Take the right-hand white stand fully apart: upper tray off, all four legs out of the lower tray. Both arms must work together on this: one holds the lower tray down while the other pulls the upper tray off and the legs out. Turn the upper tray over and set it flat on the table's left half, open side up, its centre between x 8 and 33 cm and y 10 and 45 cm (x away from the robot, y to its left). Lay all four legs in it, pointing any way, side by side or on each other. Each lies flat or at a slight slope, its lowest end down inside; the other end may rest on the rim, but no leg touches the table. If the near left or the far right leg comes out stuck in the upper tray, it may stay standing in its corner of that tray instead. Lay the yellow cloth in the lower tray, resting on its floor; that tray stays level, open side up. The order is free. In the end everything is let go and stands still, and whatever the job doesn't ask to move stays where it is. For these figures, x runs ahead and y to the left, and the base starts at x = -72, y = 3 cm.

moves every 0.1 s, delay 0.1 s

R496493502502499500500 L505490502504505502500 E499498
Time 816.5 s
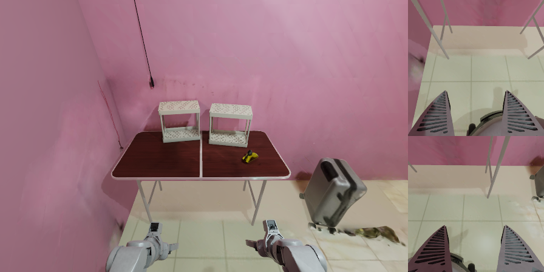C533 R570720346502587549600498499119e557613228 L456722343503588547600497498119e440613228 E500533

R491485504503498500500 L510479505507510505500
R484474505506496500500 L515463507513516510491
R482467506508495500500 L519450510518521513491
R479462506509495500500 L521445509520522516488
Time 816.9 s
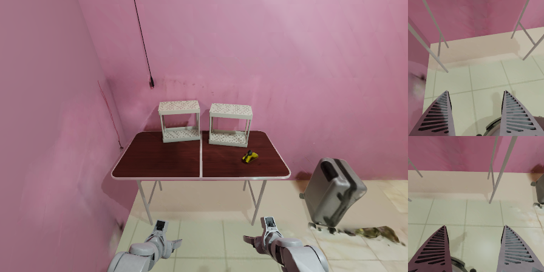C533 R566712348500584554600499503119e557613224 L463710346504581559598508481111e436611223 E500533

R477459508509495500500 L522443510521522519493
R476457509510494501500 L524441510521521521489
R477456509510494501500 L523440511522520522493
R476457508510494501500 L524440512522518522489
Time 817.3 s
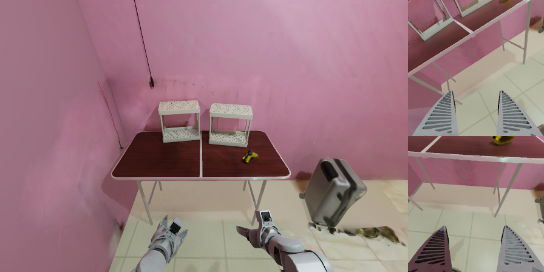C533 R556695352494576565599499510119e557611216 L473686351506561579581543460095e426607217 E500533

R475457509510494502500 L525440512522516523492
R476457509510494502500 L526439513522514525488
R476456509510494502500 L524438515522512526493
R475456509510494502500 L522438517523509527489
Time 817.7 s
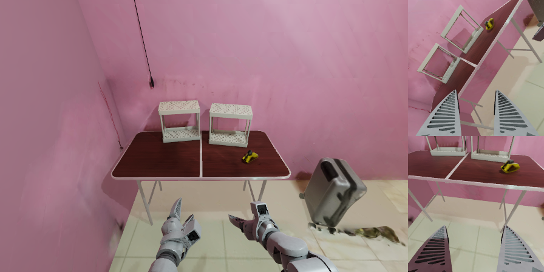C533 R546677357486565575598500518119e559609210 L485661355509536593550579464079e420605221 E500533

R475456509510494502500 L522438517523508527493
R478461508508494502500 L520443516521505525490
R481466507507495502500 L517448515519503523494
R486475506506497502500 L512463512514501516495
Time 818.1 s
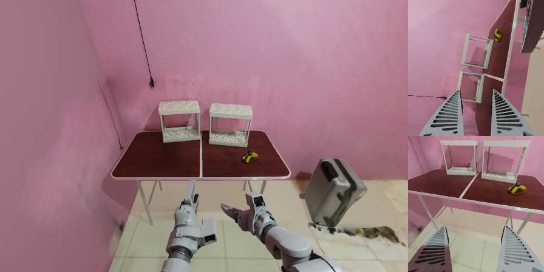C533 R536660360478555581597500526119e561608207 L495637360511510599513599489064e422607231 E500533

R490482504504498501500 L507476509509500510500
R494492501 L503489504504500505500
R497497500 L500496503
hold
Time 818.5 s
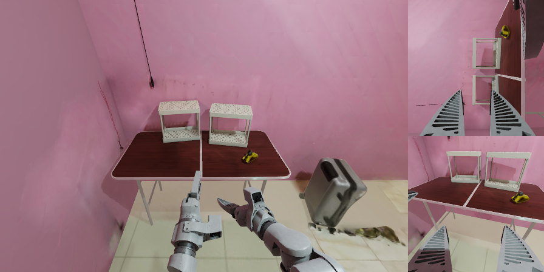C533 R533654362476551583596500528119e562608207 L498628363511500599500600500061e424609236 E500533

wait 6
B505499500
B510498499
B515498499
B519497499
B521497499
B522496499
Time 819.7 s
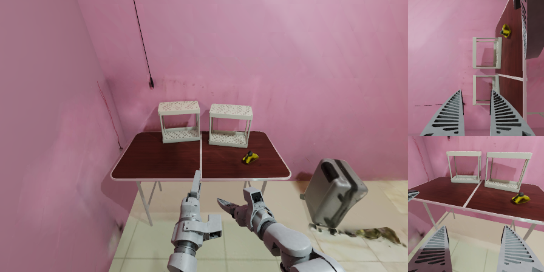C533 R529653365476551583596500528119e557607210 L494627367511500599500600500061e419608240 E500533

B522496500
B522496500
B522496499
B522496499
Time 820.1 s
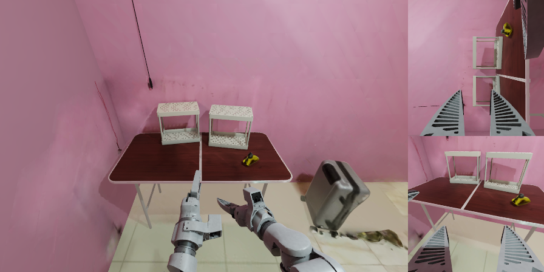C533 R531649365475551582596500529119e560603210 L496623366511500599500600500061e422604239 E500533

B522496499
B522496499
B522496499
B522496499
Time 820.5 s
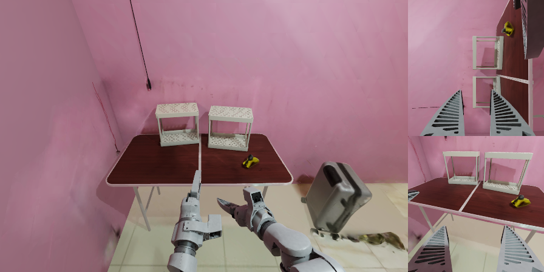C533 R532647369475551582596500529119e562601215 L497621371510500599500600500061e424602244 E500533

B522496499
B522496499
B522496499
B522496499
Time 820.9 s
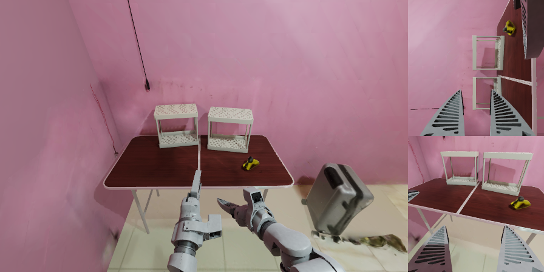C533 R531646362475551583596500528119e560601208 L496621364511500599500600500061e422601237 E500533

B522496499
B522496499
B522496499
B522496499
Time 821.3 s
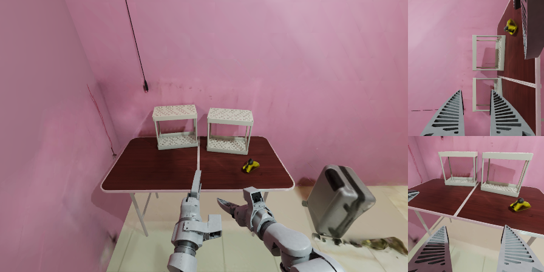C533 R529650366475551582596500529119e558605212 L494624368511500599500600500061e420605241 E500533

B522496499
B522496499
B522496499
B522496499
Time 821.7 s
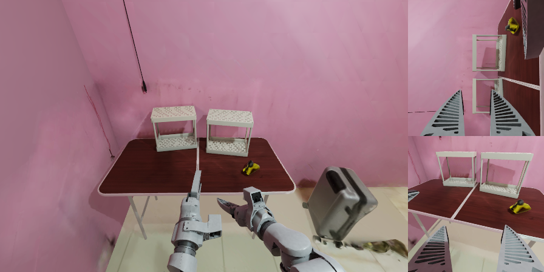C533 R530649365476551583596500528119e559603211 L496623367511500599500600500061e421603240 E500533

B522496499
B522496500
B522496499
B522496499
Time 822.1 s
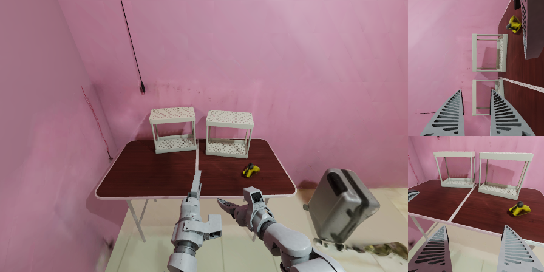C533 R531650364475551582596500529119e561604209 L496624365510500599500600500061e423605238 E500533

B523496499
B523496499
B523496499
B522495499
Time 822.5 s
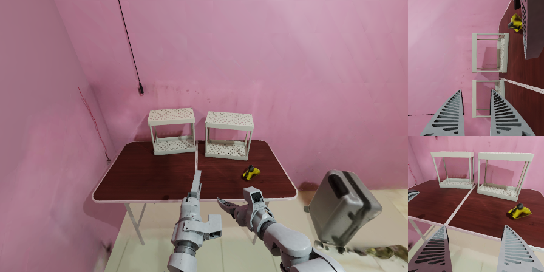C533 R529651364475551582596500529119e559605209 L494625365510500599500600500061e421606238 E500533

B522495499
B522496499
B522496499
B522496499
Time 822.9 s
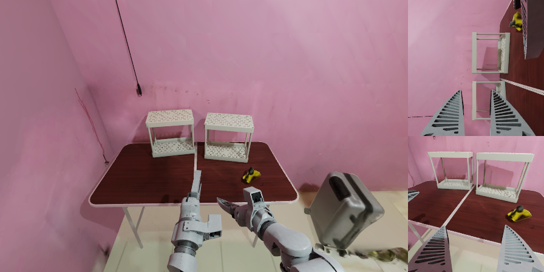C534 R528648360473551582595500531119e561602206 L493622361508500600500600500061e422603232 E500533

B522496499
B522496499
B522496499
B522496499
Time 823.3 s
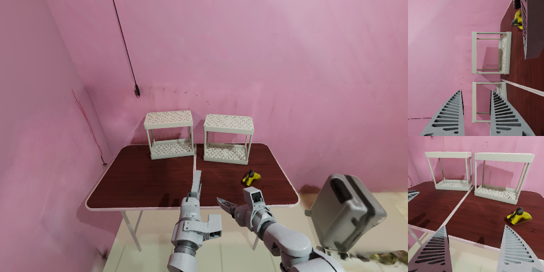C533 R529651363474551582595500530119e561606209 L494625364509500600500600500061e423606236 E500533

B522496499
B522496499
B522496499
B522496499
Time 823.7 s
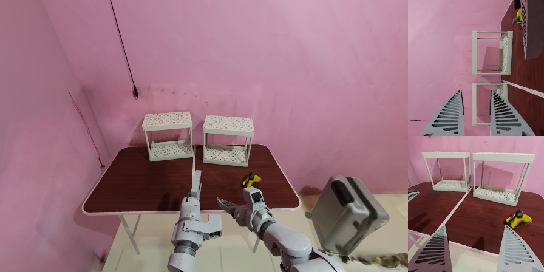C533 R530651362475551582596500529119e560605207 L496625363511500599500600500061e422605236 E500533

B522496499
B522496499
B522496499
B522496499
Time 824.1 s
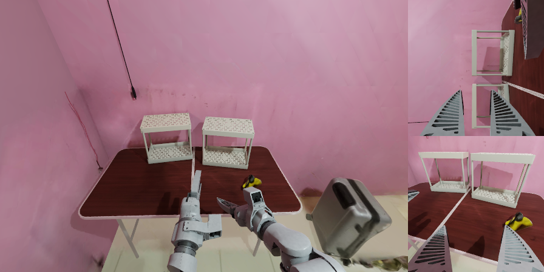C532 R528647360475551582596500529119e558601205 L494621362511500599500600500061e420602235 E500533

B522496499
B522496499
B522496499
B522496499
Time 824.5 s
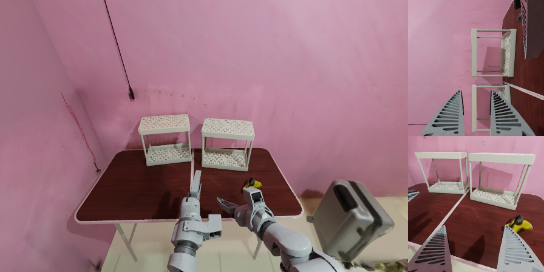C533 R531649366475551582596500529119e561604211 L497623367511500599500600500061e423604240 E500533

B522496499
B522496500
B522496499
B522496499
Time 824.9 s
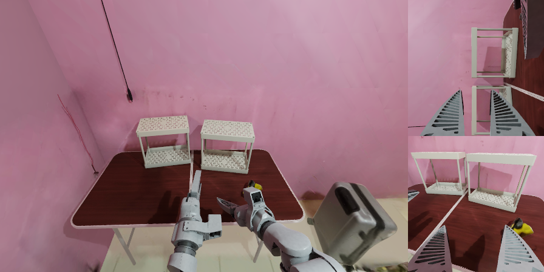C533 R529650365475551582596500529119e559604211 L495624367510500599500600500061e421605240 E500533

B522496499
B522496499
B522496499
B522496499
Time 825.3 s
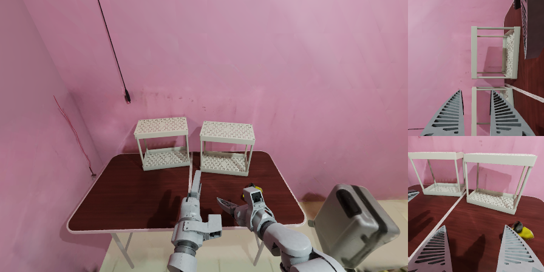C532 R528648367475551582596500529119e559602213 L494622368510500599500600500061e421603241 E500533

B522496499
B522496499
B522496499
B522496499
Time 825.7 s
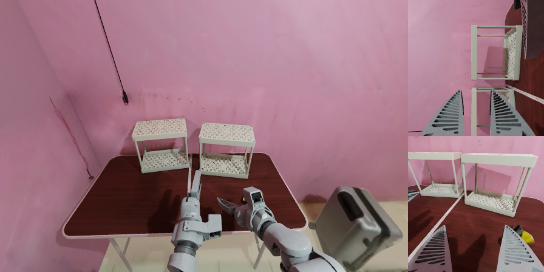C532 R530649364476551583596500528119e559604210 L495623366511500599500600500061e421604239 E500533

B522496499
B522496499
B522496499
B523496500
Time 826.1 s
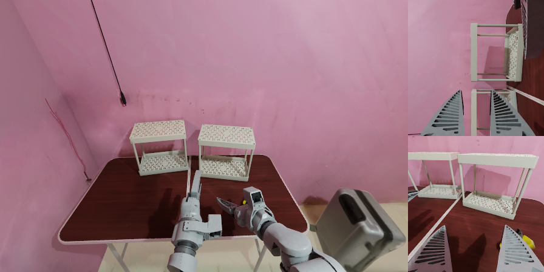C533 R533650365474551582595500530119e564605211 L498625366510500600500600500061e426605239 E500533

B523496500
B523496499
B522496499
B522496499
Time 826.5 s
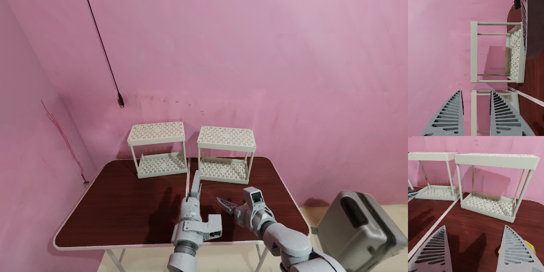C533 R530651365476551583596500528119e559605211 L495625367511500599500600500061e421606240 E500533

B522496499
B522496499
B522496499
B522496499
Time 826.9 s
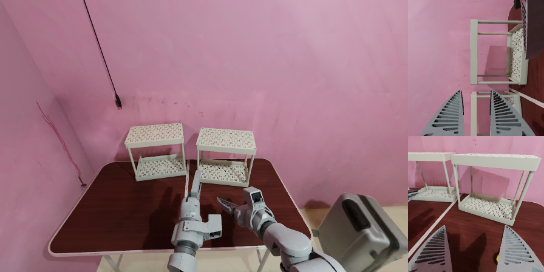C533 R526649364476551583596500528119e554604209 L491623365511500599500600500061e417604239 E500533

B522496499
B522496499
B522496499
B522496499
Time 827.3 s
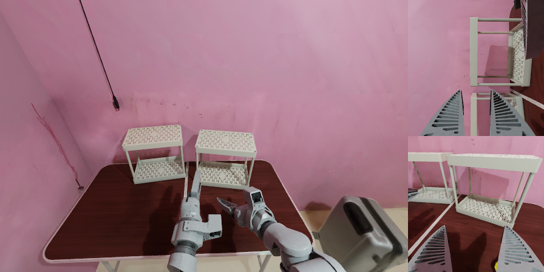C533 R528655363475551582596500529119e558610208 L494630364511500599500600500061e420610237 E500533

B522496499
B522496499
B522496499
B522496499
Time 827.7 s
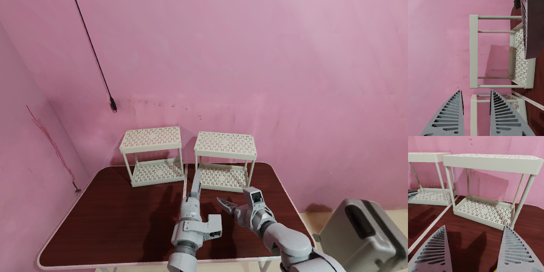C533 R532650363476551583596500528119e559604208 L497624365512500599500600500061e422604239 E500533

B522496499
B522496499
B522496499
B522496499
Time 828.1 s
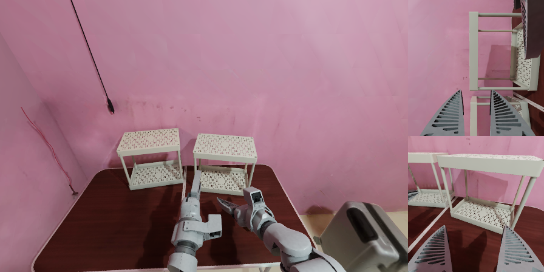C532 R530647366477551583596500527119e557602211 L496621368512500599500600500061e420602243 E500533

B522496499
B522496499
B522496499
B517496499
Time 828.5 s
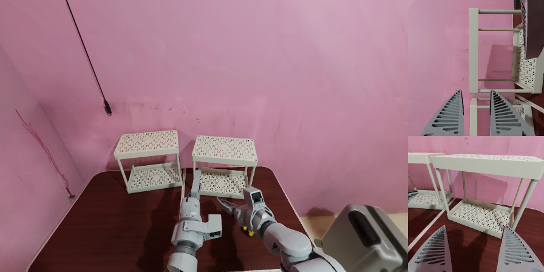C533 R529649364476551583596500528119e557603209 L494623366512500599500600500061e419604240 E500533

B512497500
B508498500
hold
hold
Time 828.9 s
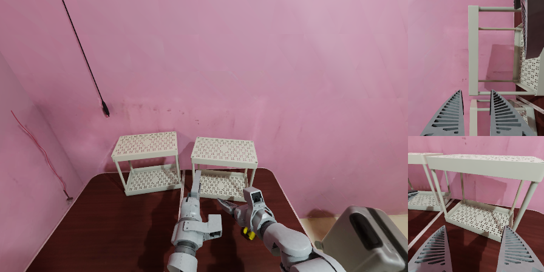C533 R536649363475551582596500529119e565603209 L501623365511500599500600500061e428603238 E500533

hold
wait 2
R496507513 L501499505
R493515526 L502499511
R489522545 L503498518
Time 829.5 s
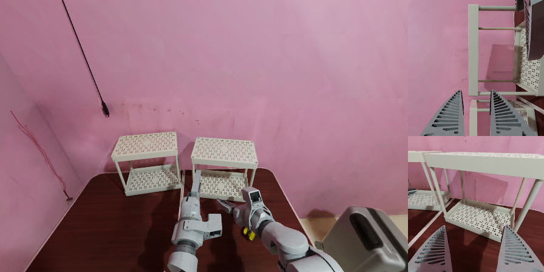C533 R535651366475552582596500529119e565604212 L501623366510500599500600500061e428603239 E500533

R485527558 L504498522
R483528565502501500500 L504498525500501500500
R483527566 L505497527
R484526564502502501500 L505497525501502499500
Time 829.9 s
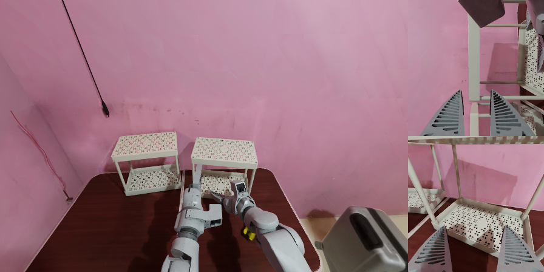C533 R529665386475552582596500529119e560608232 L502622374511500599499600500061e430604244 E500533

R484524563 L505498522
R485517550 L504498517
R489510537 L503498513
R494503520 L502500508
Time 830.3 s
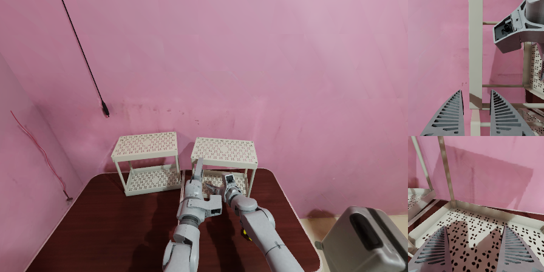C533 R523676407476551583596500527119e554606254 L504621382512499599500600501061e431604249 E500533

R497498509 L501501503
R498497503
R498498501
R499498501
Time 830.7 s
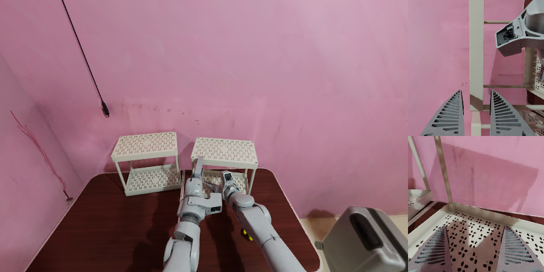C533 R523676410476551583596500527119e553605258 L504621384512498599500600502061e431604250 E500533

R499498501
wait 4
R500504499 L501500505
R501509497 L502500511
R501513495 L502499514
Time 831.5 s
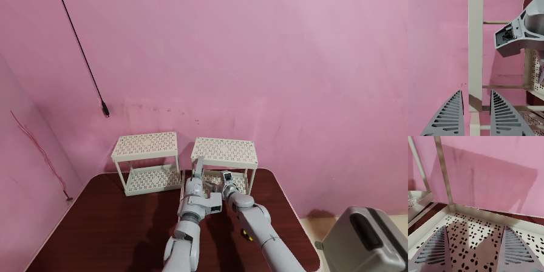C533 R522676410476550583596500527119e553605258 L504621385512499599500600501061e431604251 E500533

R502513494 L502499514500501500500
R502514494 L502499513
R502515493 L502499513
R502511494 L501499508500500500460
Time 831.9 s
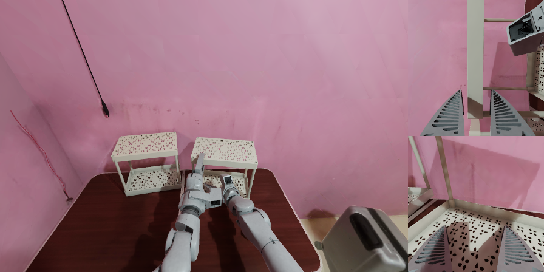C533 R522679410476549584596500527119e553605258 L505621390513499599500600501061e432603255 E500533

R502510494 L501499503500500500460
R502510494 L501500501500500500460
R502510494 L501501501500500500467
R502510494 L501501500500500500467
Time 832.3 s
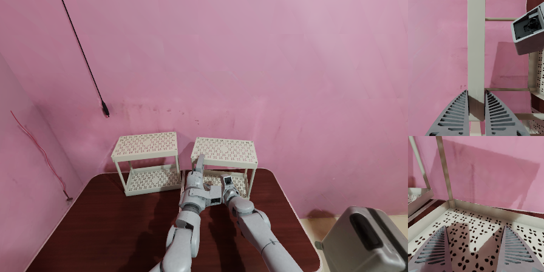C533 R522679410476548584596500527119e553605258 L505621391513499599500600501034e432603256 E500533

R502509495 L500501500500500500467
R502509495 L500495500
R502509495 L500491500
R502509495 L500486500
R502509495 L501481500
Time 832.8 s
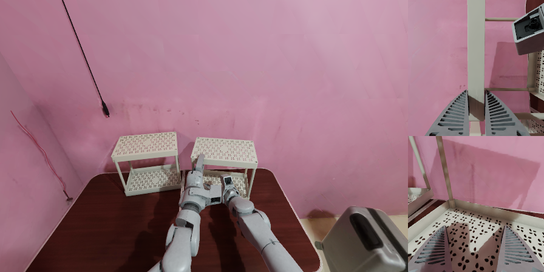C533 R522679410476548584596500527119e553605259 L505621391513501599500600499034e432603256 E500533

R502509495 L500477500
R502509495 L500472501503500501490
R503510495 L500464501504500501490
R504510494 L500456502506500500490
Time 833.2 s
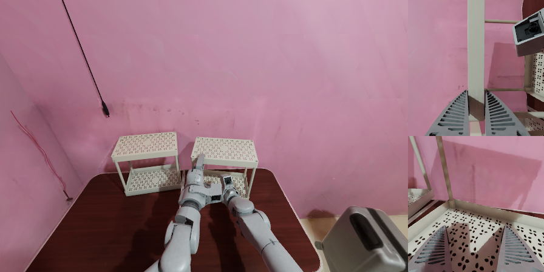C533 R522679410475548584596501527120e553605258 L505620391513506599500600494034e431602257 E500533

R504507496497500498500 L500450503507500500490
R505503498497501498500 L498449503507499500490
R504501499 L496474502503499500490
R503502499 L498491500
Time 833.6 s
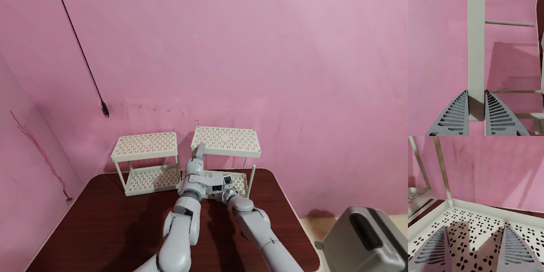C533 R522679409476550583596501527120e553605258 L506605391514501599500600499034e429601258 E500533

R502502499 L498495500
R502502500 L498495500
R502502500 L498495500
R502501500 L499496500
R502501500 L499497500
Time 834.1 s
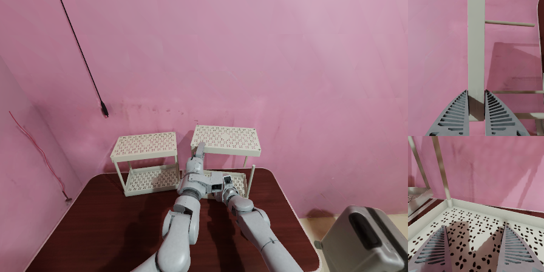C533 R522679409476550583596501527120e553605258 L505604391514500599500600500034e429601258 E500533

R502501500 L499498500
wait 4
L488491487499499488490
L477483473497499477490
L467486458494499468490
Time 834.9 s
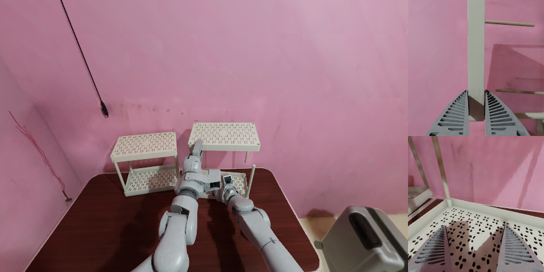C533 R522679409477550583596500527120e553605258 L501599389512498599511599501034e427601253 E500533

L463487450493500462490
L463491448493500460490
L465496449492500460490
L465503452491500459490
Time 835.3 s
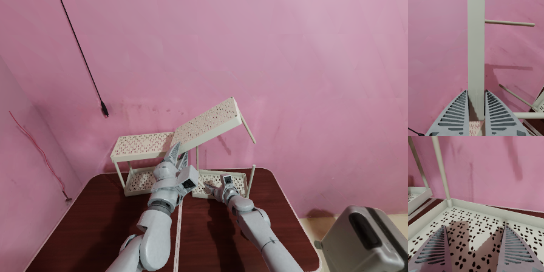C533 R523679409477550583596500527120e553605258 L484591372509499600561579495034e419597227 E500533

L465506455491499458490
L465513458490498458490
L463516461490496459490
L466520466490495459490
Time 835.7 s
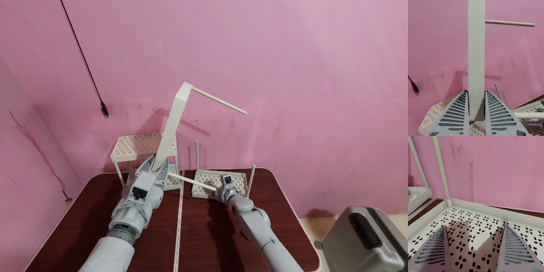C533 R523679409477550583596500527120e553605258 L468593356508506600595530491034e420585196 E500533

L467522469490494459490
L469525474491491460490
L472528477491490460490
L476532481492488461490
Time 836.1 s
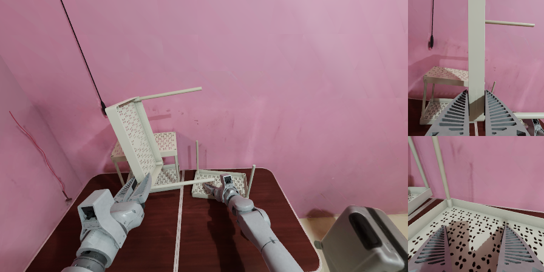C533 R523679409477550583596500527120e553605258 L455602345505515599596471500034e431575178 E500533

L479535484492487461490
L482538487492486461490
L485541488492486462490
L485547489492486461490
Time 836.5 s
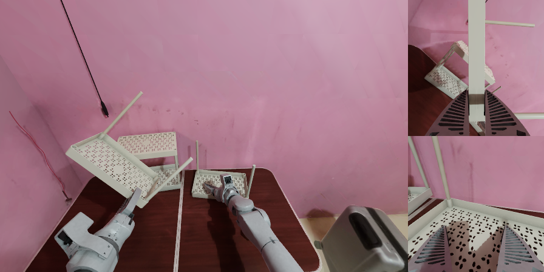C533 R523679409477550583596500527120e553605258 L448616339499526597563425521034e444574172 E500533

L486551491492487461490
L491558496491492466490
L495563500490497471490e483520518
L498554503494499483490e481519518
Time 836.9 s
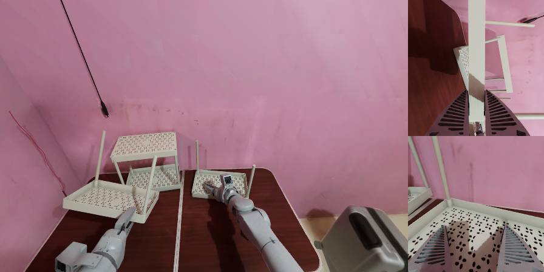C533 R523679409477550583596500527120e553605258 L443639335501539592514409539034e449578175 E500533

L500544503497500493490
L500535502499500496490
L500529502
L500523502501500499508
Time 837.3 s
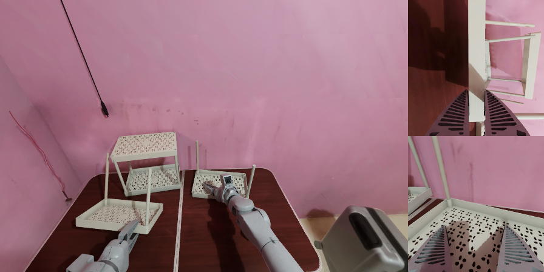C533 R523679409477550583596500527120e553605258 L443657335506543590504410543034e444583180 E500533

L500519500
L500517499500500500514
L499521496499500500505
L498518498
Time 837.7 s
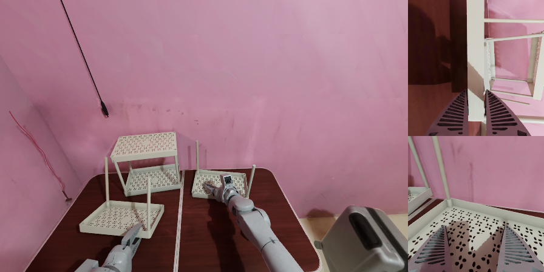C533 R523679409477550583596500527120e553605258 L443665335506543590504410543040e444586183 E500533

L499518498
L499518498
L498519497
L497511499
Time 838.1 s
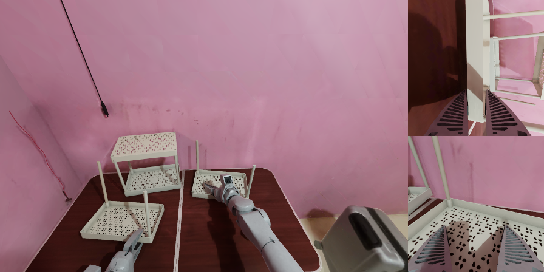C533 R523679409477550583596500527120e553605258 L443673334507543590504410543039e443588185 E500533

L497503500
L498500501
L498500500e505501500
L498500500
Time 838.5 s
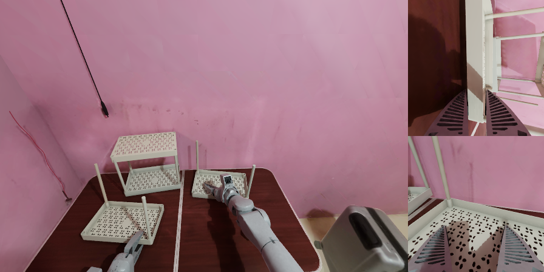C533 R523679409477550583596500527120e553605258 L443675334507543590504410543039e443589186 E500533

hold
hold
hold
L499498495500500500510
L499495491500500500510
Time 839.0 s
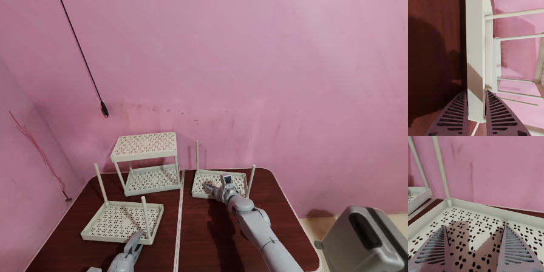C533 R523679409477550583596500527120e553605258 L443674334506543590504410543041e444588186 E500533

L499494483500500500517
L499493479500500500513
L498487473499499499508
L498479470
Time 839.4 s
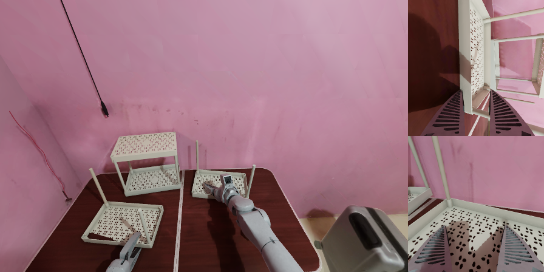C533 R523679409477550583596500527120e553605258 L442671328506542590504409542058e445584181 E500533

L499464467500501501500
L501451467500503503500
L507443467500509512495
L512442467500514520495
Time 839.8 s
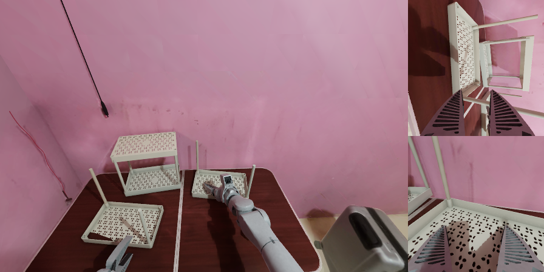C533 R523679409477550583596500527120e553605258 L442654317507542591510409541059e445569170 E500533

L526443477502520525493
L536447486503523528500
L547456502505524527500
L556464513505523525500
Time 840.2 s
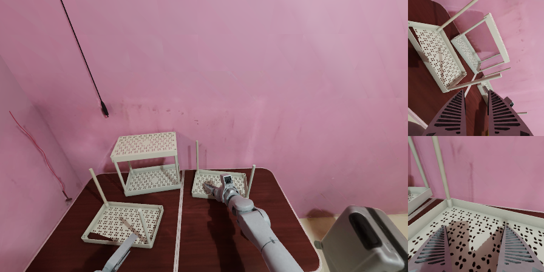C533 R523679409477550583596500527120e553605258 L454632310518543589553420528051e441550162 E500533

L558472523506521522500
L560477528506521519500
L560482534506520517500
L561484537507519516500e476567547
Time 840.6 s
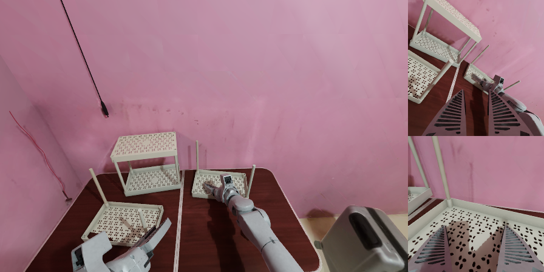C533 R523679409477550583596500527120e553605258 L478622319531544584579439503051e432558168 E500533

L560486539508518515500e481573560
L558487541508517514500
L556488542509517514500
L555489544509517515500
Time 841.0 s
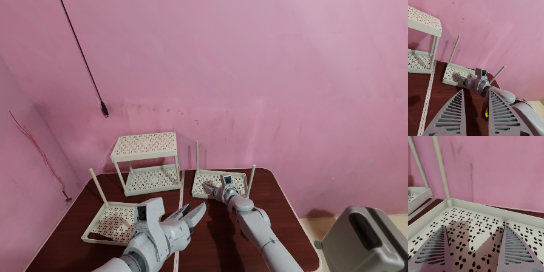C533 R523679409477550583596500527120e553605258 L504618332543545578587456477051e425585193 E500533

L553490545510516515500
L552488547510516513500
L551491548510515513500
L552490549510514513500
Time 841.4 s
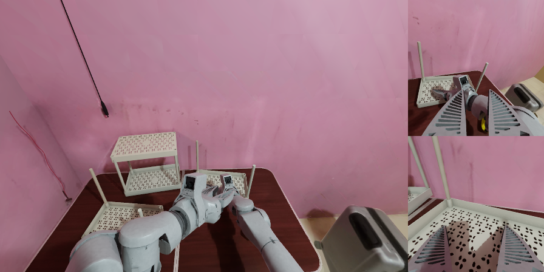C533 R523679409477550583596500527120e553605258 L528617347554546571584476452051e428602231 E500533

L548494550508513513500
L544496551507512512500
L538504548506508509500e513479573
L532510545504504506500e513479557
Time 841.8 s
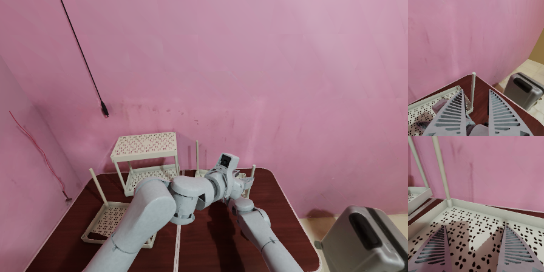C533 R523679409477550583596500527120e553605258 L549618364559549564576495435051e435601265 E500533

L524513537502501503500
L521512530
L511506517
L503499507
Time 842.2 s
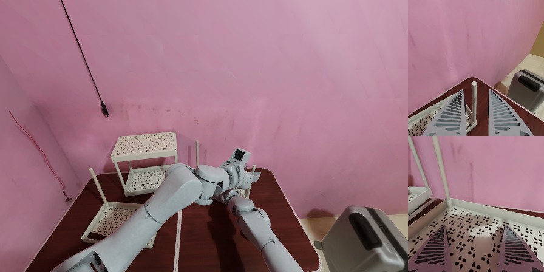C533 R523679409477550583596500527120e553605258 L558625377558551564574500433051e439596280 E500533

L501497502
L501498502
L500498502
hold
hold
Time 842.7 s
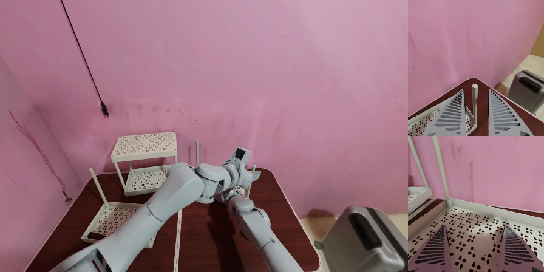C533 R523679409477550583596500527120e553605258 L559624378558550564574500433051e440595281 E500533

hold
R500503499 L504503505
R500505497 L507507509
R500507497 L508509511
R501509496 L508508512
R501509495 L505505507500501500460
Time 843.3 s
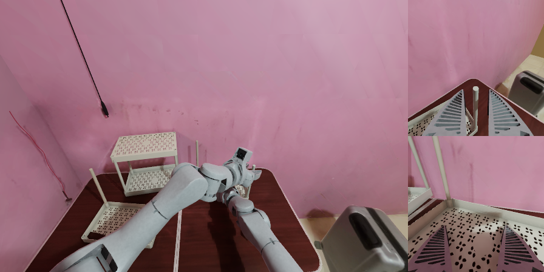C533 R523679409477549584596500527120e553605258 L561627381558550564574500433051e441594283 E500533

R501509495 L502501502500501500460
R501508496 L500501500500500501471
R501508496 L499502500500500501489
R501509495 L499502500500500501490
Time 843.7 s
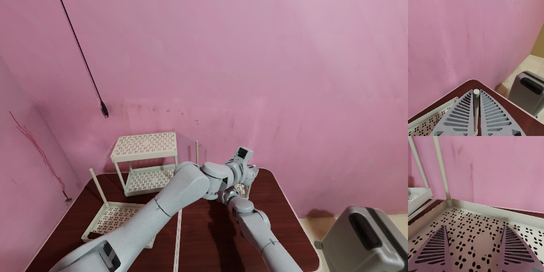C533 R522679410476549584596500527120e553605258 L562627383558550564574500433012e442594284 E500533

R501509495 L499502500500500500490
R501508496 L499497500
R501508496 L499492500
R501509495 L500487500
R501509495 L502482501
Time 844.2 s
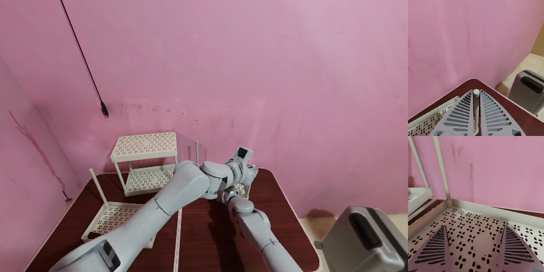C533 R522679410476549584596500527120e553605258 L561627382558551564574501433012e442593284 E500533

R501509495 L503479501
R501510495 L505477501
R502511494 L506470501
R502511494 L507466501
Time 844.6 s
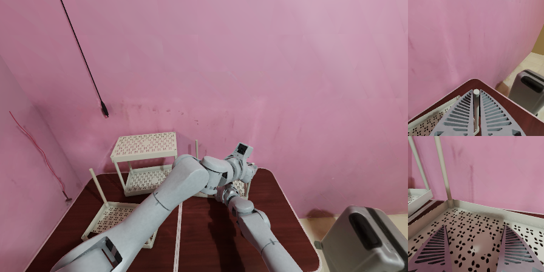C533 R522679410476548584596500527120e553605258 L561621383557551564574501433012e443593285 E500533

R501504498 L503476498
R500499500 L503476497
L503485497e502494508
L503495498e499496506
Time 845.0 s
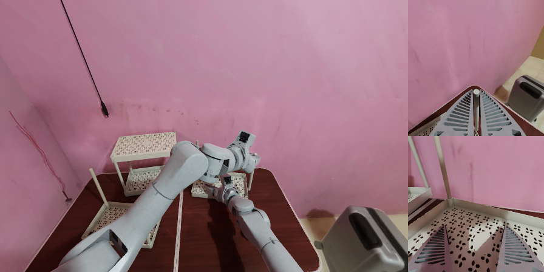C533 R523679409477550583596500527120e553605258 L562611383558550564574500433012e446592288 E500533

hold
hold
hold
L488497498494494491490
L475493496488488482490
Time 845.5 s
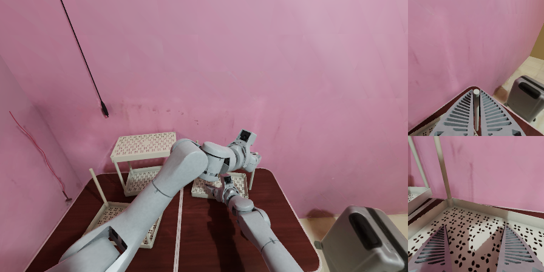C533 R523679409477550583596500527120e553605258 L561609383558549565575498434012e446592286 E500533

L466496488482484475490
L460497485479482471490
L453500483477482469490e515527437
L450501482477482469490e516519442
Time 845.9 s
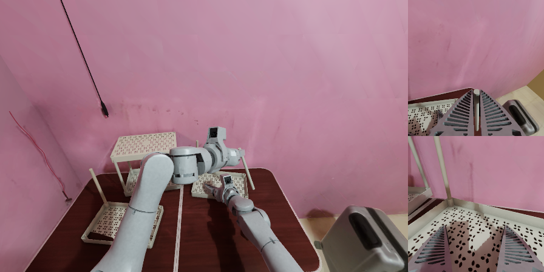C533 R523679409477550583596500527120e553605258 L543604382559543568580456459012e450603267 E500533

L441503487479482472490
L440503486481483473490
L441506486483485476490
L440507487484486479490e488503470
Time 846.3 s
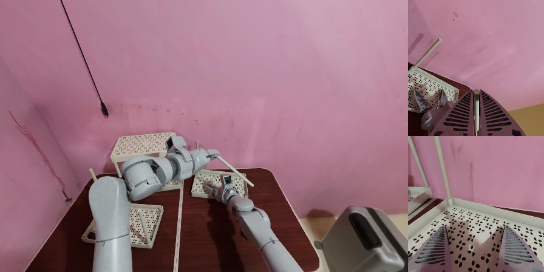C533 R523679409477550583596500527120e553605258 L516604378557540572560420496012e456608248 E500533

L439510489486487483490e468501473
L431517491486487487490
L433518490488488489490
L433520490489488491490
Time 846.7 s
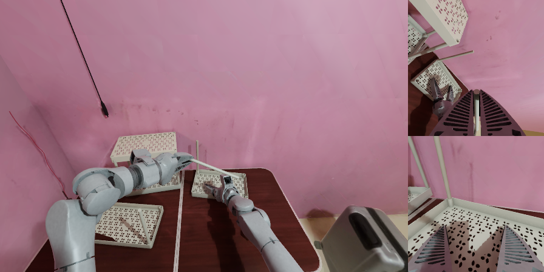C533 R523679409477550583596500527120e553605258 L490606374553539575536409522012e446608237 E500533

L434522490490490492490
L434523490490491493490e460486475
L436524489490491493490e461483477
L436525489490491494490
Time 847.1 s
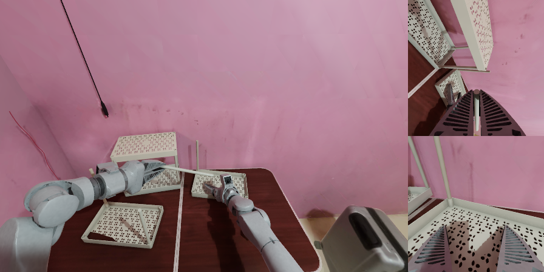C533 R523679409477550583596500527120e553605258 L463613371547543577520410538012e431604227 E500533

L437528489490491494490
L438529489490492493490e464477485
L440533488489493494490e457471488
L438538486488494496490
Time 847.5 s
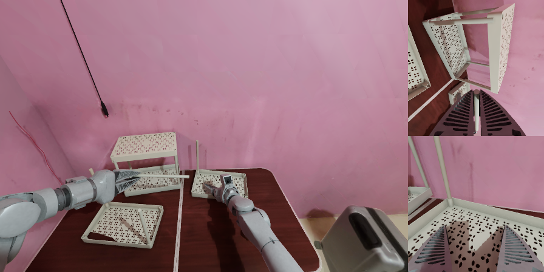C533 R523679409477550583596500527120e553605258 L437623367542549577506414551011e419597222 E500533

L444542486487496496490
L449546486487498497490e463469511
L454548488487501499490e460464519
L456555484486503501490
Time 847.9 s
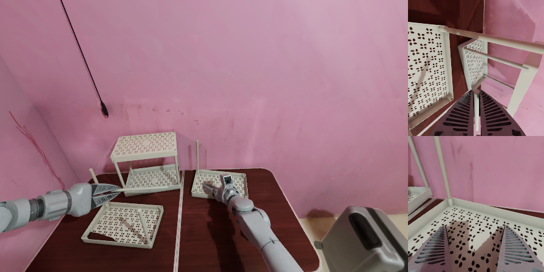C533 R523679409477550583596500527120e553605258 L415641361542559569498425566011e405586224 E500533

L463551489488502501490
L470546493491501501490e481477537
L481540497495501501490e486481531
L483535498498500502490
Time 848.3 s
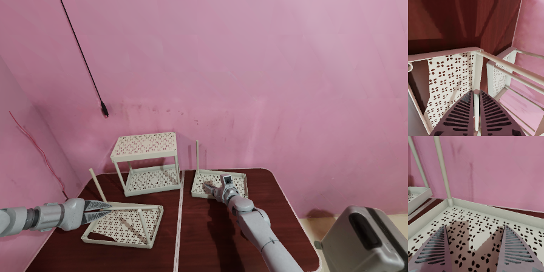C533 R523679409477550583596500527120e553605258 L403664356543570557500437577011e396578237 E500533

L493530501
L500526502
L502513502500501499518
L502502502500501499518
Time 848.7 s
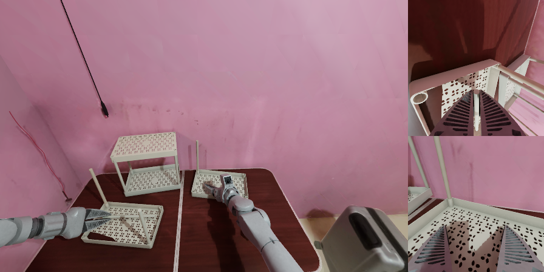C533 R523679409477550583596500527120e553605258 L400676356542571556501438578012e395576245 E500533

L501498502501500500515
hold
L501503498
L501503498
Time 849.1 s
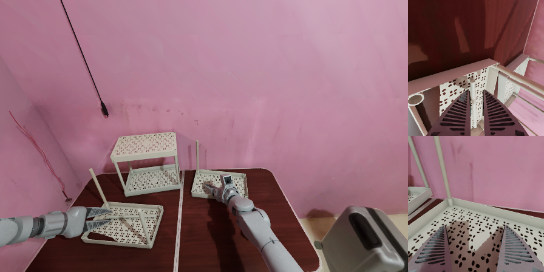C533 R523679409477550583596500527120e553605258 L400675357542570557500437578027e396576246 E500533

L501501499
L501500499
hold
hold
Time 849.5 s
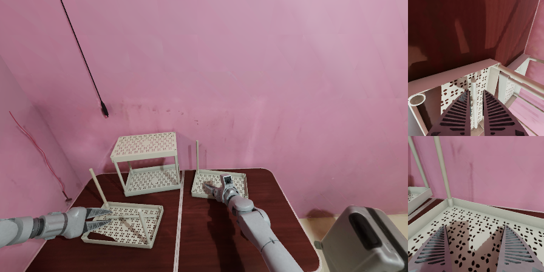C533 R523679409477550583596500527120e553605258 L400676356542571557501437578027e396576245 E500533

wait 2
L501483501
L502465501501501501500
L510453504506504504505
L516448507510507508505
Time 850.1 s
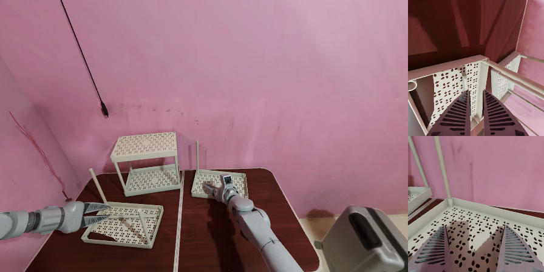C533 R523679409477550583596500527120e553605258 L401665358542569558502435576028e395576240 E500533

L527447511515510512508e495489466
L534448514519511515506e500495468
L538450515519511518508
L542451518519509518506
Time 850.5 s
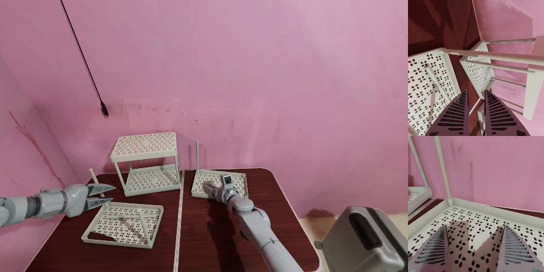C533 R523679409477550583596500527120e553605258 L411641364538562569526422556036e395574227 E500533

L546452522518508520507
L549454523518507521505
L553456525517507522500
L555459525515506522500
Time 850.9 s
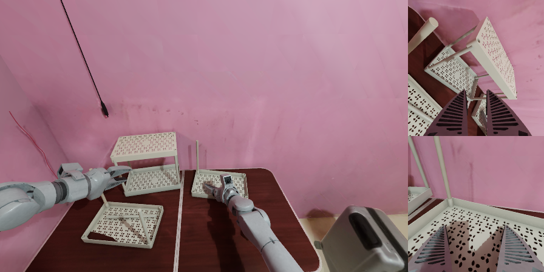C533 R523679409477550583596500527120e553605258 L430623373529554579556423532043e399579223 E500533

L556460528513505523500
L556462529512504523500
L557463531511503524500e509514555
L557465532510502524500e516515567
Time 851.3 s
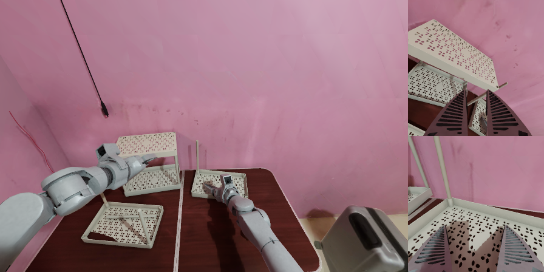C533 R523679409477550583596500527120e553605258 L454613383517549585581444516043e403585235 E500533

L557466536509503524500
L557468538509503524500
L555481541507502523500e586540555
L564498538503503520500e584526550
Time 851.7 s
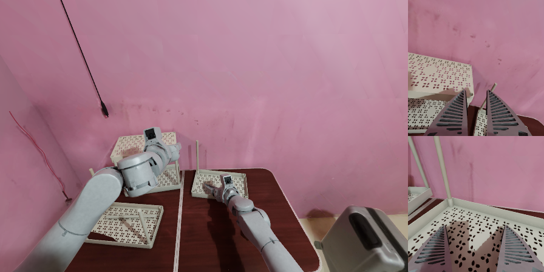C533 R523679409477550583596500527120e553605258 L476605396503544590597476509043e416593261 E500533

L554518535501503514500
L540531536501502510500
L522536539500500507500e528497521
L514532541500500505500e528497518
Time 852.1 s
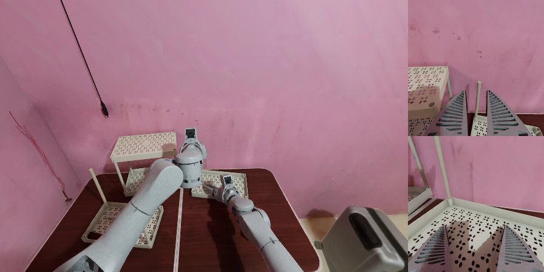C533 R523679409477550583596500527120e553605258 L495614410497543590600497505043e438597277 E500533

L511527535
L504520532
L499507520
L500500508e505500502
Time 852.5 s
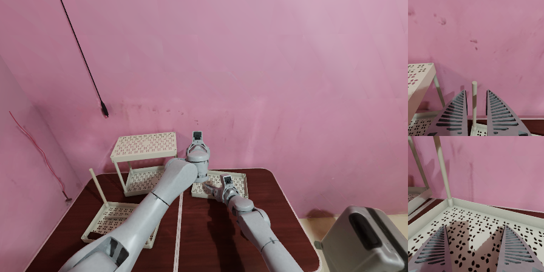C533 R523679409477550583596500527120e553605258 L498625423496543590600500505043e445595283 E500533

L501498503e504502498
L501502500
L500503499
L499502500
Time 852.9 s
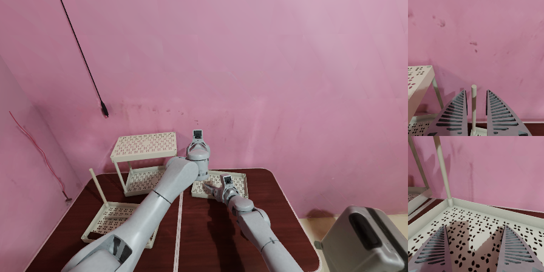C533 R523679409477550583596500527120e553605258 L499624424496542590600499505043e446595284 E500533

L499502500
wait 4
R500503498 L499504506
R501505497 L498507511
R501507497 L497504515
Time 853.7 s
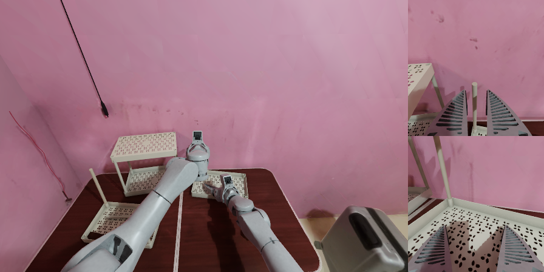C533 R523679409477550583596500527120e553605258 L498627425496543590600500505043e446594284 E500533

R501509496 L498502516
R501509496 L500499511501500500460
R501509496 L501496505501500500460
R502509495 L502496502501500500477
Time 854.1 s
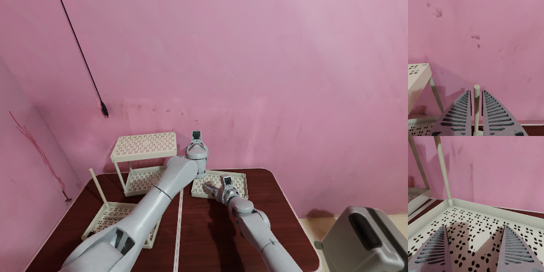C533 R522679410476549584596500527120e553605258 L497628430495543590600501505017e446593287 E500533

R502509495 L502497502501500500490
R502509495 L502497502501500499490
R502509495 L501497502501500499490
R502509495 L501492501
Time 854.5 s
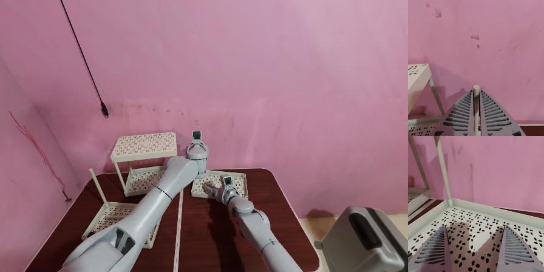C533 R522679410476549584596500527120e553605259 L497628430495543590600501505011e447593287 E500533

R501509495 L501488501
R502509495 L501484502e505502499
R502509495 L501481503e506502499
R502509495 L503484500
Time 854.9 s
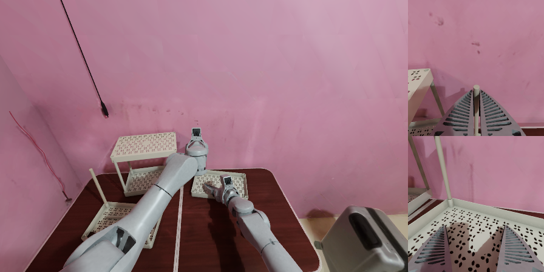C533 R522679410476549584596500527120e553605259 L497624430495542591600500505011e447593287 E500533

R502509495 L501490498
R502509495 L499485499
R501509495 L501481499
R501504497 L502478500
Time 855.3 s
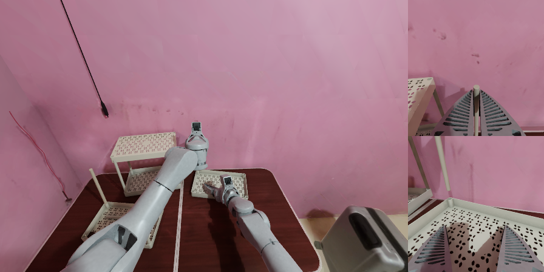C533 R522679410476549584596500527120e553605259 L497617430495542591600500505011e448592287 E500533

R501499499 L501478500
L501487500e508501500
L502497499e508503498
L504504497
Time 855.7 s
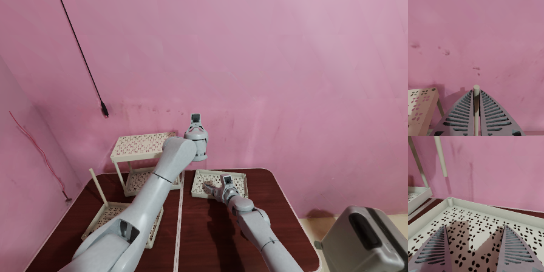C533 R523679409477550583596500527120e553605258 L497609431495541591600500505011e450591289 E500533

L501505498
L500504499
L500504499
L500503499
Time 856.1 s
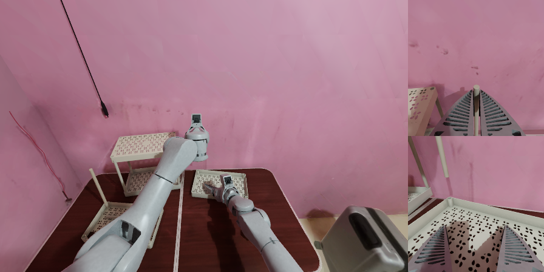C533 R523679409477550583596500527120e553605258 L498609430496542591600500505011e451592288 E500533

L500503500
L499502500
hold
hold
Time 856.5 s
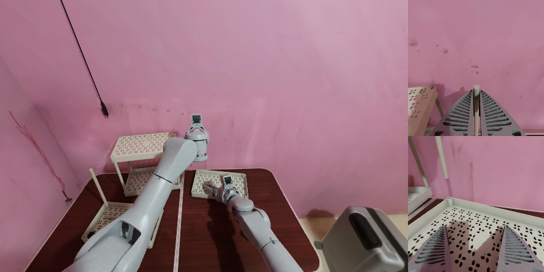C533 R523679409477550583596500527120e553605258 L498610430496542591600500505011e451593287 E500533

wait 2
L495495481501498488490
L491491462502496477490
L486494444501495467490
L481497436500494462490
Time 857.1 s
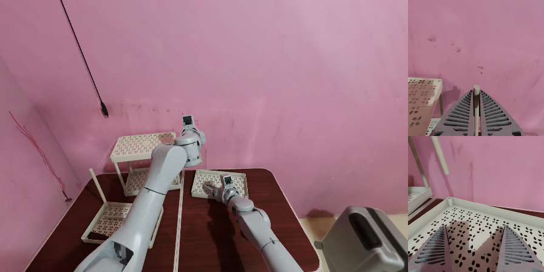C533 R523679409477550583596500527120e553605258 L494606421501540592597478508011e450599276 E500533

L473502436498494462490e518527414
L468506438496495463490e521516419
L462511444494496467490
L457514450493496471490
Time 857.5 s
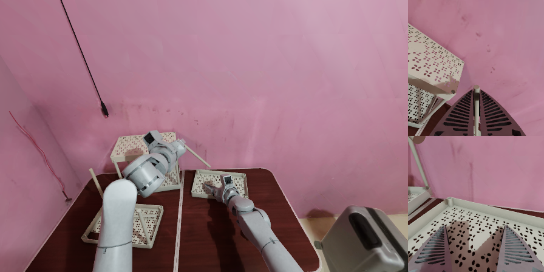C533 R523679409477550583596500527120e553605258 L479605397514538591571432517011e454609245 E500533

R502485493 L453518459492496476490
R504470486 L450521466492497479490e476498472
R508460475497491499500 L448523473492498482490e456496477
R513457467494483499500 L438529476491496486490
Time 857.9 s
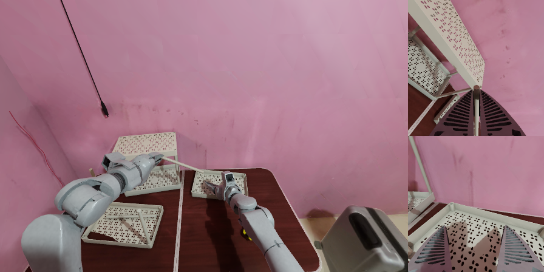C533 R523671405475551582596500529120e557606253 L458611380523540589543414528011e452608230 E500533

R522461464491475496500 L441530477491496487490
R523469462489468494500 L444532477490497487490e448484481
R530472465489464491500 L445535477488498487490e440478481
R533474467491463489500 L441540475486497489490
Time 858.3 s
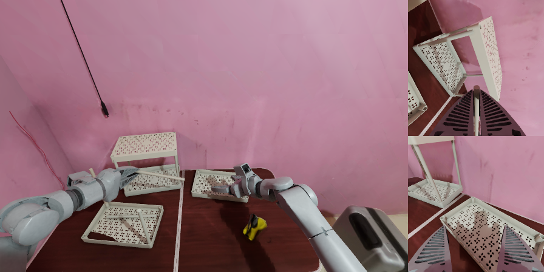C533 R529658388448563558577504564120e581606256 L435622371528546584523411540011e434604223 E500533

R535481468493463487500 L446545475485497490490
R536484470496463487500 L451547476484497490490e450469496
R536487472499463487500 L457551476482498492490e449465501
R534491472500463486500 L456557474479497495490
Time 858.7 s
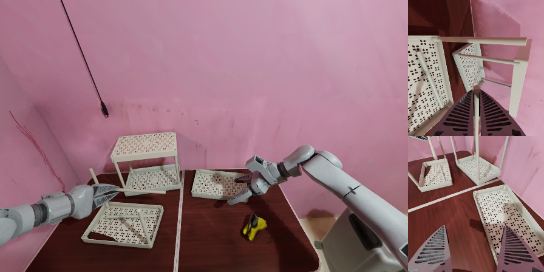C533 R539654370438577517531504595120e606591272 L414640361533558574508420559011e415594221 E500533

R531496471502463486494e526456532 L465556478482497497490
R528499472504462488494e531446530 L471552484486498497490e472476519
R534497480507463488495 L483545490491499498490e476478517
R532496484509463489500 L485537495495499500490
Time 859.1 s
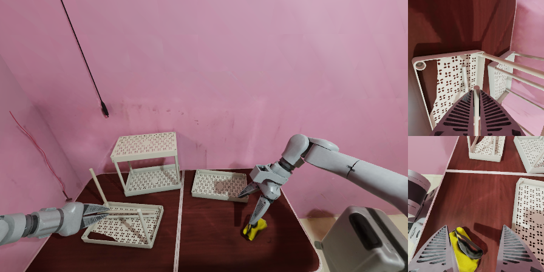C533 R550658351454587485476504597113e616576283 L403663353535571560502435576011e403586226 E500533

R523498485508469492500 L493534497
R517499490508475494500 L498528501
R508500493504486497500 L500514502500500500518e495495507
R501497499501495500500 L501503502500500500518e495494502
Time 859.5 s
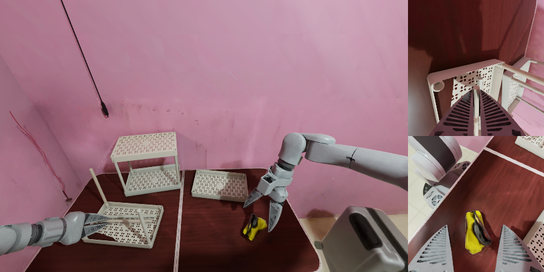C533 R559660343471593478441501581111e620566287 L400676351535574558502438578012e401583231 E500533

R500497502 L497499501500499500515
R499498501
R499499500
hold
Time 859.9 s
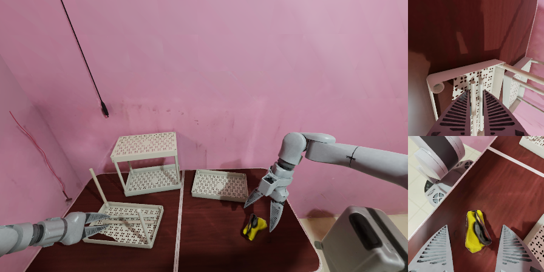C533 R560660344472594478439500579111e620565288 L400676351534574558502438578027e400582232 E500533

R498499500
hold
hold
hold
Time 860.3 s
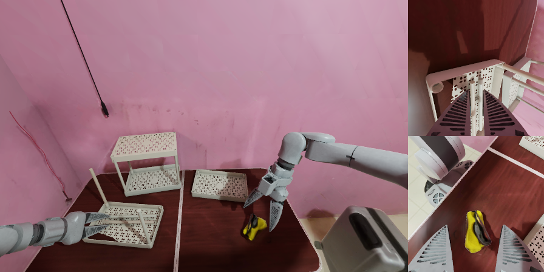C533 R560659344472593478438500579111e619566288 L400676351534574558501438578027e399582231 E500533

hold
R497516499 L500482500501500501500
R493532497 L500464500502501501500
R492539493500500499493 L499459498506506507506
R491537492500500500493e495505502 L497460498511509513506e490480473
R491533492500500500493e496502503 L498460497517514522510e495482465
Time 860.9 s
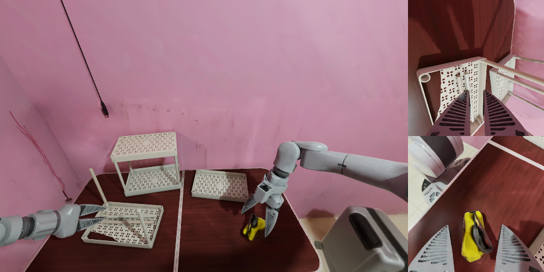C533 R557671341472593478438501579106e617569288 L399661353533571563508432572030e399580225 E500533

R491522501 L495463495519517529508
R494512501501500500460 L501463497519517531509
R499506499500500500460 L501463499519516533506
R501503500500500500460 L500463503517514536506
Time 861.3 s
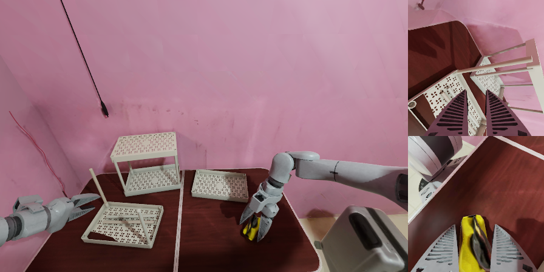C533 R554678340472593478439500579069e615570289 L396643354519562576553428545041e400575211 E500533

R501503499500500500460e503492503 L498464506515512537500
R501503499500500499460e504490504 L496462511513510538500
R502500503501500499460 L495464513511509540500e504494487
R501500503501501500460 L497470516508507536500e499495496
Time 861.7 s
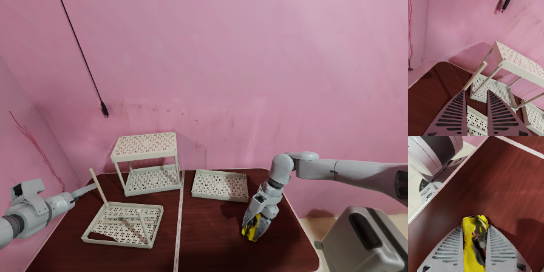C533 R554679340472593477438500579051e616568290 L394628358501551586590463521044e403573201 E500533

R501501502501501500460 L496474517506505531500
R502492500 L494488524503503521500
R501481499e509483503 L495501531501501511500
R500472501e511479503 L493500522501500506500
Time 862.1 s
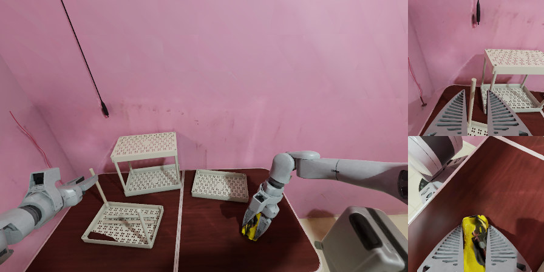C533 R555677339472593478438501579051e617567290 L393622366490544589599497513045e401572203 E500533

R499466509 L494494509502500503500
R500469505 L496497502
R500472503 L497499501
R500483502 L497500500
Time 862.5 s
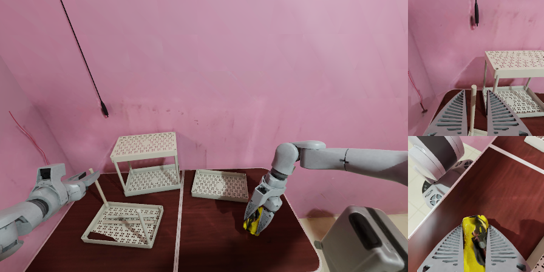C533 R554666339472594478438500579051e621560290 L392622370489542590599500513045e400573208 E500533

R500493502e502492503 L497500500
R500498501e501494503 L498500500
R498496504
R497497503
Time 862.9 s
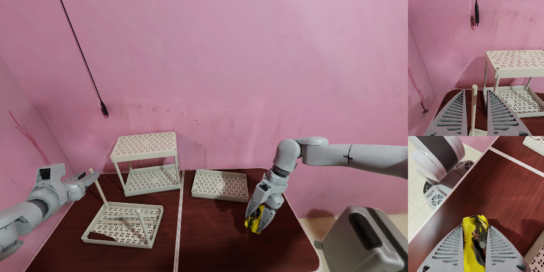C533 R555664340473594478439500579051e622558290 L392622370488542590599500513045e400573208 E500533

R498498501
R498499501
hold
hold
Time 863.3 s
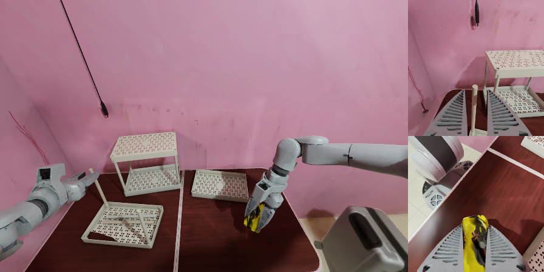C533 R555663340472594479439500579051e622558291 L392622369488542590599500513045e399573208 E500533

hold
R492496518499513501490 L498503506
R484491537499525502490 L497506513
R480489555499535502490 L497505516
R476489561499541502490 L496503517
R475493563499542502490 L497501511500500500460
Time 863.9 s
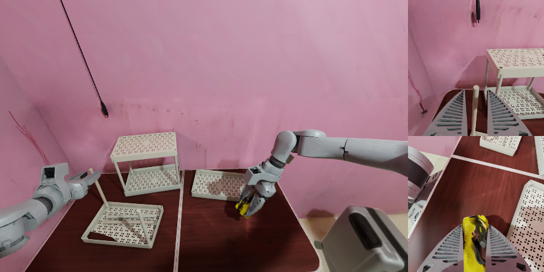C533 R546658357462592491474499597051e619558293 L390625374488543590599500513045e399574212 E500533

R475496561499541502490 L499498505500500500460
R475501561499539502490 L501499501500500500476
R475504559499538502490 L500500500500500500489
R474507557499537502490 L501500500500500500489
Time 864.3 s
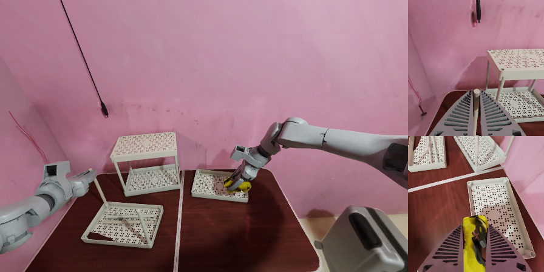C533 R535654386459590516533499594050e608562301 L390625375488542590599501513012e398575214 E500533

R473511553499535502490 L501500501500500500489
R476524538499527501490e438526510 L500504500
R480535525499519501490e443522504 L500507500
R488543509498510501490 L498509500
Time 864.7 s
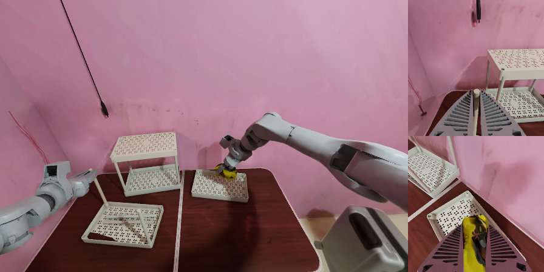C533 R527657409468588534572499570051e587569307 L390625376488542590599501513012e398575214 E500533

R492541503499504501490 L498510499
R497536501 L498510499
R498532498 L499510499
R499519498 L499507500
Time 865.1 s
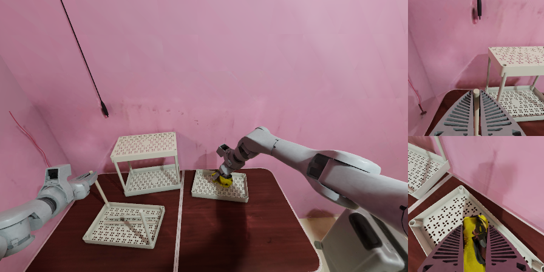C533 R525672411470588536577500564051e576574306 L389628376488542590599501513012e399575214 E500533

R499508498 L499506499
R500503499500500499530 L500505498499500500530
R501503499500500499530 L500505498499500500530
R502503499500500499525 L500505498499500500523
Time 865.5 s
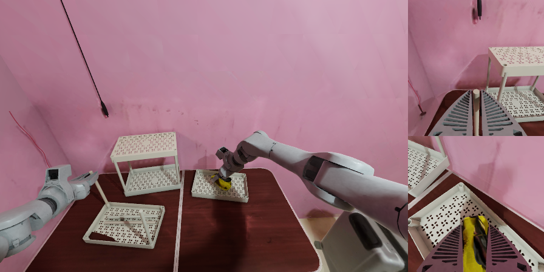C533 R524674411470588536576500564064e574575306 L389628376488542590599501513027e399576214 E500533

R502503499 L500504498
R501502499 L500502499
hold
hold
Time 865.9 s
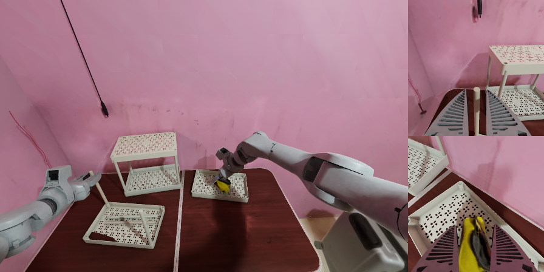C533 R524675411470589536576500564078e574575305 L389629375488542590599501513039e399575214 E500533

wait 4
R504484495 L501494489
R509469490 L503487477
R515456484503500504500 L506483468
R519450480506500506500 L508483464
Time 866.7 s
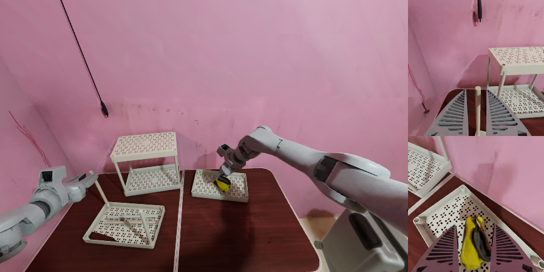C533 R525665409469588537576500565078e582575304 L389625370487542590599502513039e400573208 E500533

R522459478508500506500 L508486467
R520468479509500507500 L507489471
R512486485504500504500 L505495484
R505501492 L504500494
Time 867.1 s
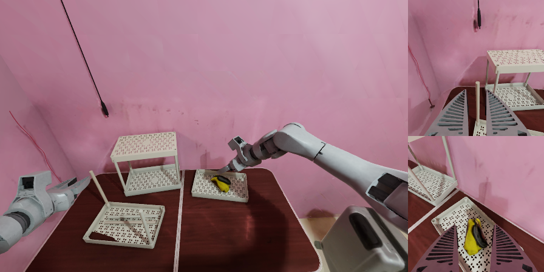C533 R532648402461580547577499564078e603578293 L390618358487542590599502513039e402568197 E500533

R499501498 L502500499
R499501498 L502499500
R499501498 L501498501
R498501498 L501498501
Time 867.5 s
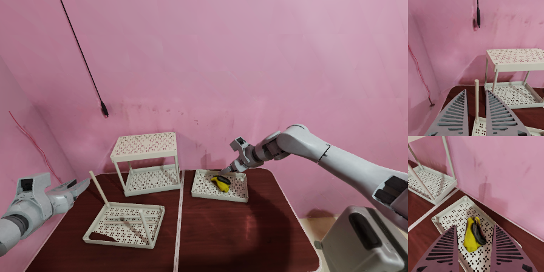C533 R533648402461579547577499564078e604578292 L391619357488543590599501513039e403568196 E500533

R499501499
hold
hold
hold
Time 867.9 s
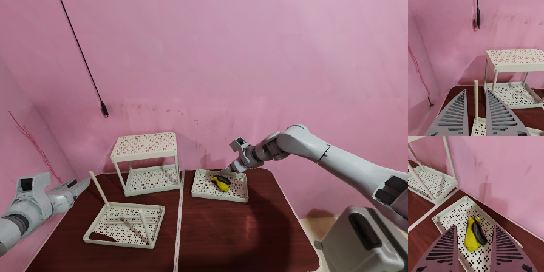C533 R533648401461579547577500564078e604578292 L391619357488542590599501513039e403568196 E500533

hold
hold
hold
hold
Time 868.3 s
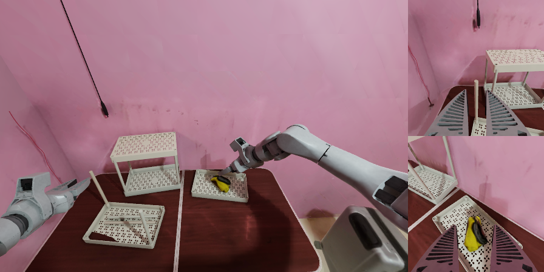C533 R533648401461580546577500564078e604578292 L391619357488542590599501513039e403568196 E500533

hold
hold
hold
hold
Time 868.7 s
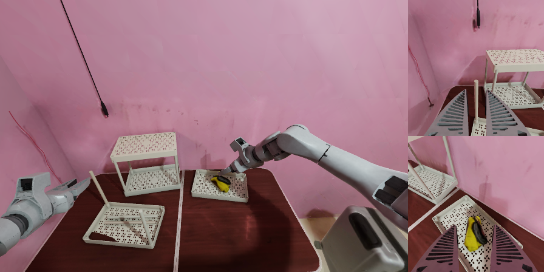C533 R533648401461580546577500564078e604578292 L391619357488542590599501513039e403568196 E500533

done
